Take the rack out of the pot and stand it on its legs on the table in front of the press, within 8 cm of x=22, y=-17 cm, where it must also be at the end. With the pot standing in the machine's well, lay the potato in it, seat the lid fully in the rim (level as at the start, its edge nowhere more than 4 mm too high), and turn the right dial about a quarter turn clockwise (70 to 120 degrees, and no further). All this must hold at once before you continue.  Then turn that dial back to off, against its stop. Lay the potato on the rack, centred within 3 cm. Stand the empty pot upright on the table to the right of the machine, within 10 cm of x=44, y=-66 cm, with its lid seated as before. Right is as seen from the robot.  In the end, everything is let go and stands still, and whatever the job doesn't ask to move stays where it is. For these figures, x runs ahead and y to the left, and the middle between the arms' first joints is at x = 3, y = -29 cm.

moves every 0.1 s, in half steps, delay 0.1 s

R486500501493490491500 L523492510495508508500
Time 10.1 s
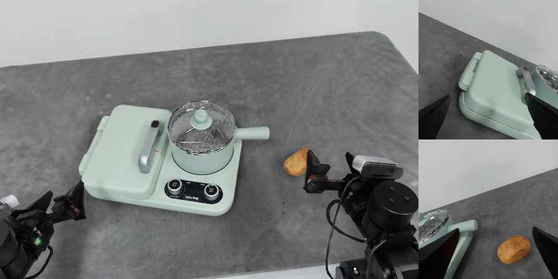C553 R561647349476515596594528519087 L424653338520523595586450494087

R472498501484482482500 L546484523492516515500
R448496501473466471500 L576462540489526527500
R432498499464456462500 L595452554486532535500
R424500498458450455500 L606448559486536539500
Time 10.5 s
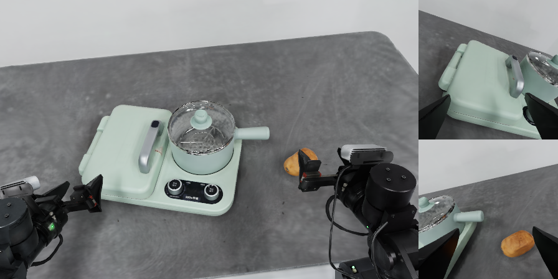C553 R551645350461539583592515536087 L442648346534538586591463480087

R426504496459450453500 L608454560486536541500
R430506495459452453500 L609460556482538542500
R432504493459452453500 L609464554480538542500
R444504494464458458500 L607466551479538544500
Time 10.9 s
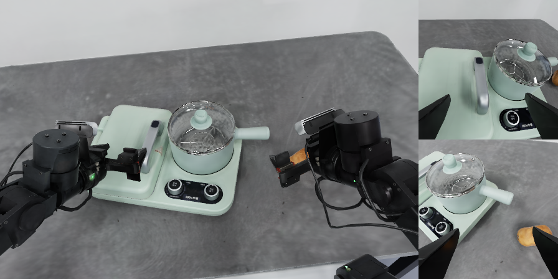C553 R538643351453567558580504560087 L462639357542555572591479463087

R454506493468464464500 L607470549479540544500
R471508491478476476500 L590478542480536538500
R483506492486484484500 L575486532480532534500
R494504495493492491500 L548496517485522525500
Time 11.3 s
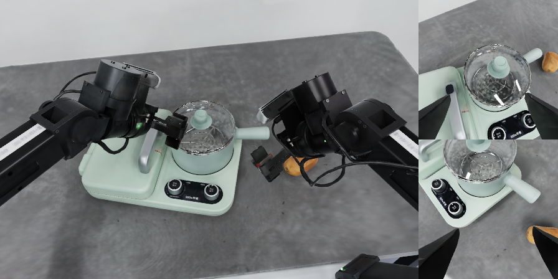C553 R530643351457582538568502573087 L483632367541573555583495444087

R498502498496498496500 L530506505488514517500
L512508499493508509500
L506508499497504506500
L502508498
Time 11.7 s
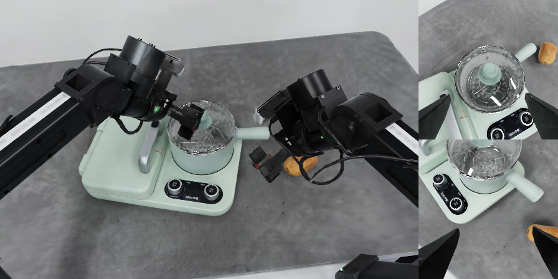C553 R530643351458583537568501574087 L486632367540576551580498441087

L502506500
L502506502
L502506502
L502504502
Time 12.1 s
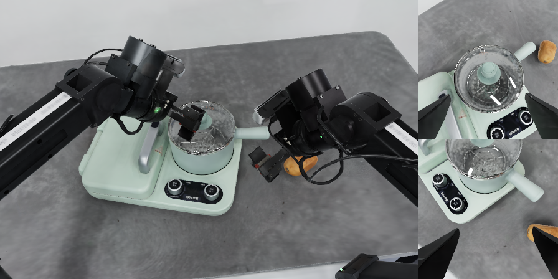C553 R530643351458583537568502573087 L486633367540577550580498440087

hold
hold
hold
L512522515498500500486
L523540529498500500486
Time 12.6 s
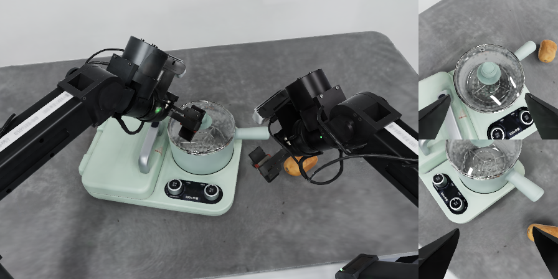C553 R530643351458583537568502573087 L487635369539578550580498440078

L534556544500500498473
L539560548502500498480
L534550540502500498484
L525536531502500498492
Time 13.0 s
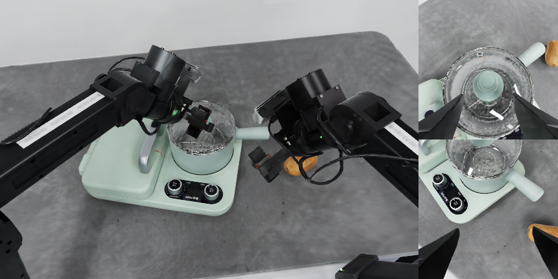C553 R530643351458583537568502573087 L493646376539578549580498440052

L518522522
L514518520
L509510511502500498460
L503502506502500498460
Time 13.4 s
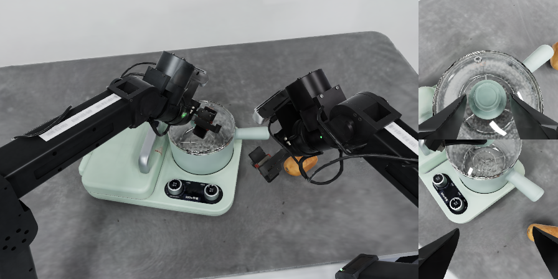C553 R530643351458583537568502573087 L495649379539578550580498440032

L502498504500500498466
L502500502500500498471
L502500502500500500471
L502500502500500498471
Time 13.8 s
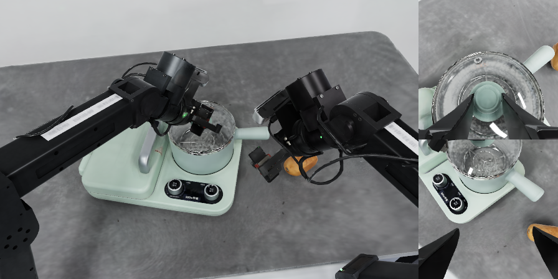C553 R530643351458583537568502573087 L495649379539577550580498440029

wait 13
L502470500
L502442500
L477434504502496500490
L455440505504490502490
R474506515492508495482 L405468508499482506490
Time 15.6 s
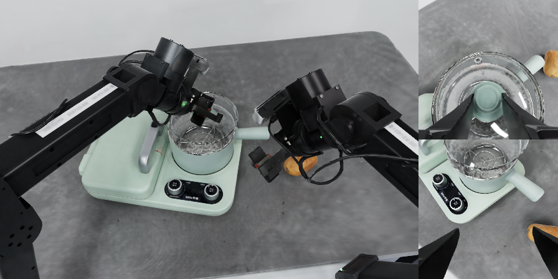C553 R529643351459584536568502573083 L493640380541576550581495441026

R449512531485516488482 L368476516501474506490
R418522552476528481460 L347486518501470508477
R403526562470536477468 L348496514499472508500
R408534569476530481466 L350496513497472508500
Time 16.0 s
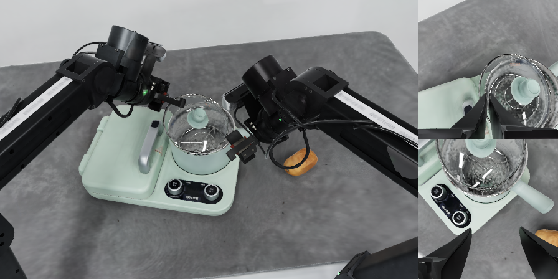C553 R515646360472592529577503564041 L469637384533576557589495455000

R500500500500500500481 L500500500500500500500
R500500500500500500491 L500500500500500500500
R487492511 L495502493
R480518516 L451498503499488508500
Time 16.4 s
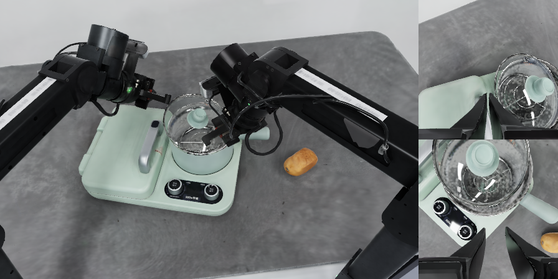C553 R510648363475593527579504561023 L464636387533574559590492458000

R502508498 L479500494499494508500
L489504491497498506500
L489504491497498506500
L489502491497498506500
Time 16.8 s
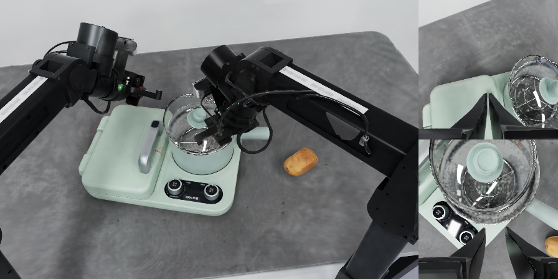C553 R510648363476593526580504560023 L463636387533574559591493458000

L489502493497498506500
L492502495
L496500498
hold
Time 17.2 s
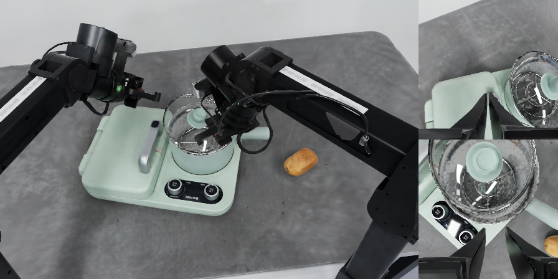C553 R510648363476593527580504560023 L462636386531575558591494459000

hold
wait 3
R524498486506494505500 L520500484503504508514
R547494473511490507500 L541500470506508517513
R562486462517484512500 L572500447511516527535
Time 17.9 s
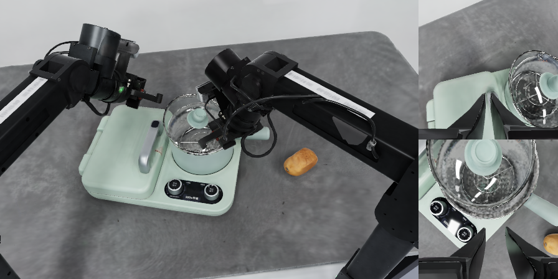C553 R517648359473592530578503563023 L468635382528575560589502455018

R569484459519480514500 L587502433514518536527
R552488465515480512500 L583502434514518536533
R533490477511484509500 L568502445515514532521
R511496491505490507500 L542504466510508523518
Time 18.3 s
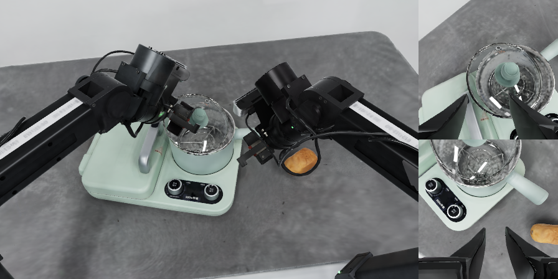C553 R527646353465587534572502569023 L485635369521574564580524445057

R500496498504494504500 L526504479506504517509
R494498501 L511504491503502508500
R494498501 L500506500
R496498502 L500506504
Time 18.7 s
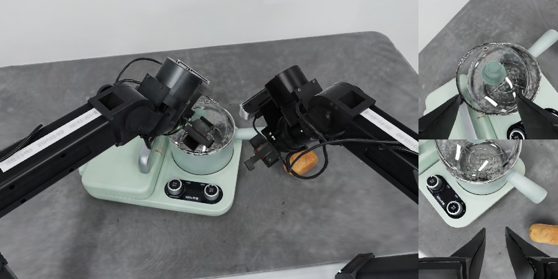C553 R527645353464587535571502570023 L487635367519574565577530444064

R496498502 L500506504
L500506502
L500506502
L500504502
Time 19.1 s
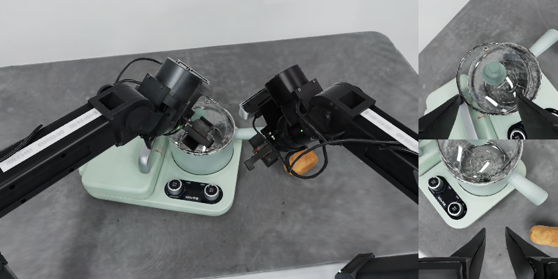C553 R526645353463586535571502571023 L487635367518574565577530444064

hold
hold
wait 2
L510516517500500500494
L521534532498500498494
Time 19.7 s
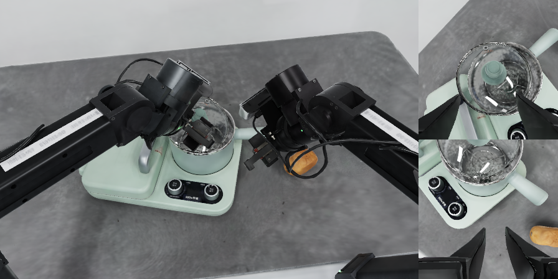C553 R526645353463586535571502571023 L488636368518574565577530444062

L530546543498502498489
L533548548498506496491
L528534539498506496493
L519522528
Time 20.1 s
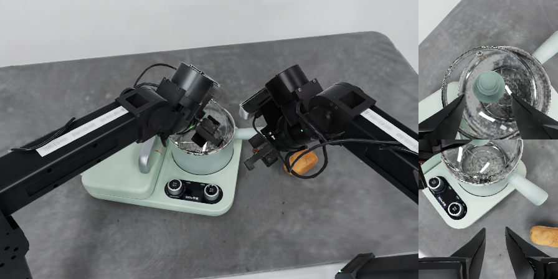C553 R526645353463586535571502571023 L493647377519575563577528443049

L514514520
L512514517
L507508511500504498460
L506500505500502498460
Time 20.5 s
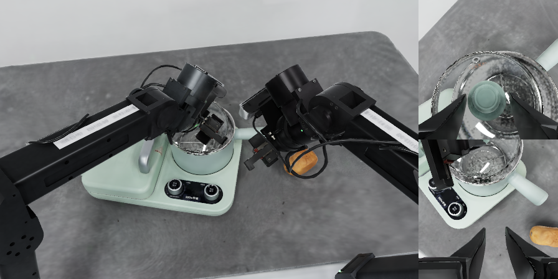C553 R526645353463586535571502571023 L494649380520575563577528443032

L504498500500502498466
L502498498500502500471
L502498500500502500471
L502498500500502500471
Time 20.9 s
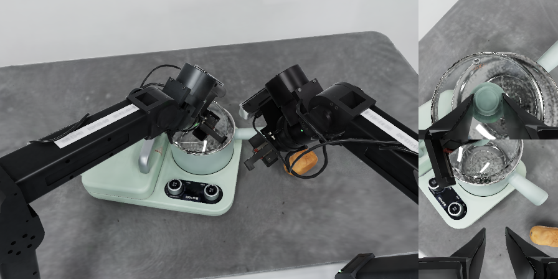C553 R526645353463586535571502571023 L494649380520575563577528442030

hold
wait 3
L502474500495500491490
L502452500488500483490
L494436499485496474490
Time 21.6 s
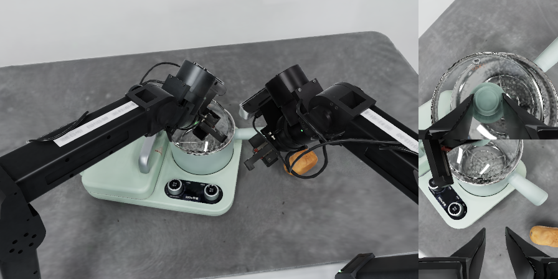C553 R526645353463586535571502571023 L495644379526577559577520440030

L482436502485494474490
L451462505490488483490
L425478508495482489490
R479504512492508495500 L396488515497476492490
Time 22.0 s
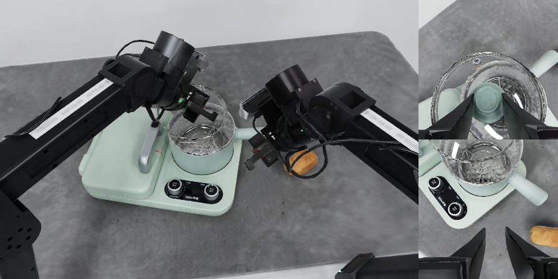C553 R526645354463586534571502571023 L484638381529578555583508445030

R455508525487514491500 L384486518499476490490
R429516543478526482507 L377484519501474488490
R416522554470536477507 L381482522501476488490
R424528558480528484496 L385482520501476488490
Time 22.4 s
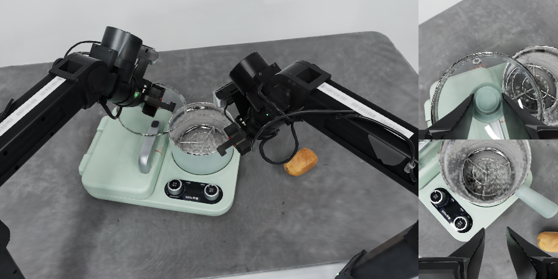C553 R510648363476593526580504560027 L459638385523579558592502461030

R444536554489516489493 L387486518501478490490
R463524542497508494492 L402488516503482492490
R475520532498504496495 L418488512503486494490
R490510515 L449488509502490496490
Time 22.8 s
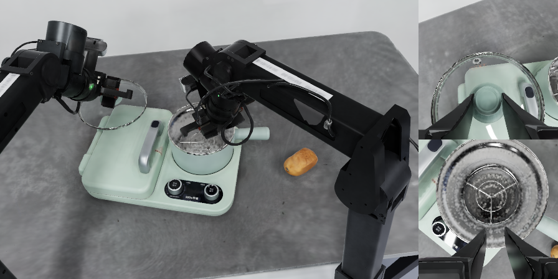C553 R502652371479595524582504556019 L440637388517579559596499473030

R502506504 L472488503502496496490
R504504500 L492488501
R504502500 L500486502
R504502500 L502486502
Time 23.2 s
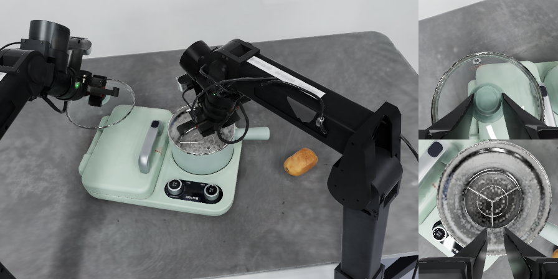C553 R502652371479595524583504556018 L438637388518579559596498474030

R504504500 L502488502
R504504500 L502488502
R502502500 L502486502
R502502500 L502488502
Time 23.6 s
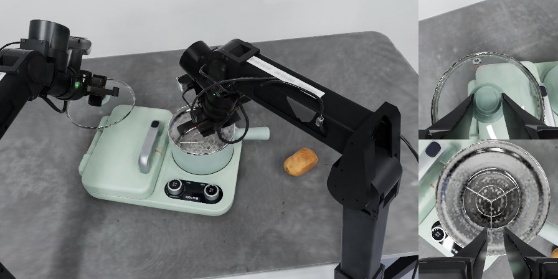C553 R503653371480595524583503556018 L438637388518578559596498474030

L500490502
L500494502
hold
hold
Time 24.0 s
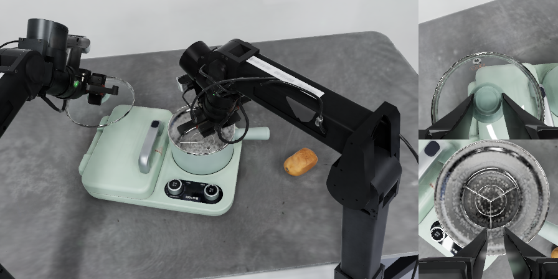C553 R503653371480595524583503556018 L438636388518578560596498474030

hold
R493526505500502500500
R485552512
R478570520502504502500
R476572522
R480556520
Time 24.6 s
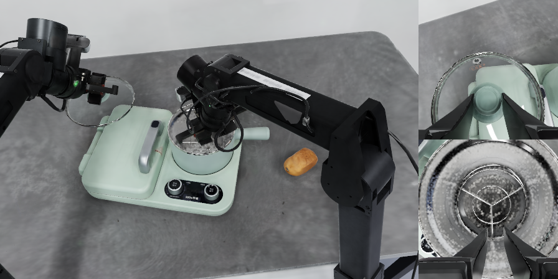C553 R501665373482596523584503554018 L438636388518578560596498474030

R484542518
R488528515
R491524513
R495512508
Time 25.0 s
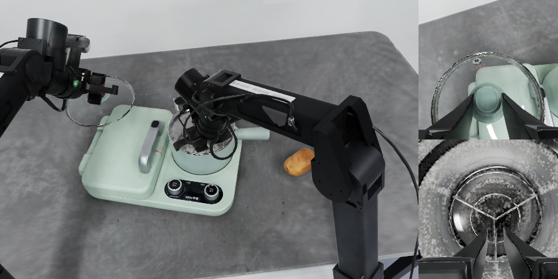C553 R499673375481595524584503554018 L438636388518578560596498474030

R498506504
R498500504500500500481
R498500504500500500481
R500500502500500500494
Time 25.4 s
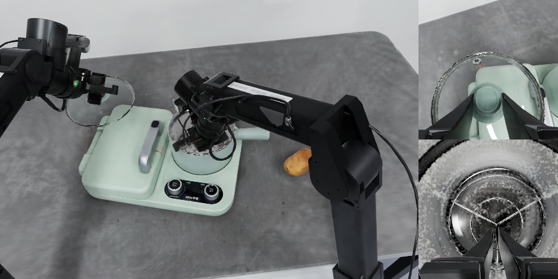C553 R498673376481595525584503554002 L438636388518578560596498474030

hold
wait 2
R500474498
R503450494
R503424492
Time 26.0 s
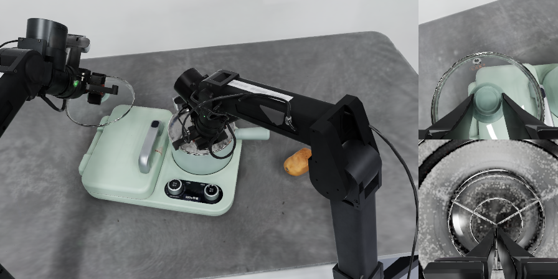C553 R499669376481595524584503554002 L438636388518578560596498474030

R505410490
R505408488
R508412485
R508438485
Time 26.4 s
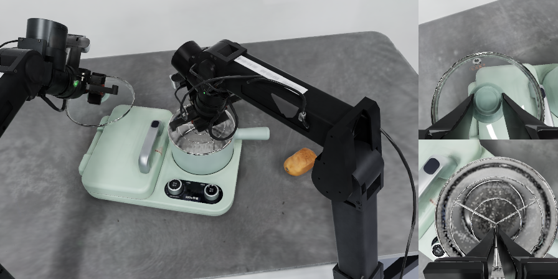C553 R499649375480594526584503554000 L438636388518578560596498474030

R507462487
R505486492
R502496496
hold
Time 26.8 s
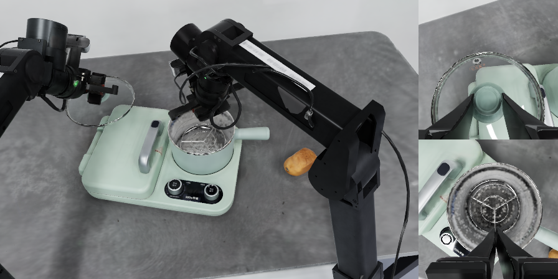C553 R499646374481595525584503554000 L438636388518578560596498474030

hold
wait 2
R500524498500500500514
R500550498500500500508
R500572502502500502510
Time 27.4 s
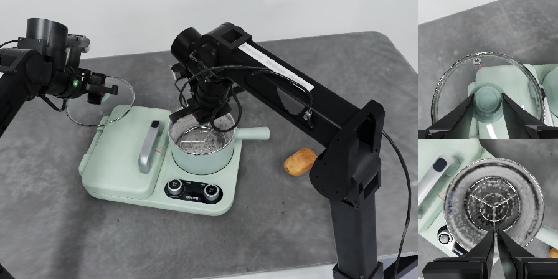C553 R500651373483596523584502554009 L438636388518578560596498474030

R497578506504500504505
R493572513506500505506
R488564519506498505500
R488546519504498504500
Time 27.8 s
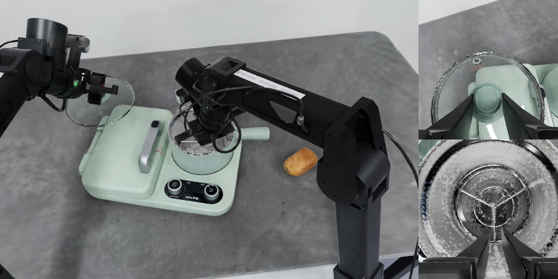C553 R500668374482595524584502554015 L438636388518578560596498474030

R490536517
R491526511
R491522509
R491512505
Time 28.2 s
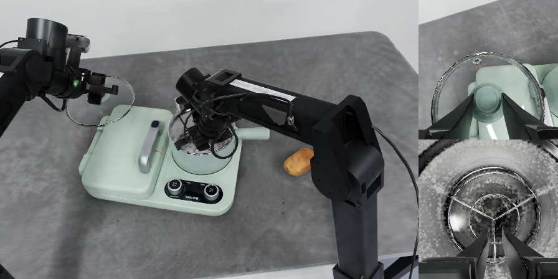C553 R499673376482595525584502554015 L438636388518578560596498474030

R496506502
hold
hold
hold
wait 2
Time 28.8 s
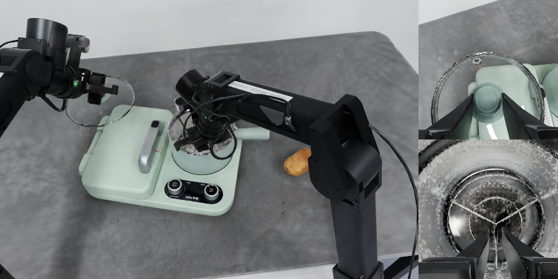C553 R499673376481595524584503554015 L438636388518578560596498474030

hold
hold
R500500500500500500485
R500500500500500500485
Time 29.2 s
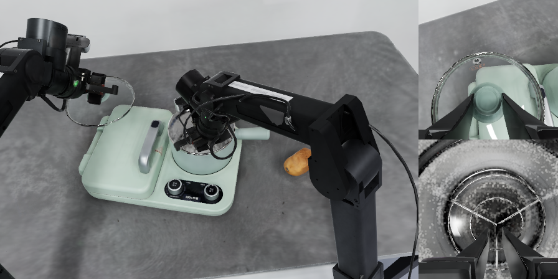C553 R499673376481595524584503554004 L438636388518578560596498474030

hold
hold
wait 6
R500474498
R502450496
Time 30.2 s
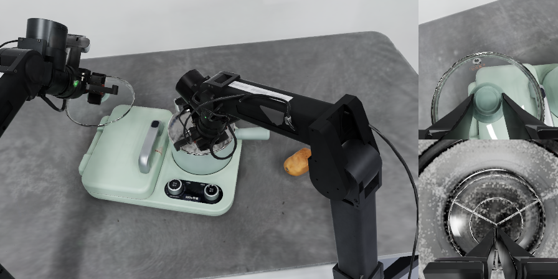C553 R499672376481595524584503554002 L438636388518578560596498474030

R505422492
R507410489
R508410485
R510414485
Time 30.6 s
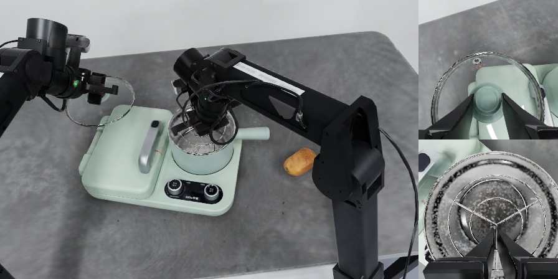C553 R499656376480595525584503554002 L438636388518578560596498474030

R510438485
R509462487
R507486491
R505496494
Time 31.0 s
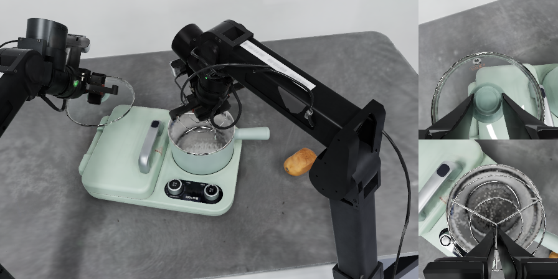C553 R499646375480595525584504555002 L438636388518578560596498474030

R504502498
hold
hold
R490500477500498498498
R477498453500496500498
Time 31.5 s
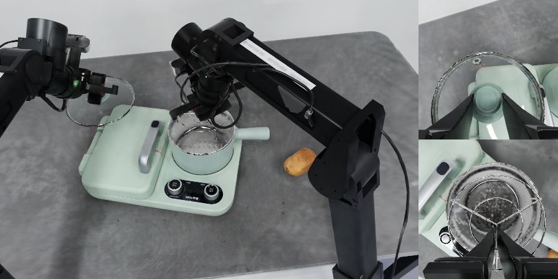C553 R499646372481595524583503555002 L438636388518578560596498474030

R454492421500490502498
R441490405502488502498
R432500398502484502498
R430508402502484502498
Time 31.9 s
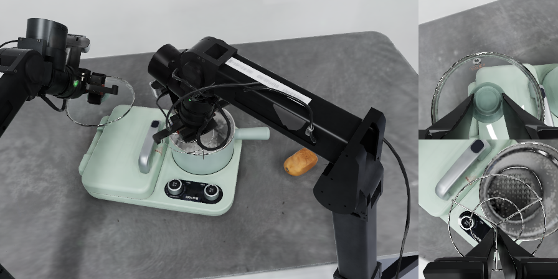C553 R487646354479595521577503564002 L438636388518578560596498474030

R427516408502480502498
R425520410502476500498
R423532412502474500498
R423536414502474500498
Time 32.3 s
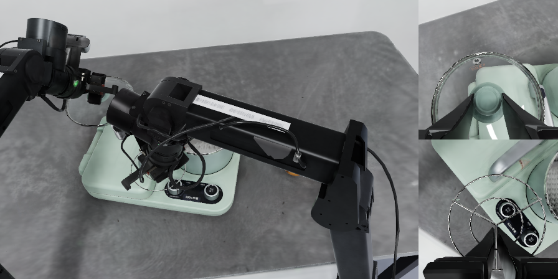C553 R472651336476595518564502576002 L438636388518578560596498474030

R429552424502476502498
R435566433502478502498
R452584459502482502498
R466594476502484502498
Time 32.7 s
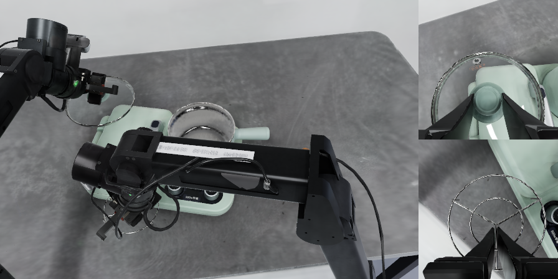C553 R462663325474595514554502584002 L438636388518578560596498474030

R479596492502488504498
R482594496499490506498
R484572496499494506498
R488550501
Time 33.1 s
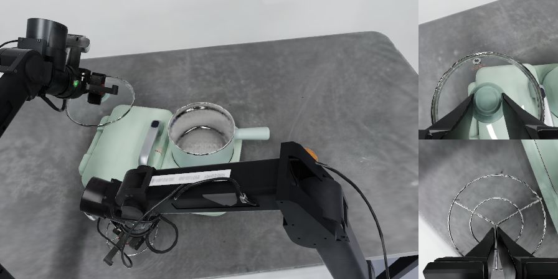C553 R461683324473595513549502587002 L438636388518578560596498474030

R490532501
R494526501
R496514500500498502515
R496504500500498502515
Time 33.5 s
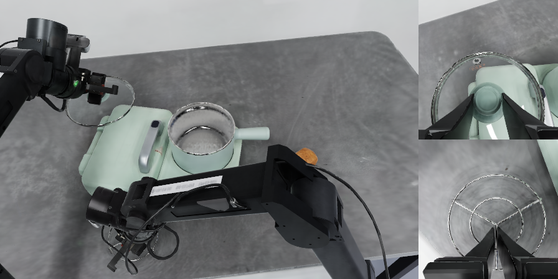C553 R460687324472595513549502587006 L438636388518578560596498474030

R496502500500498500511
hold
hold
hold
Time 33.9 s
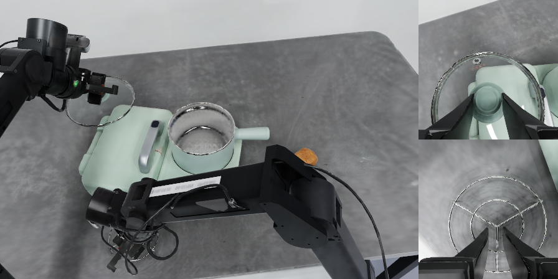C553 R460687324472595513549502587016 L438636388518578560596498474030

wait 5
R507474495
R515448492
R534436500500496502500
R549440511500490502500
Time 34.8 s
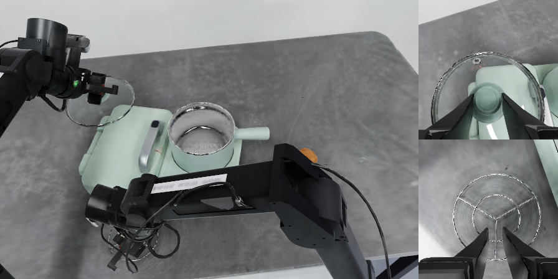C553 R462680323471595513547503588016 L438636388518578560596498474030

R579458532500478500509
R598468548500470500509
R607468557500464500512
R605468557502462502508
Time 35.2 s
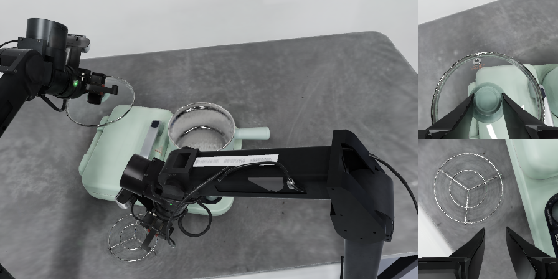C553 R480673333470595508534503594028 L438636388518578560596498474030

R607472551500460502511
R609478552500458502507
R609482552500456502511
R609484550500456502508
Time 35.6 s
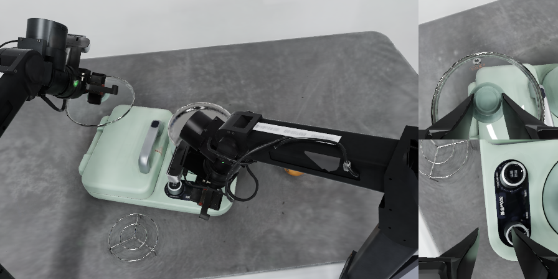C553 R500668345468595500513504599041 L438636388518578560596498474030

R609486550500454502511
R610488548500454502508
R610490548500454502511
R608492547498454504508
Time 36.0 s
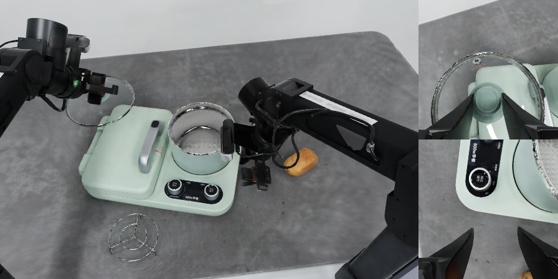C553 R522666357469595493489504599055 L438636388518578560596498474030

R608492545498454504511
R608492543498454504507
R606490543498456504510
R604492543497456506508
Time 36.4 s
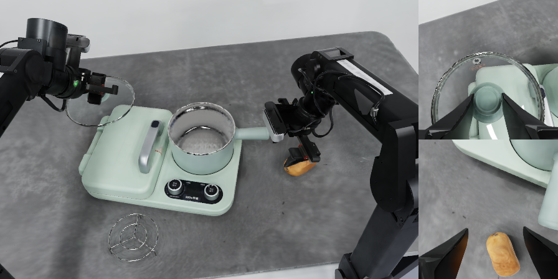C553 R543665369471595485465504594068 L438636388518578560596498474030

R587492533497462506509
R572494524496466504505
R543494509496476504500
R526496499496486504500
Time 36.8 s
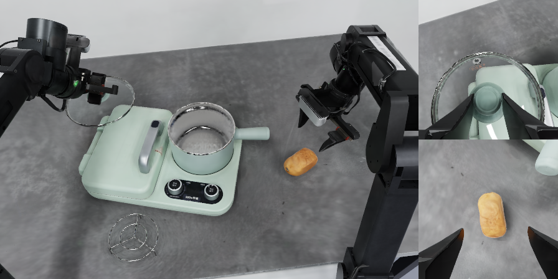C553 R557664377473594480448503585076 L438636388518578560596498474030

R509496493496492502500
R501498492
R497498490
R497498490
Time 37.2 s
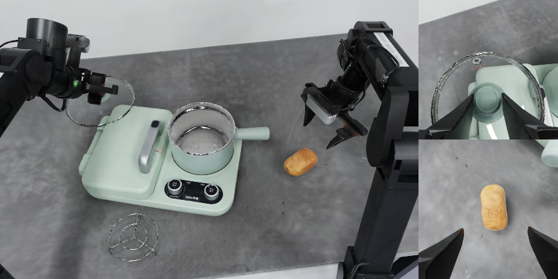C553 R559664377473594479445503583076 L438636388518578560596498474030

R497498490
R497498492
R496498496
hold
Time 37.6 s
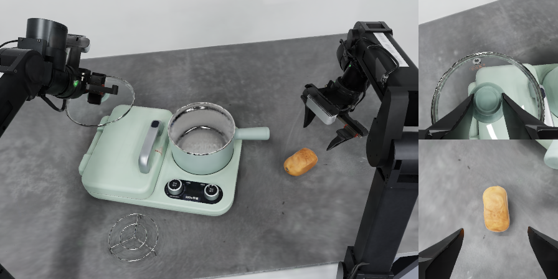C553 R558664376473594478445504583076 L438636388518578560596498474030

hold
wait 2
R494522499500496502500
R488546501500492502500
R481570504502490500494
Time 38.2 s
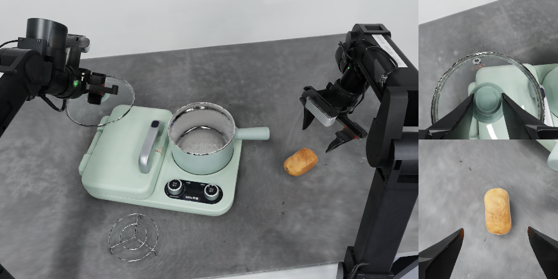C553 R557667375473593476443505582076 L438636388518578560596498474030

R479582506504488500494
R482572502504492500492
R486560501504498500494
R490542503504500500493
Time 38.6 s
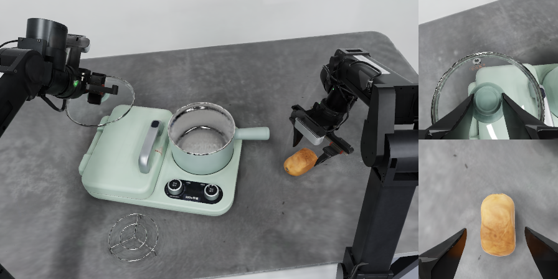C553 R553682373474593475438505579065 L438636388518578560596498474030

R492532503
R496518504502502500460
R498510504500502500460
R500504504500502500460
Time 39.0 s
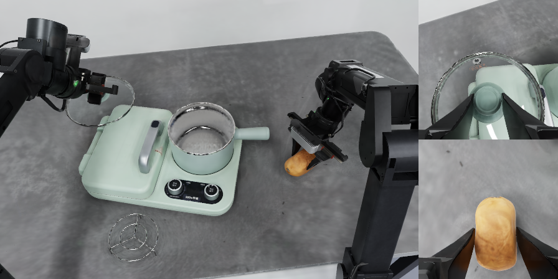C553 R552684373474593475439504579040 L438636388518578560596498474030

R500504504500500500461
R500504504500500500461
R500504502500500500461
hold
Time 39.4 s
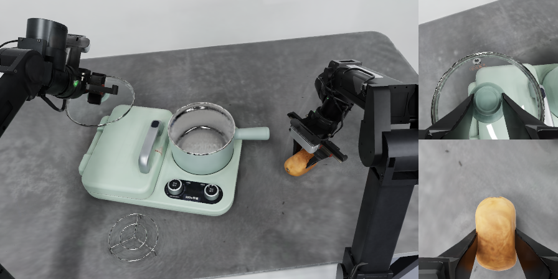C553 R552685373474593475439504579040 L438636388518578560596498474030

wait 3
R500474502
R500446502
R494430497500504500490
R491430491498508500490
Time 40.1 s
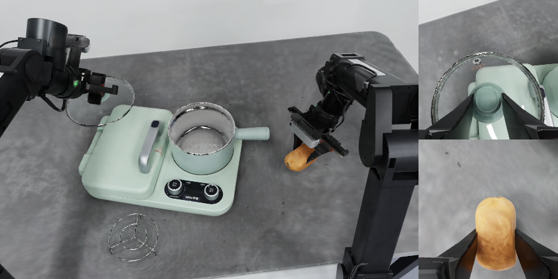C553 R552678375474594477439502579040 L438636388518578560596498474030

R475420491496534500490
R460408494496556500490
R442394496496574502490
R434392497496584502490
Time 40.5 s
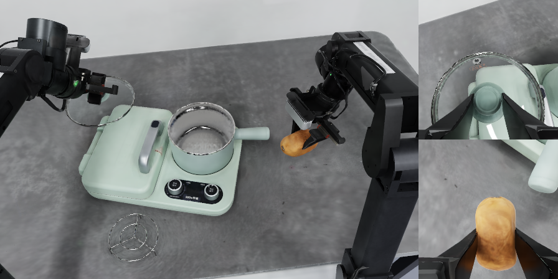C553 R546661376470594486463502593040 L438636388518578560596498474030

R415406501496588502490
R403420504496590502490
R391448509496588502490
R386464514498586500490
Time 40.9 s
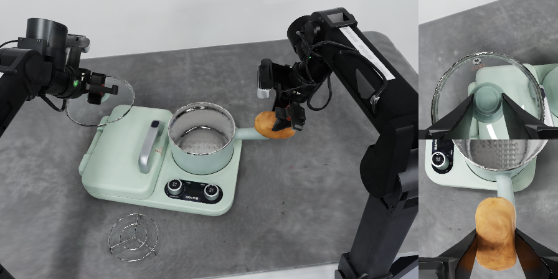C553 R526646376466594502520505598040 L438636388518578560596498474030

R381480520500582500490
R381490524502578500490
R397496523502568500490
R411496521504560500490
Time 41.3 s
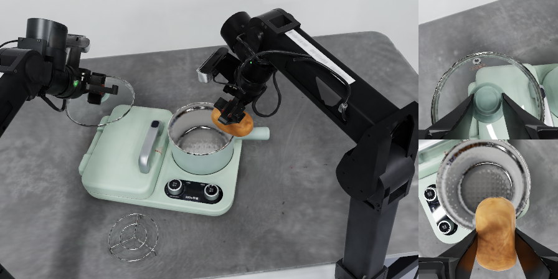C553 R504645377471595515558505581040 L438636388518578560596498474030

R444494518504546498490
R467494513504532498490
R491494511504518498490
R503494510504510498490
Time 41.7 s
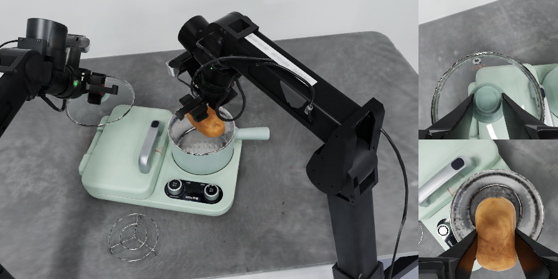C553 R498645377474595519571505571040 L438636388518578560596498474030

R505492509504504498490
R503494508
R503494508
R503494508
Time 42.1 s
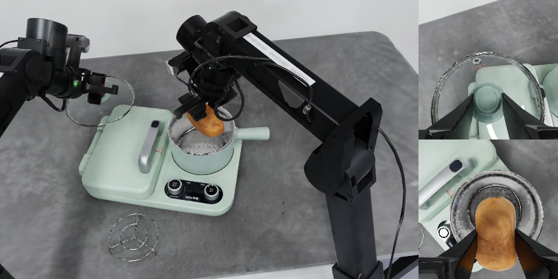C553 R498645378475595520571504570040 L438636388518578560596498474030

R503496506
R502498504
hold
R500496502
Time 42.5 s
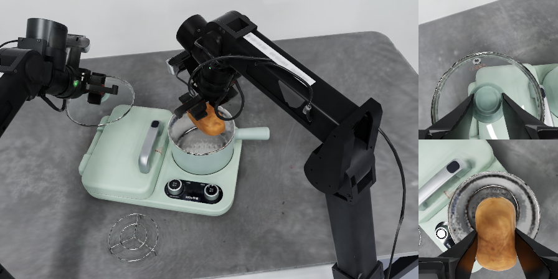C553 R498645378475595521571503570040 L438636388518578560596498474030

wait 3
R498522504
R493546505
R487570509
R485578512
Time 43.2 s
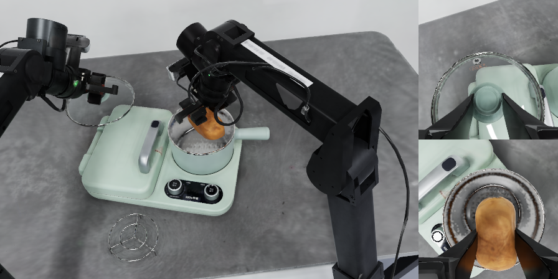C553 R498655379476595520572503570040 L438636388518578560596498474030

R484572514
R484564514
R487552511
R491544507
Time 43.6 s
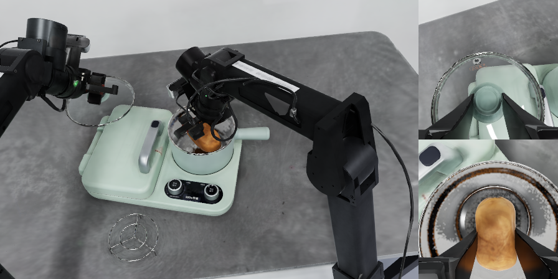C553 R496667381475595521572503570040 L438636388518578560596498474030

R493534505
R496528504
R498518500500500500516
R498508500500500500516
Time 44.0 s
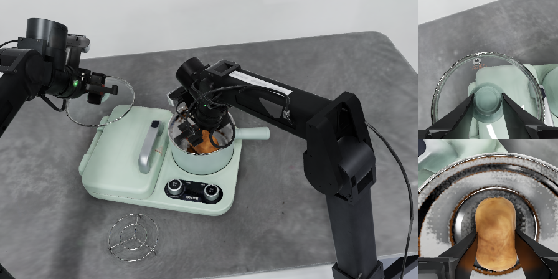C553 R495670381475594522572503570047 L438636388518578560596498474030

R498504500500500500513
R500504498
R500504498
R500504498
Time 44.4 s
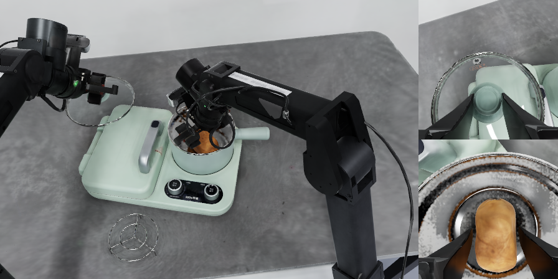C553 R495671381475594522572503570054 L438636388518578560596498474030

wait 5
R507476493
R512448485
R518418480
R521404476
R534418465500500500500 L526502497500504500490
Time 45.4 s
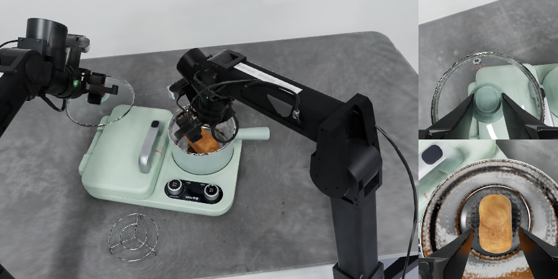C553 R498656378474594523572503570054 L438636388518578560596498474030

R545436456502500502500 L553504493500510500490
R566458443507498507500 L594504488500518498490
R583470432513496511500 L618506486500522498490
R590472429516494516500 L630508485500522500490
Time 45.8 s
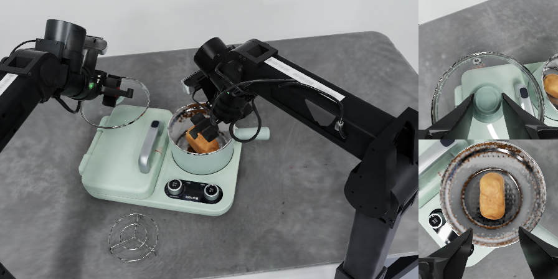C553 R512648365471592527571502570054 L457636385527577557592497461030

R590470431520494518500 L630508487500522500490
R577474438518494518500 L628508487500522502490
R566476445514492516500 L626508487500522502490
R544484460511494511500 L610510487500520502490
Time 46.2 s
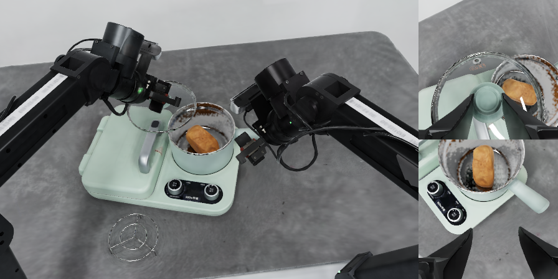C553 R528644353462585535570502572054 L483636382536577553584497446030

R527488473507494507500 L592512487498516502490
R511494487504496504500 L559510492498510502490
R503494494 L535510496
R498496496 L512508499
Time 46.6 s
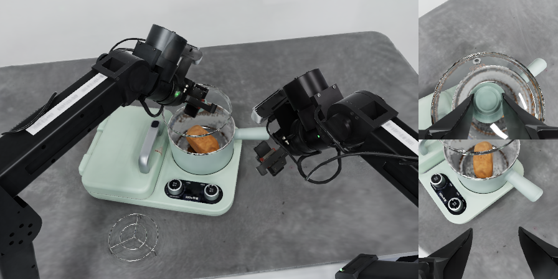C553 R530644351460584537569501573054 L494637381540577550580497440030

R498496498 L502508502
R498496498 L498506500
R498494498 L498506500
R498496498 L500506500
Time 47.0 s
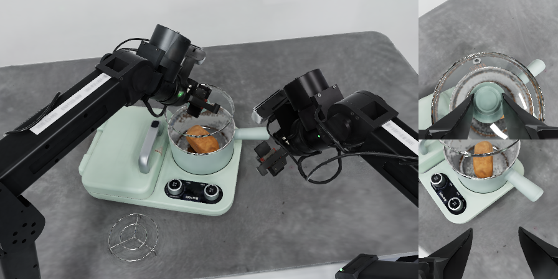C553 R530644351459584536568502573054 L494637381540577550581497441030

L500506500
L500504500
hold
hold
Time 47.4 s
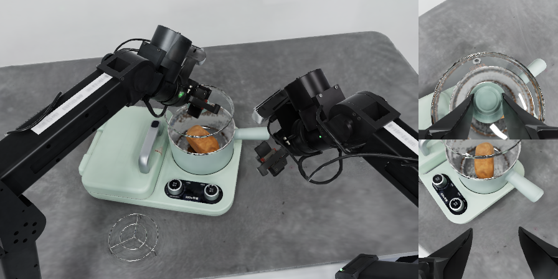C553 R530643351459583537568502573054 L494639381539577550581497441030

hold
L502522496504502504490
L505542492507502511490
L507544493509502511490
L508526497509502507490
L510508499510500501490
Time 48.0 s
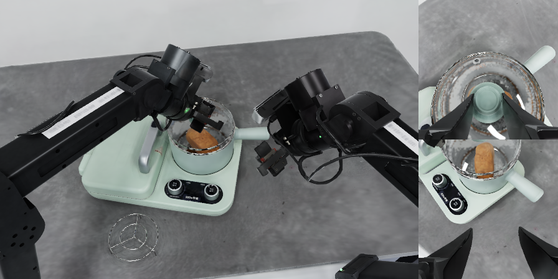C553 R530643351459583537568502573054 L495648379534579551580504440030

L510504497506500499490
L508504497502500496490
L504508498497500492490
L500512498493500489490
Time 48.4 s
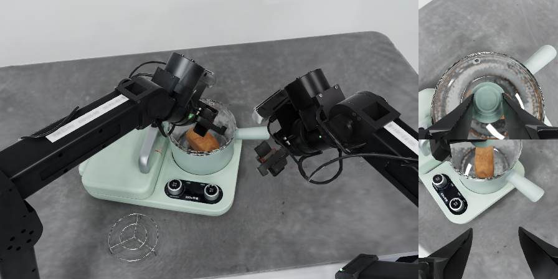C553 R530643351459583537568502573054 L496648379535577553581504441030

L498516500491502489490
L500514500495502493490
L500510498
L502508496498502500527
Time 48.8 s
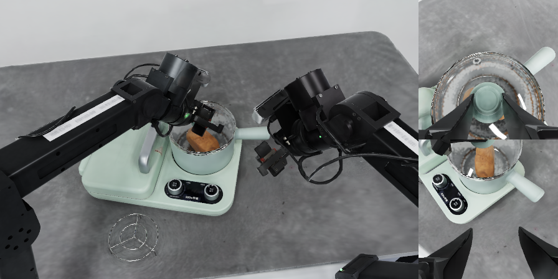C553 R530643351459583537568502573054 L496650379539577551581498442030

L500508496498502500527
L500508496498502500522
L499510494498502502505
L498506496
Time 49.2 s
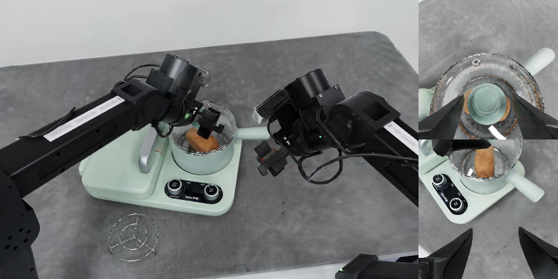C553 R530643351459583537568502573054 L496650379539577551581498441055

L498504498
hold
hold
hold
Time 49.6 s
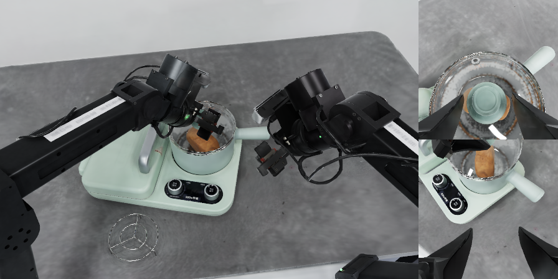C553 R530643351459583537568502573054 L496650378539577550581498441055

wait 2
L488478485
L477456469
R481516494496502496500 L454448475500496500500
R461532488493502493500 L439458486500492500500
R436556481489508491500 L407476508498482502500
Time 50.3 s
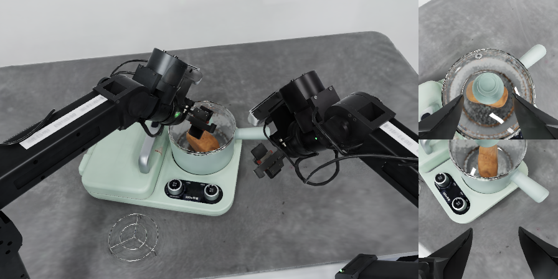C553 R524647348461586533567502574054 L487641374538577552582498443055

R420570478487512487500 L385484526498476502500
R414576479487514487500 L372488535500474500500
R417576481487516487500 L374486535500476500500
R436576497493514491500 L376484535500476500500
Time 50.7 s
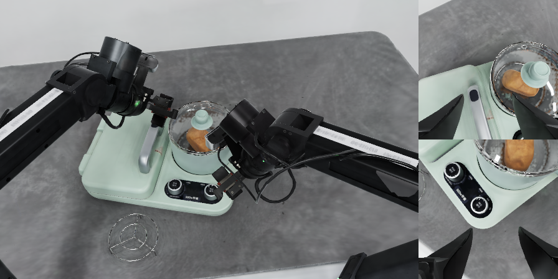C553 R509661343470592526570503572054 L465639380529577557590498457055

R454578513498510496500 L376484535500476500500
R476564522502508498500 L390484531500480500500
R484552522 L405484526500482500500
R490536519 L438488518500488500500
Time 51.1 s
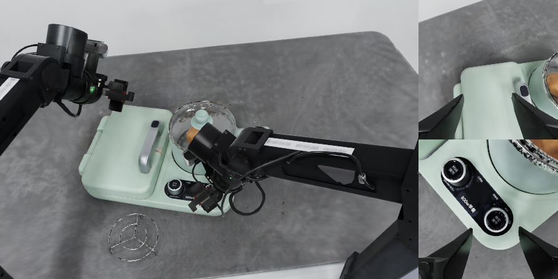C553 R503674345472593525572503569054 L441636387519577560596498473055

R494530517 L463494512500494500500
R499516512 L485498507
R503508508 L496500504
R504504504 L500500502
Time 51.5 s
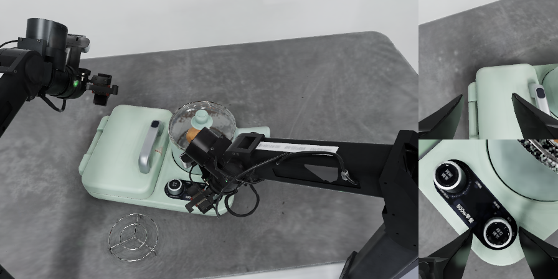C553 R502677346472592526573503569054 L438635388518577561596498474055

R506504505
R506504505
R506504505
R504504502
hold
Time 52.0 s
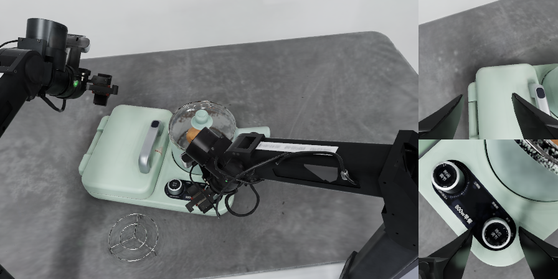C553 R502677347473593526573502568054 L438636388518578560596498474055

hold
hold
R500500500500500500468
R500500500500500500468
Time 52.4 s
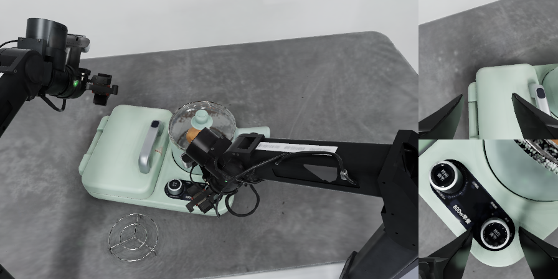C553 R502677347473593526573502568041 L438635388518577560596498474055

R500500500500500500480
R502500502500500500489
R502500502500500500489
R502500502500500500489
R502500500500514500490
R502500500500528500490
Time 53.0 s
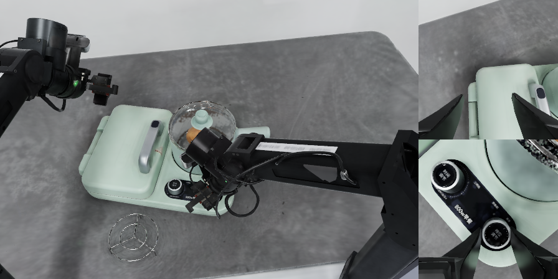C553 R502677347473593526574503567034 L438635388518577560596498474055

R504500502500554500490
R506500503500572500490
R506500503500580500490
R508500505502582498490
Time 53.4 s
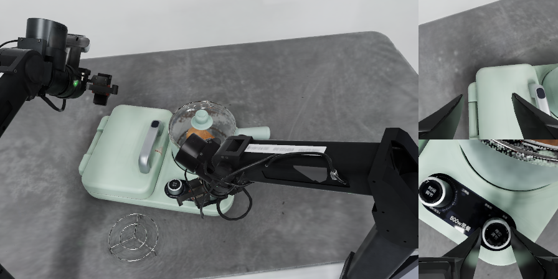C553 R502677345485593534594503535034 L438635388518577561596498474055

R508500503502584498490
R510500503502584498490
R510500503504582498490
R510500503504582498490
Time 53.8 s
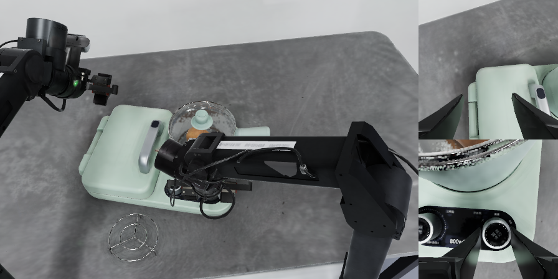C553 R502677343504593537599502484034 L438635388518577561596498474055

R512500503504582496490
R512500503502582496490
R512500501502572496490
R512500499502560496490
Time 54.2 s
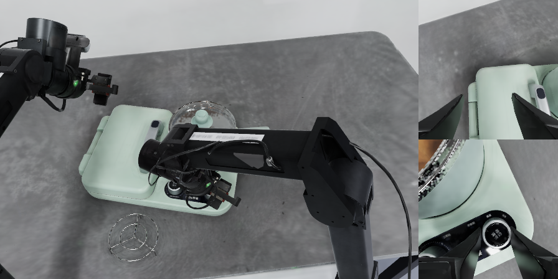C553 R501677341522592531580501440034 L438635388518577561596498474055

R510500499502542498490
R510500501502530498490
R508500501502518498490
R508500501502510496490
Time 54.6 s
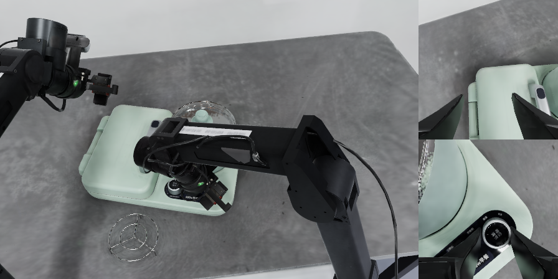C553 R500677341527592527568502426034 L438635388518577561596498474055

R508500501500506496490
R508500501
R508500501
R508500501
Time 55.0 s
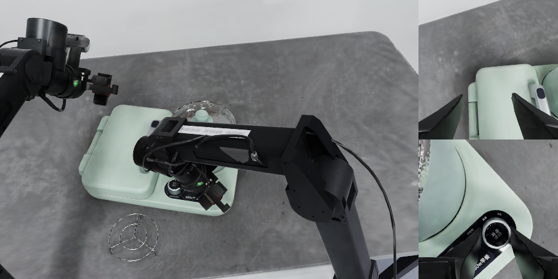C553 R500677341528592527566502425034 L438635388518577561596498474055

R508500501
R508500501
R508500501
R508500501
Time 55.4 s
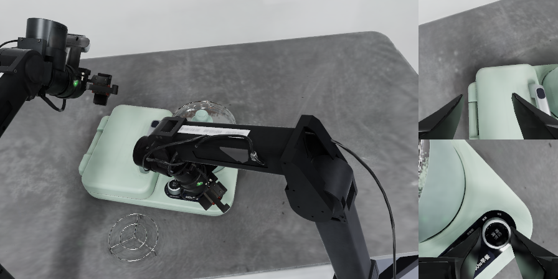C553 R500677341527592527567502425034 L438635388518577561596498474055

R508500501
R506500501
R506500501
R506500501
R506500501
R506500503500484498490
R506500503500470498490
R504500502502446498490
R504498502502430496490
R502498504502422496490
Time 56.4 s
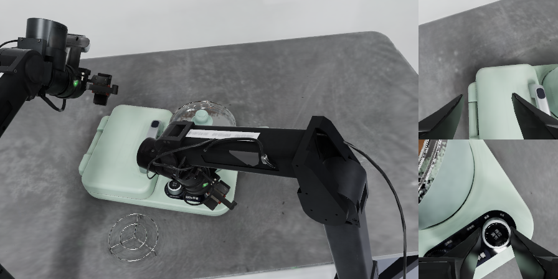C553 R501677342516593535587503451034 L438635388518577561596498474055

R502498504502420496490
R502498504502418496490
R500498504502418496490
R500498504500418496490
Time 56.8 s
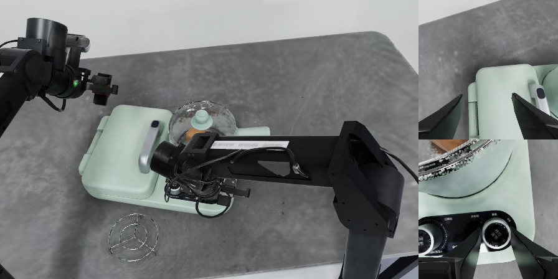C553 R502677343497592538600504499034 L438635388518577561596498474055

R498498504500416496490
R498498504502416496490
R498498502502416498490
R496498502502428498490
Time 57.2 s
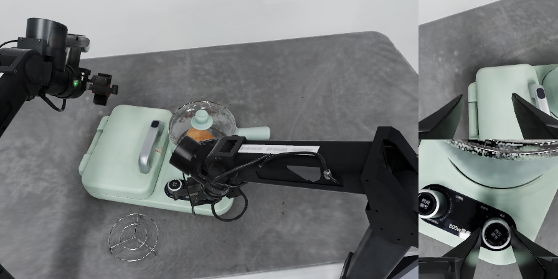C553 R502677346479592532588504547034 L438635388518577561596498474055

R496498502502440498490
R496498502504456498490
R496498502504464500490
R496496502504470500490
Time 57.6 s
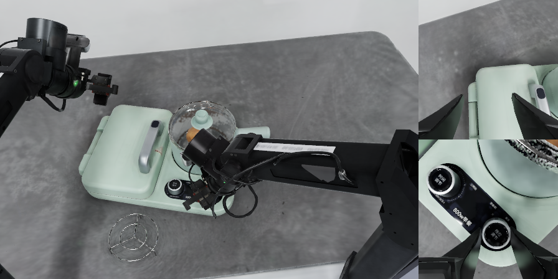C553 R502677346473593526575504566034 L438635388518577561596498474055

R496496502502472500490
R496498502502482500490
R496498500504486500490
R496498500504490500521
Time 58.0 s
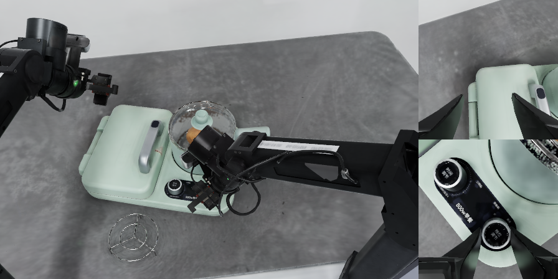C553 R502678347471593524568503573036 L438635388518577561596498474055

R496496502504492500521
R490494501502496504514
R480492496499494508500
R483494494499494508500
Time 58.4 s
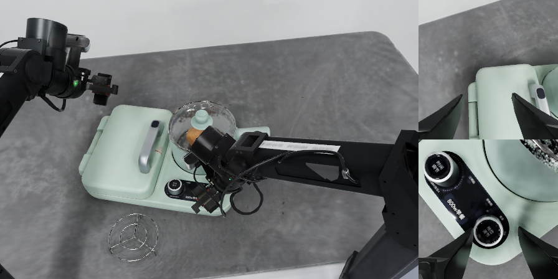C553 R504678348474593525568500573053 L438635388518577561596498474055

R483494494499496508500
R484494496499496508500
R488494499
R492494503
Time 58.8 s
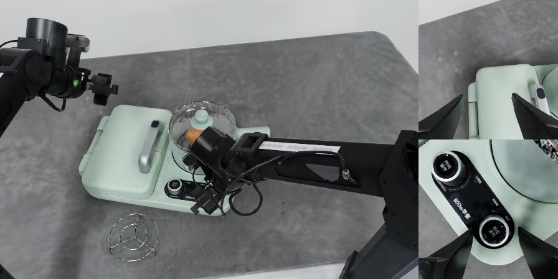C553 R503678347471593523566502575053 L438635388518577561596498474055

R496496504
R498496502
hold
hold
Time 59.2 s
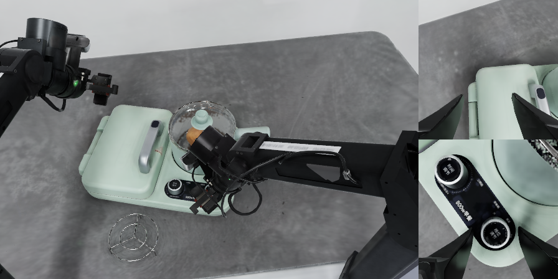C553 R502677347470592524566503575053 L438635388518577561596498474055

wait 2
R507472493 L523500492500504500500
R516444486 L546500485500510500500
R538418486502502502500 L584500471500518500500
R562412488504502502500 L604500463500522500500
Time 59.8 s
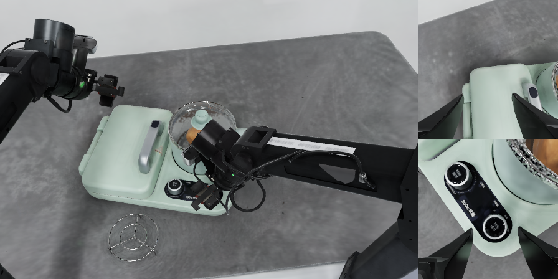C553 R504667346468591525566503575053 L446636386522577559595497468055

R586412505508502505500 L615500458500524500500
R599418518511502509500 L613502457500524500500
R594430520513500509505 L613502457500522502500
R583436517511498509505 L613504459500522502500
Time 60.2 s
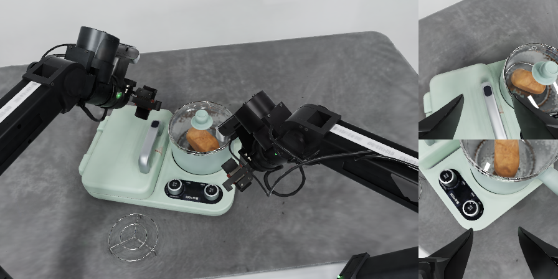C553 R523649350462586535569502572056 L473635376534577553586496450055

R557456510505496507500 L596504466500520502500
R536472504504496504500 L579502472500516502500
R514490497 L552502481502510502500
R504496496 L531504487500506502500
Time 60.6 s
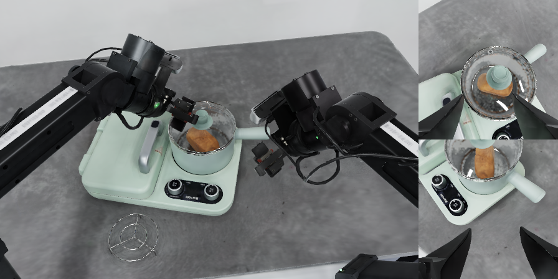C553 R530643351459583537568501573057 L487636371540577550581497441055

L513502495
hold
hold
hold
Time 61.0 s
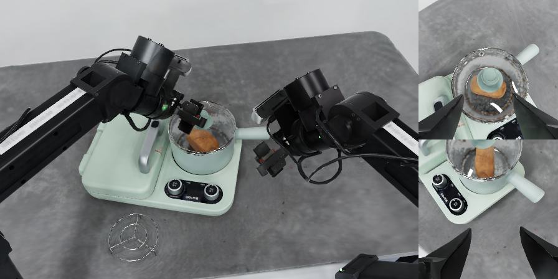C553 R530643351459583537568501573057 L488636371540577549580497440055

hold
hold
L511518509
L520536520
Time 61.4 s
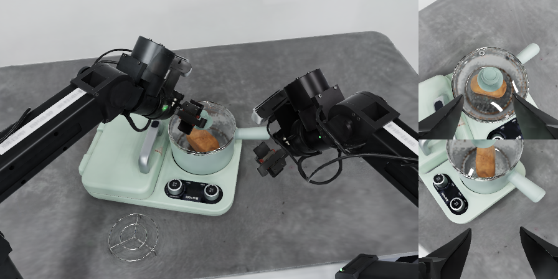C553 R530643351458583536568502573057 L489638372539578549580497440055

L529548531502500500494
L532550536502500498494
L527538529502500498495
L518526520
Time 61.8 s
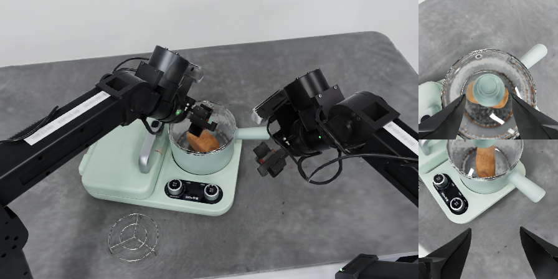C553 R530643351458583536568502573057 L494646377539578549580497440049

L512518515
L510518515
L507512509500500500460
L504504504500500500460
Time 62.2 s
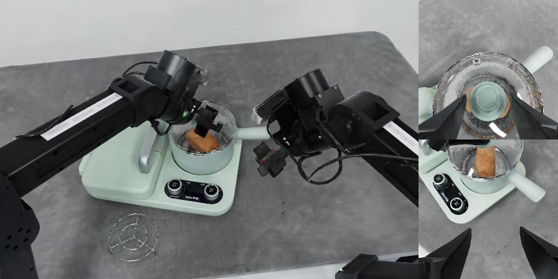C553 R530643351458583536568502573057 L496649379539578549580497440032

L502500502502500498466
L500498502502500498471
L502498502502500498471
L502498502500500500471
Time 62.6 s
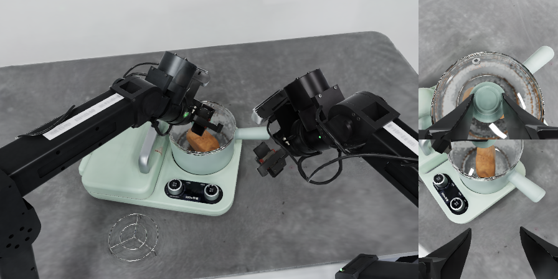C553 R530643351458583536568502573057 L496649379539578549580497440030

hold
hold
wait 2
L500474502
L500450502
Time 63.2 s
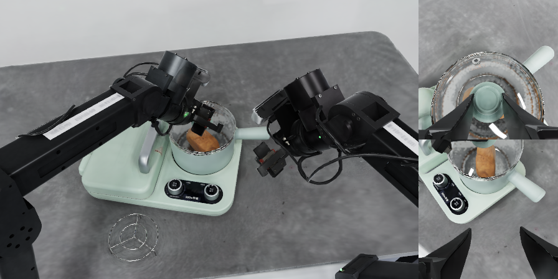C553 R530643351458583536568502573057 L496648379539578549580497440030

L488440503
L476442503502496498490
R482504514496500496500 L439466506500490500490
R463508528493502491500 L408476511502484500490
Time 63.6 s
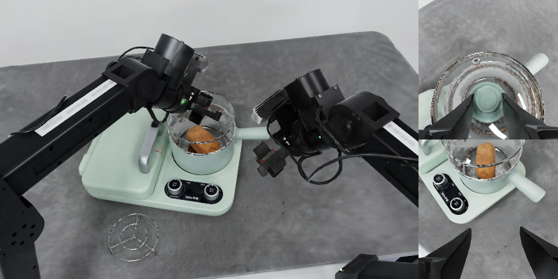C553 R527643352459584535567502574057 L489640380537578550583497444030

R438516550485506486500 L386480516502480498490
R423518562482508482500 L382482518504478498490
R416522570480510480500 L381482520504478498490
R419526568478510478500 L383480520504480498490
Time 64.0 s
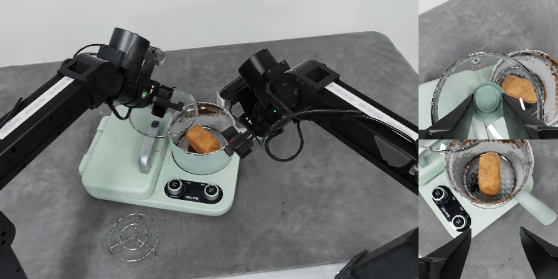C553 R511646365470592525570503572057 L465639384527579555591498459030

R433528563486508484500 L385480518504482498490
R446532557493506491500 L384482514504482498490
R465522543 L402484510502484498490
R475518532 L421486508502488498490
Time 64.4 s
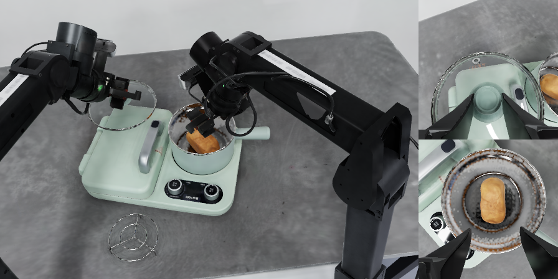C553 R501651375474594521571504570057 L444637388520578559596498471030

R490510515 L451488505502494498490
R497508506 L474486501504498498490
R502506500 L492488499
R502508500 L500488498
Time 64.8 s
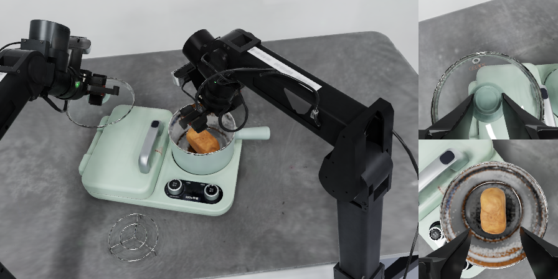C553 R500651377474594522571504570057 L437637388517578560597498475030

R502508500 L502488498
R502508500 L502488500
R502506500 L502488498
R502504500 L502490500
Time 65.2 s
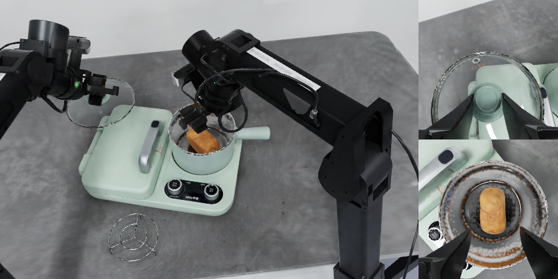C553 R500652377475594522572503569057 L438636388518578560597497474030

L500494502
hold
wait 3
R491524507500498500500
R485548512
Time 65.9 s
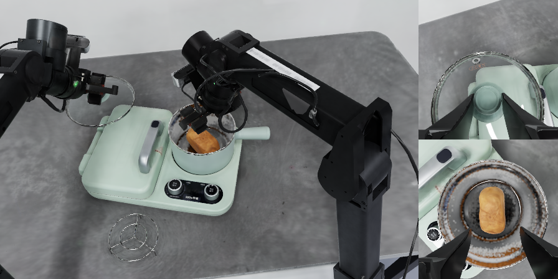C553 R500655377476595521572503569057 L438636388518577561597497474030

R480562518500496502500
R478560520
R480550518504496504500
R484542516
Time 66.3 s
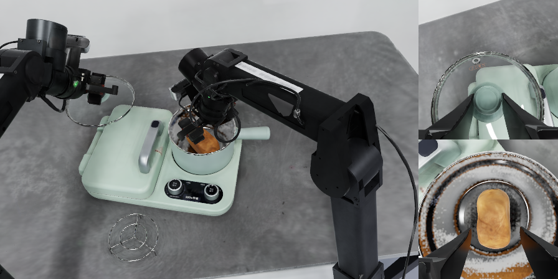C553 R498666379477595520571503570057 L438636388518577561597497474030

R489530511
R491522507
R493510505502498502460
R496502504502498502460
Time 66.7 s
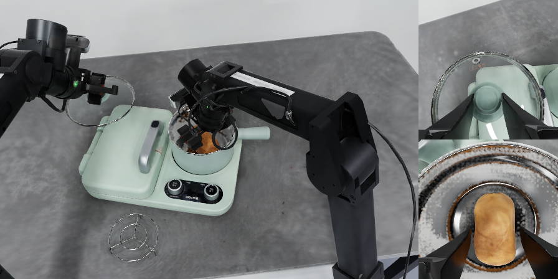C553 R497671380476595521571503570042 L438636388518577561597497474030

R496500504500498502460
R496498504500500502461
R498498502500500502461
R498498500500500502461
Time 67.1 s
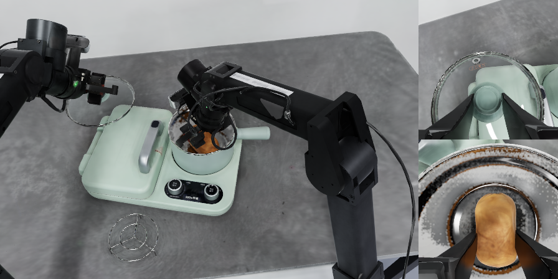C553 R496671380476595521571503570040 L438636388518577561597497474030

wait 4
R502472498
R505444494
R511414489
R516404486
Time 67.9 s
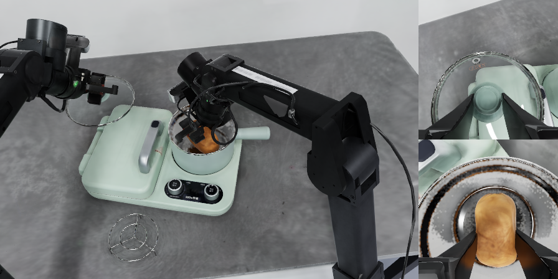C553 R496662380474594521571504571040 L438636388518577561597497474030

R516408482
R514414477
R500444460498498496490
R488472444496494496490
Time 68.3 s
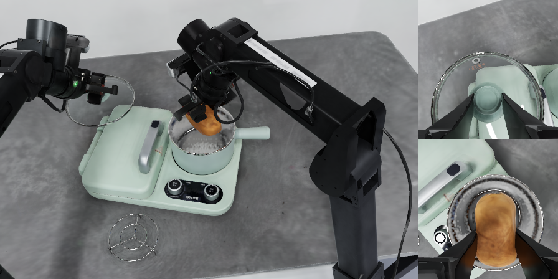C553 R497644377473594522570504571040 L438636388518577561597497474030

R464494418498492496490
R450502400500492496490
R437512391502490498490
R436518397502492500490
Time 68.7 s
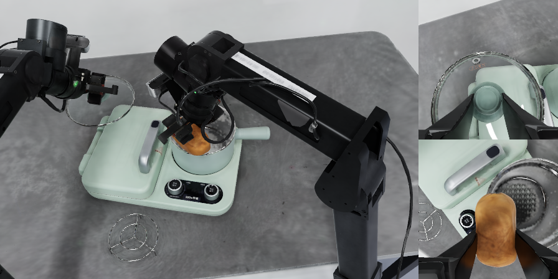C553 R485646355473595517563504577040 L438636388518577561597497474030

R436528401502492500490
R436534403504490500490
R438542405504488500490
R437546409504488500490
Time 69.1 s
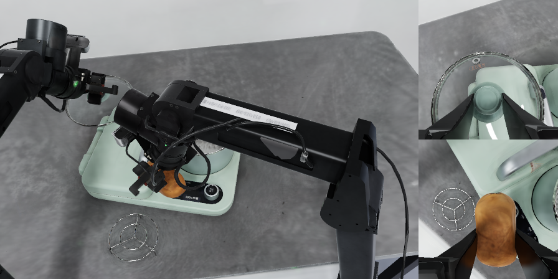C553 R474652337472595515556504583040 L438636388518577561597497474030

R442546422504490500490
R449542432504492500490
R464526456504496500490
R477516473504498500490
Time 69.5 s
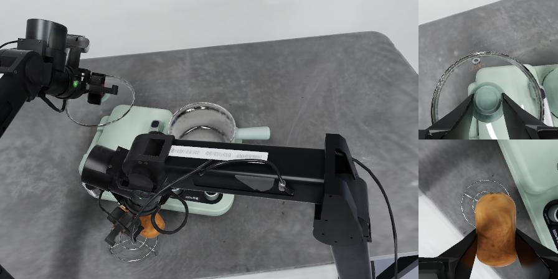C553 R464660323471595512549504587040 L438636388518577561597497474030

R491506493
R496502502
R499500506
R501500506
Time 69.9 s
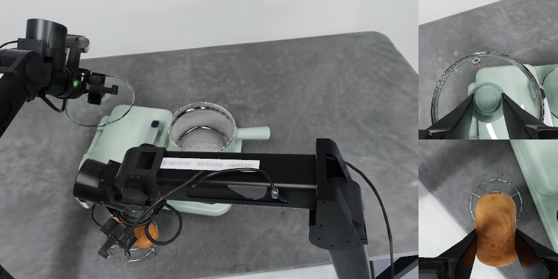C553 R463661321470595512549504587040 L438636388518577561597497474030

R501500506
R501500506
R500500504
hold
hold
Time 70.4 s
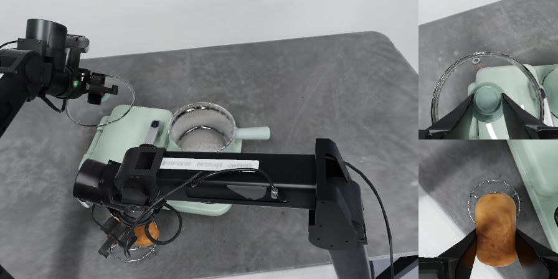C553 R463661322471595514550503587040 L438636388518577561597497474030

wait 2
R489520507
R478538514
R470552521
R469554523
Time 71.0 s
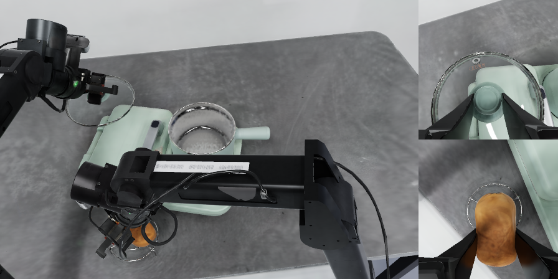C553 R459668324471595515550502586040 L438636388518577561597497474030

R476544516
R487532507
R494524501
R496524500
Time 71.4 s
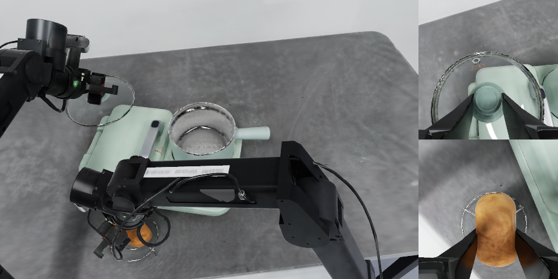C553 R457674326471595515550502586040 L438636388518577561597497474030

R498516500498498502527
R498508500498498502527
R498502500500498502522
hold
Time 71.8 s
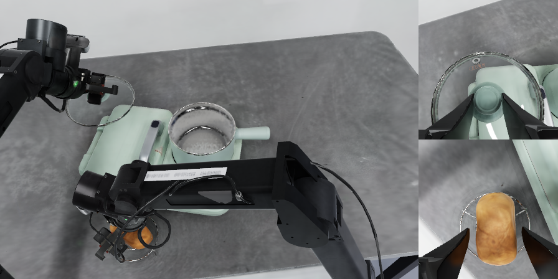C553 R457676326471594515550502587065 L438636388518577561597497474030

hold
hold
hold
hold
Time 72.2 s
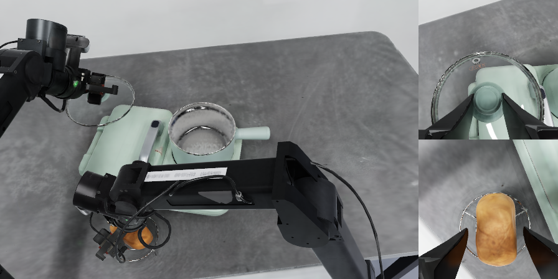C553 R457676326470594515550502587065 L438636388518577561597497474030

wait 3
R509472495
R515444490
R534428500500496500500
R551432513500492500500
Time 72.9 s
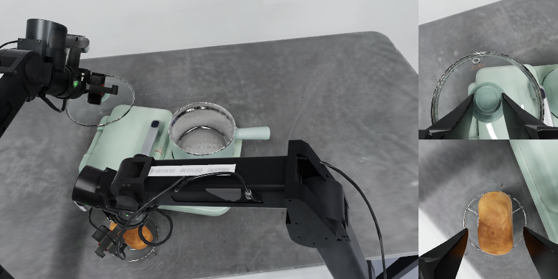C553 R460665325468594514548503588065 L438636388518577561597497474030

R576446544500486500500
R590458566502480502500
R597462576502474504500
R594462578503470506500
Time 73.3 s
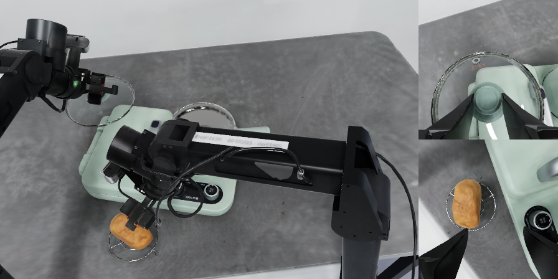C553 R478656339464593511538504592065 L438636388518577561597497474030

R595466576501468508496 L526502497500504500490
R597472574501468508500 L553502491500510500490
R599482573501468506495 L594504488498518500490
R597488572501466506500 L618506486498522500490
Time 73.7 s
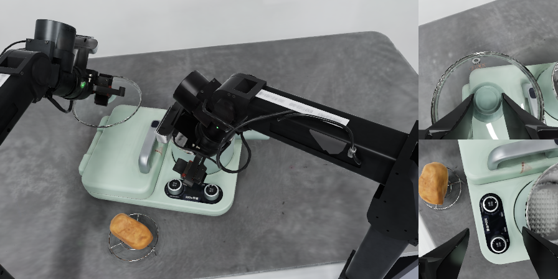C553 R494651354458591507525504597061 L447635387522577560595498467030

R599498573501466508500 L631510481498522500490
R597504572501464510500 L629510481498522500490
R593510570501466510500 L626508483500522500490
R591512568501466510500 L624508485500520502490
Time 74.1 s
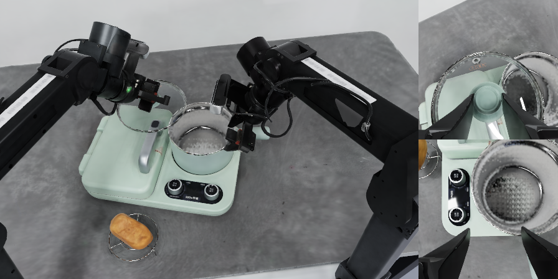C553 R514652371453588501508503600060 L474636383534577554587497451030

R575512554501468510500 L610508485500518502490
R556512540499472508500 L594508486498516502490
R520518516497482506500 L557508492498508502490
R494526501497490506500 L533508495498504502490
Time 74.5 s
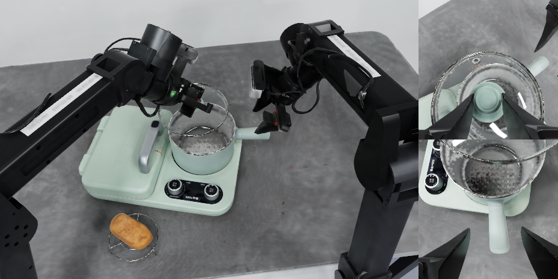C553 R526655382451587495493502600060 L494637380541577550580497439030

R485518494497496506500 L510508499
R488506497 L500508500
R492500497 L498508500
R494498495 L498508500
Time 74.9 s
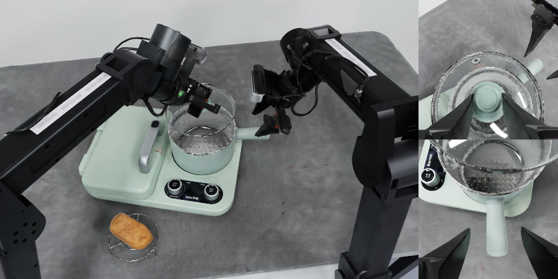C553 R525657382450587495492502600060 L495637380541577549579497439030

R495498493 L498508500
R495500493 L498508500
R496500496 L498506500
R498500496 L500504498
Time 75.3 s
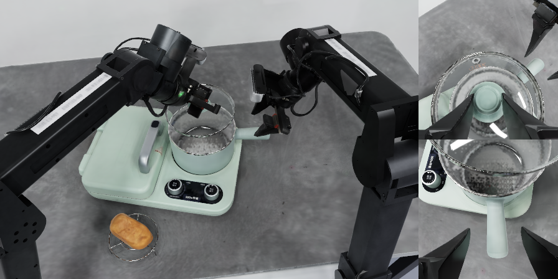C553 R524657381449586494492502600060 L495637380540577549580497440030

hold
hold
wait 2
L500522498502500504490
L501542494503500508490
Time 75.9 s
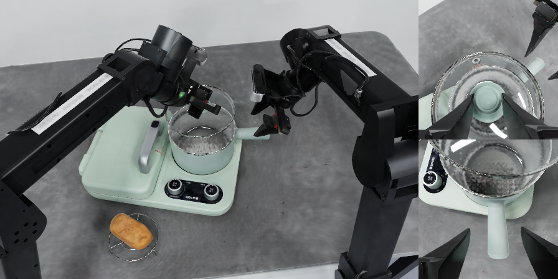C553 R524657381449586494492502600060 L495639380539578549580498440030

L503544494505500509490
L506526497509500507490
L510508499510500503490
L513502495506500501490
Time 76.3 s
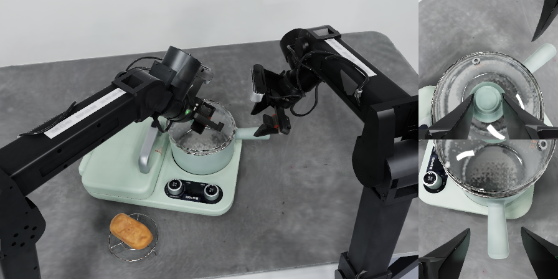C553 R524657381449586494492502600060 L496648378534580550580503440030

L508502497501500494490
L502508498497500492490
L500512500495502489490
L500516500493502489490
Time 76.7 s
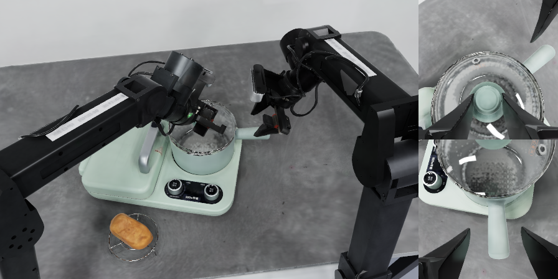C553 R524657381449586494492502600060 L496649379537578550581499441030

L500512500495502493490
L502508498
L502506498498502500527
L502506496498502500527
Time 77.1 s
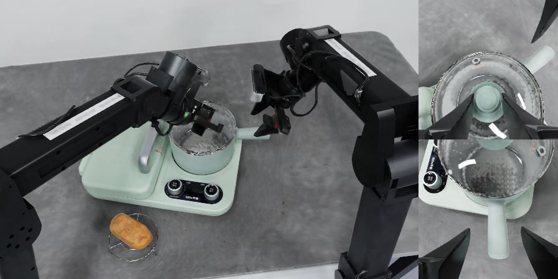C553 R524657381449586494492502600060 L496649379539578550581497441042

L502506496498502500522
L498510496496500502505
L498508496
L498506496
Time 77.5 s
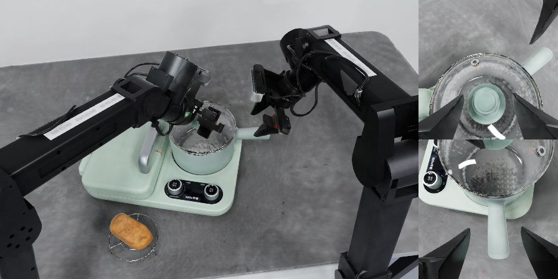C553 R524657381449586494492502600060 L496650379539578549580497441055

hold
hold
hold
hold
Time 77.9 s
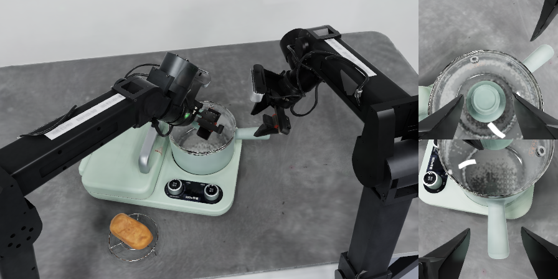C553 R524658381449586493492503600060 L496650378539579548581496441055

hold
R488524503500498500500 L487478487
R475546505 L477458471
R465562508500498500491 L452446475502496498500
R463564510502498500491 L435452485502492498500
R469554509504500500492 L405472508500484502500
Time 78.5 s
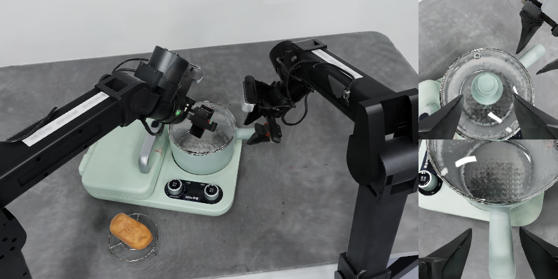C553 R519668381449585490490505599052 L489642374539578550582496442055

R475542507 L383484526500478502500
R483528508 L370488535502476502500
R485524508 L370486535502476502500
R493514507 L372484533502476502500
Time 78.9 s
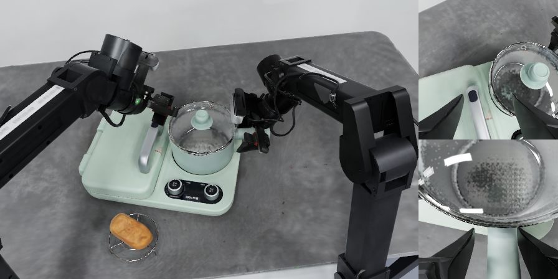C553 R514675381448585491490504599049 L462638382528578556591496459055

R499506506 L372484531502476502500
R504502504502500496460 L389486527502480502500
R504502504502500496460 L403486522502484500500
R502500504502500498466 L436486515502490500500
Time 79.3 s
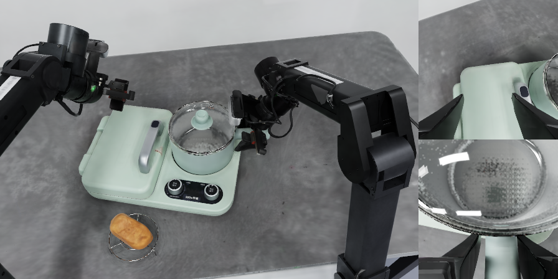C553 R514675381449585492491504599026 L442637387520578560596497472055

R500500502502500498475 L461490508
R500484502500500498475 L484494502
R500466502500500498475
R500454500
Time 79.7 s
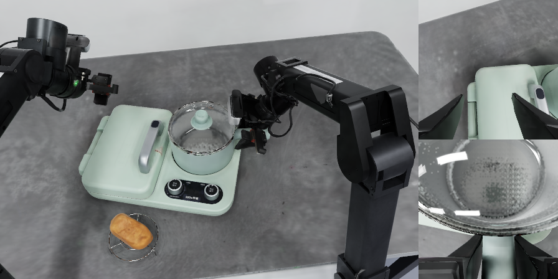C553 R515674381452588491491505599026 L438635388519578560597497474055

R496448500
R490458499501498510490
R482464500502498516490
R478468502504498519490
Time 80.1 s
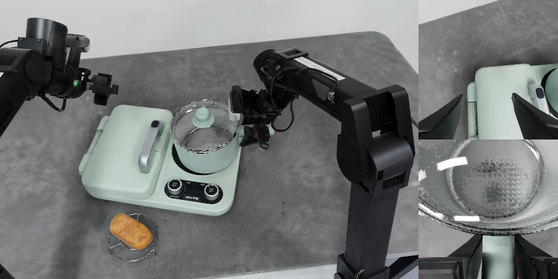C553 R518672381456589491492506599026 L438635388519578560596497473055

R476468501504498519490
R476468503504496519490
R476468503504496519490
R476472501502496516490
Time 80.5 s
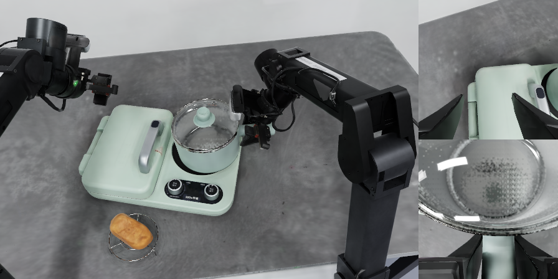C553 R517670382455589492492505600026 L438635388519578560596497473055

R478478500500498516490
R482486498499498512490
R490492497499498506490
R496498498
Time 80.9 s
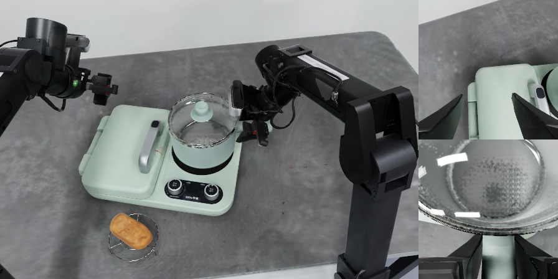C553 R515668382450586492491504600026 L438635388519578560596497473055

hold
hold
R526500503500504502490
R554500506500508502490
R589502511500514500490
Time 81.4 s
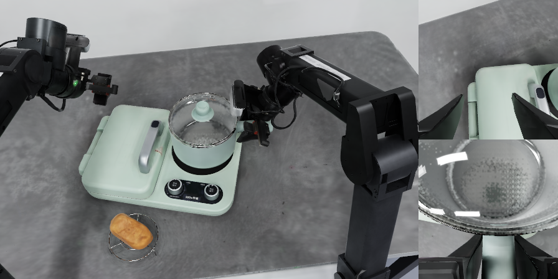C553 R518667382448585493492504600026 L438635388519577560596497473055

R611506514500516498490
R618508510498516498490
R614506508496514500490
R610508505496514500490
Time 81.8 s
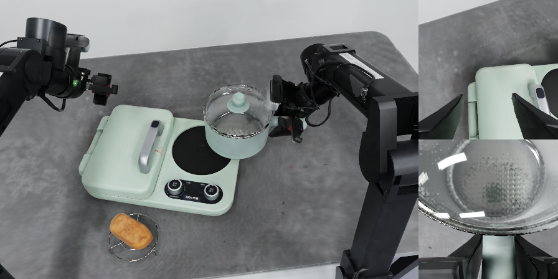C553 R542668386449586501505502600026 L438635388519577560596497473055

R608510503496514502490
R604516505496514502490
R602520505496512502490
R598526502496512504490
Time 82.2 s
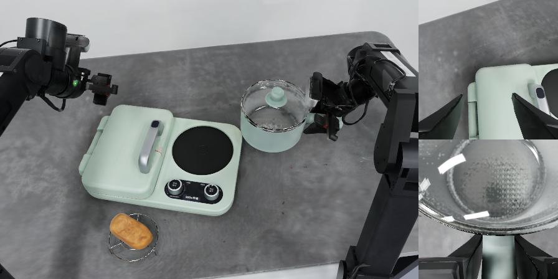C553 R563669389450586507515501599026 L438635388519577560596497473055

R594532502494510503490
R587536499494512503490
R581540498494512503490
R551548495494508503490
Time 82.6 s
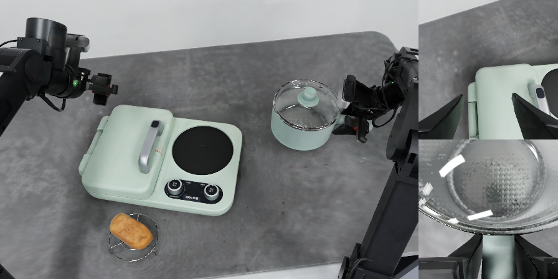C553 R582675391451586512524501597026 L438635388519577560596497473055

R525556495495502506490
R501550490493498505490
R493542487493500505490
R493534487494500503490
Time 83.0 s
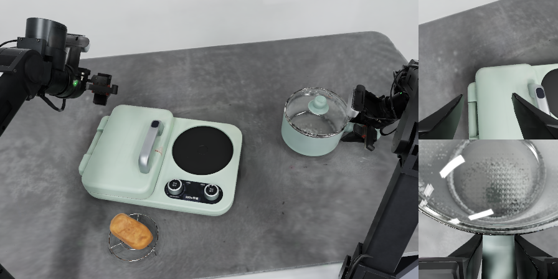C553 R586683391451586513525500597026 L438635388519577560596497473055

R493532489493500505490
R493522487493502505490
R493514485493502505490
R491508487491502505529
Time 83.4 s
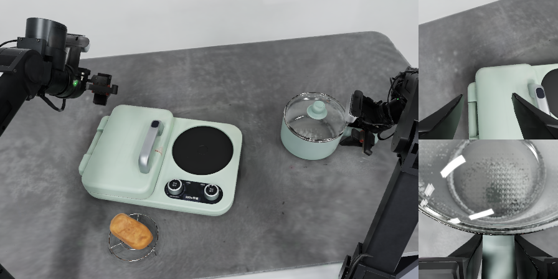C553 R586687391451586513525500597026 L438635388519577560596497473055

R491506487493500505529
R496510483492502501523
R509528473483500492500
R514526477485500490500
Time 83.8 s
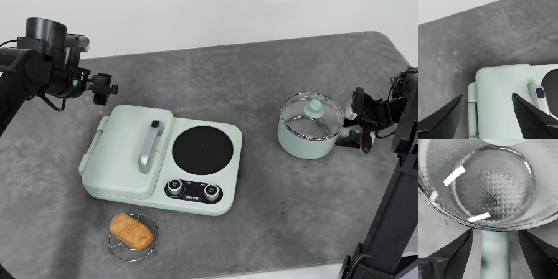C553 R584684392445582515525499597053 L438635388519577560596497473055

R514520481489500489500
R511514487493500491500
R509508493494500495500
R504504498
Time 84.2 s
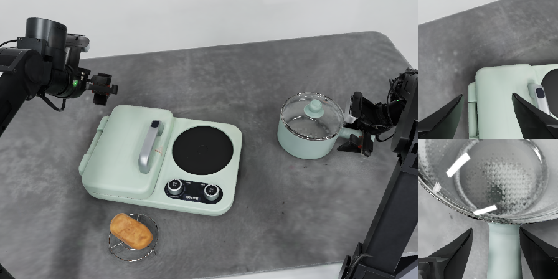C553 R585687390449585511525502597053 L438635388519577560596497473055

hold
hold
R515476493
R527452491
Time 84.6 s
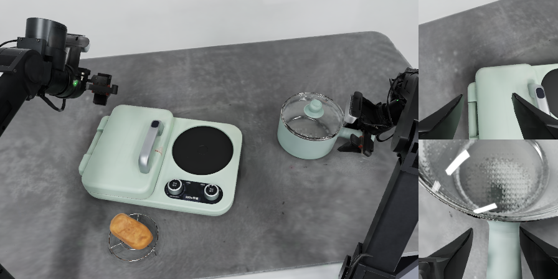C553 R586686390449585510525503597053 L438635388519577560596497473055

R538430486
R542422482
R530436481
R520456484
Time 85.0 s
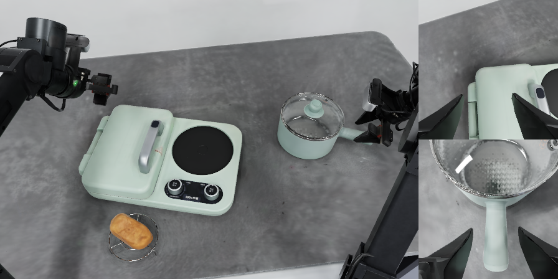C553 R594673388449585511526502597053 L438635388519577560596497473055

R507478489
R500492496
hold
hold
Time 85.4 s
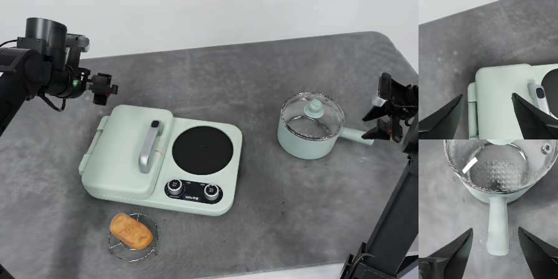C553 R595670387449585510525503597053 L438635388519577560596497473055

hold
hold
hold
hold
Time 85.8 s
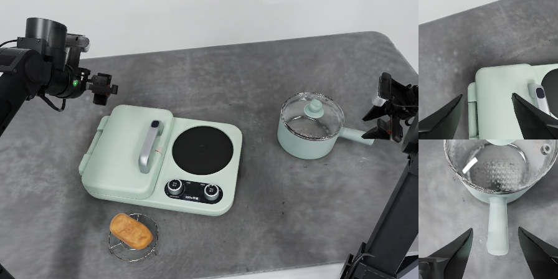C553 R595670387449585510525503597053 L438635388519577560596497473055

hold
hold
hold
hold
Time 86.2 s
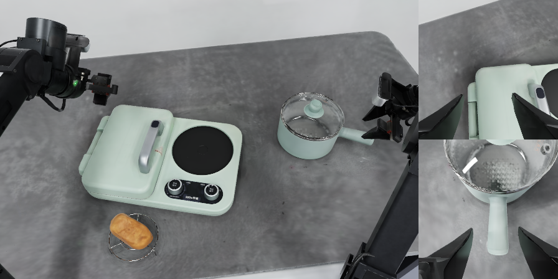C553 R595670387449585510525503597053 L438635388519577560596497473055

hold
hold
hold
hold
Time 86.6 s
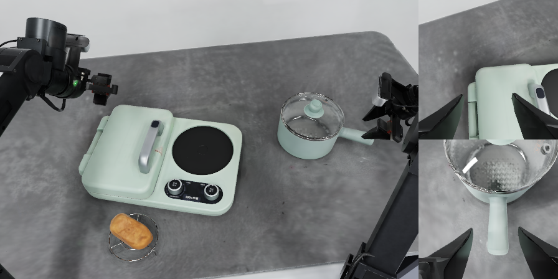C553 R595670387449585510525503597053 L438635388519577560596497473055

done
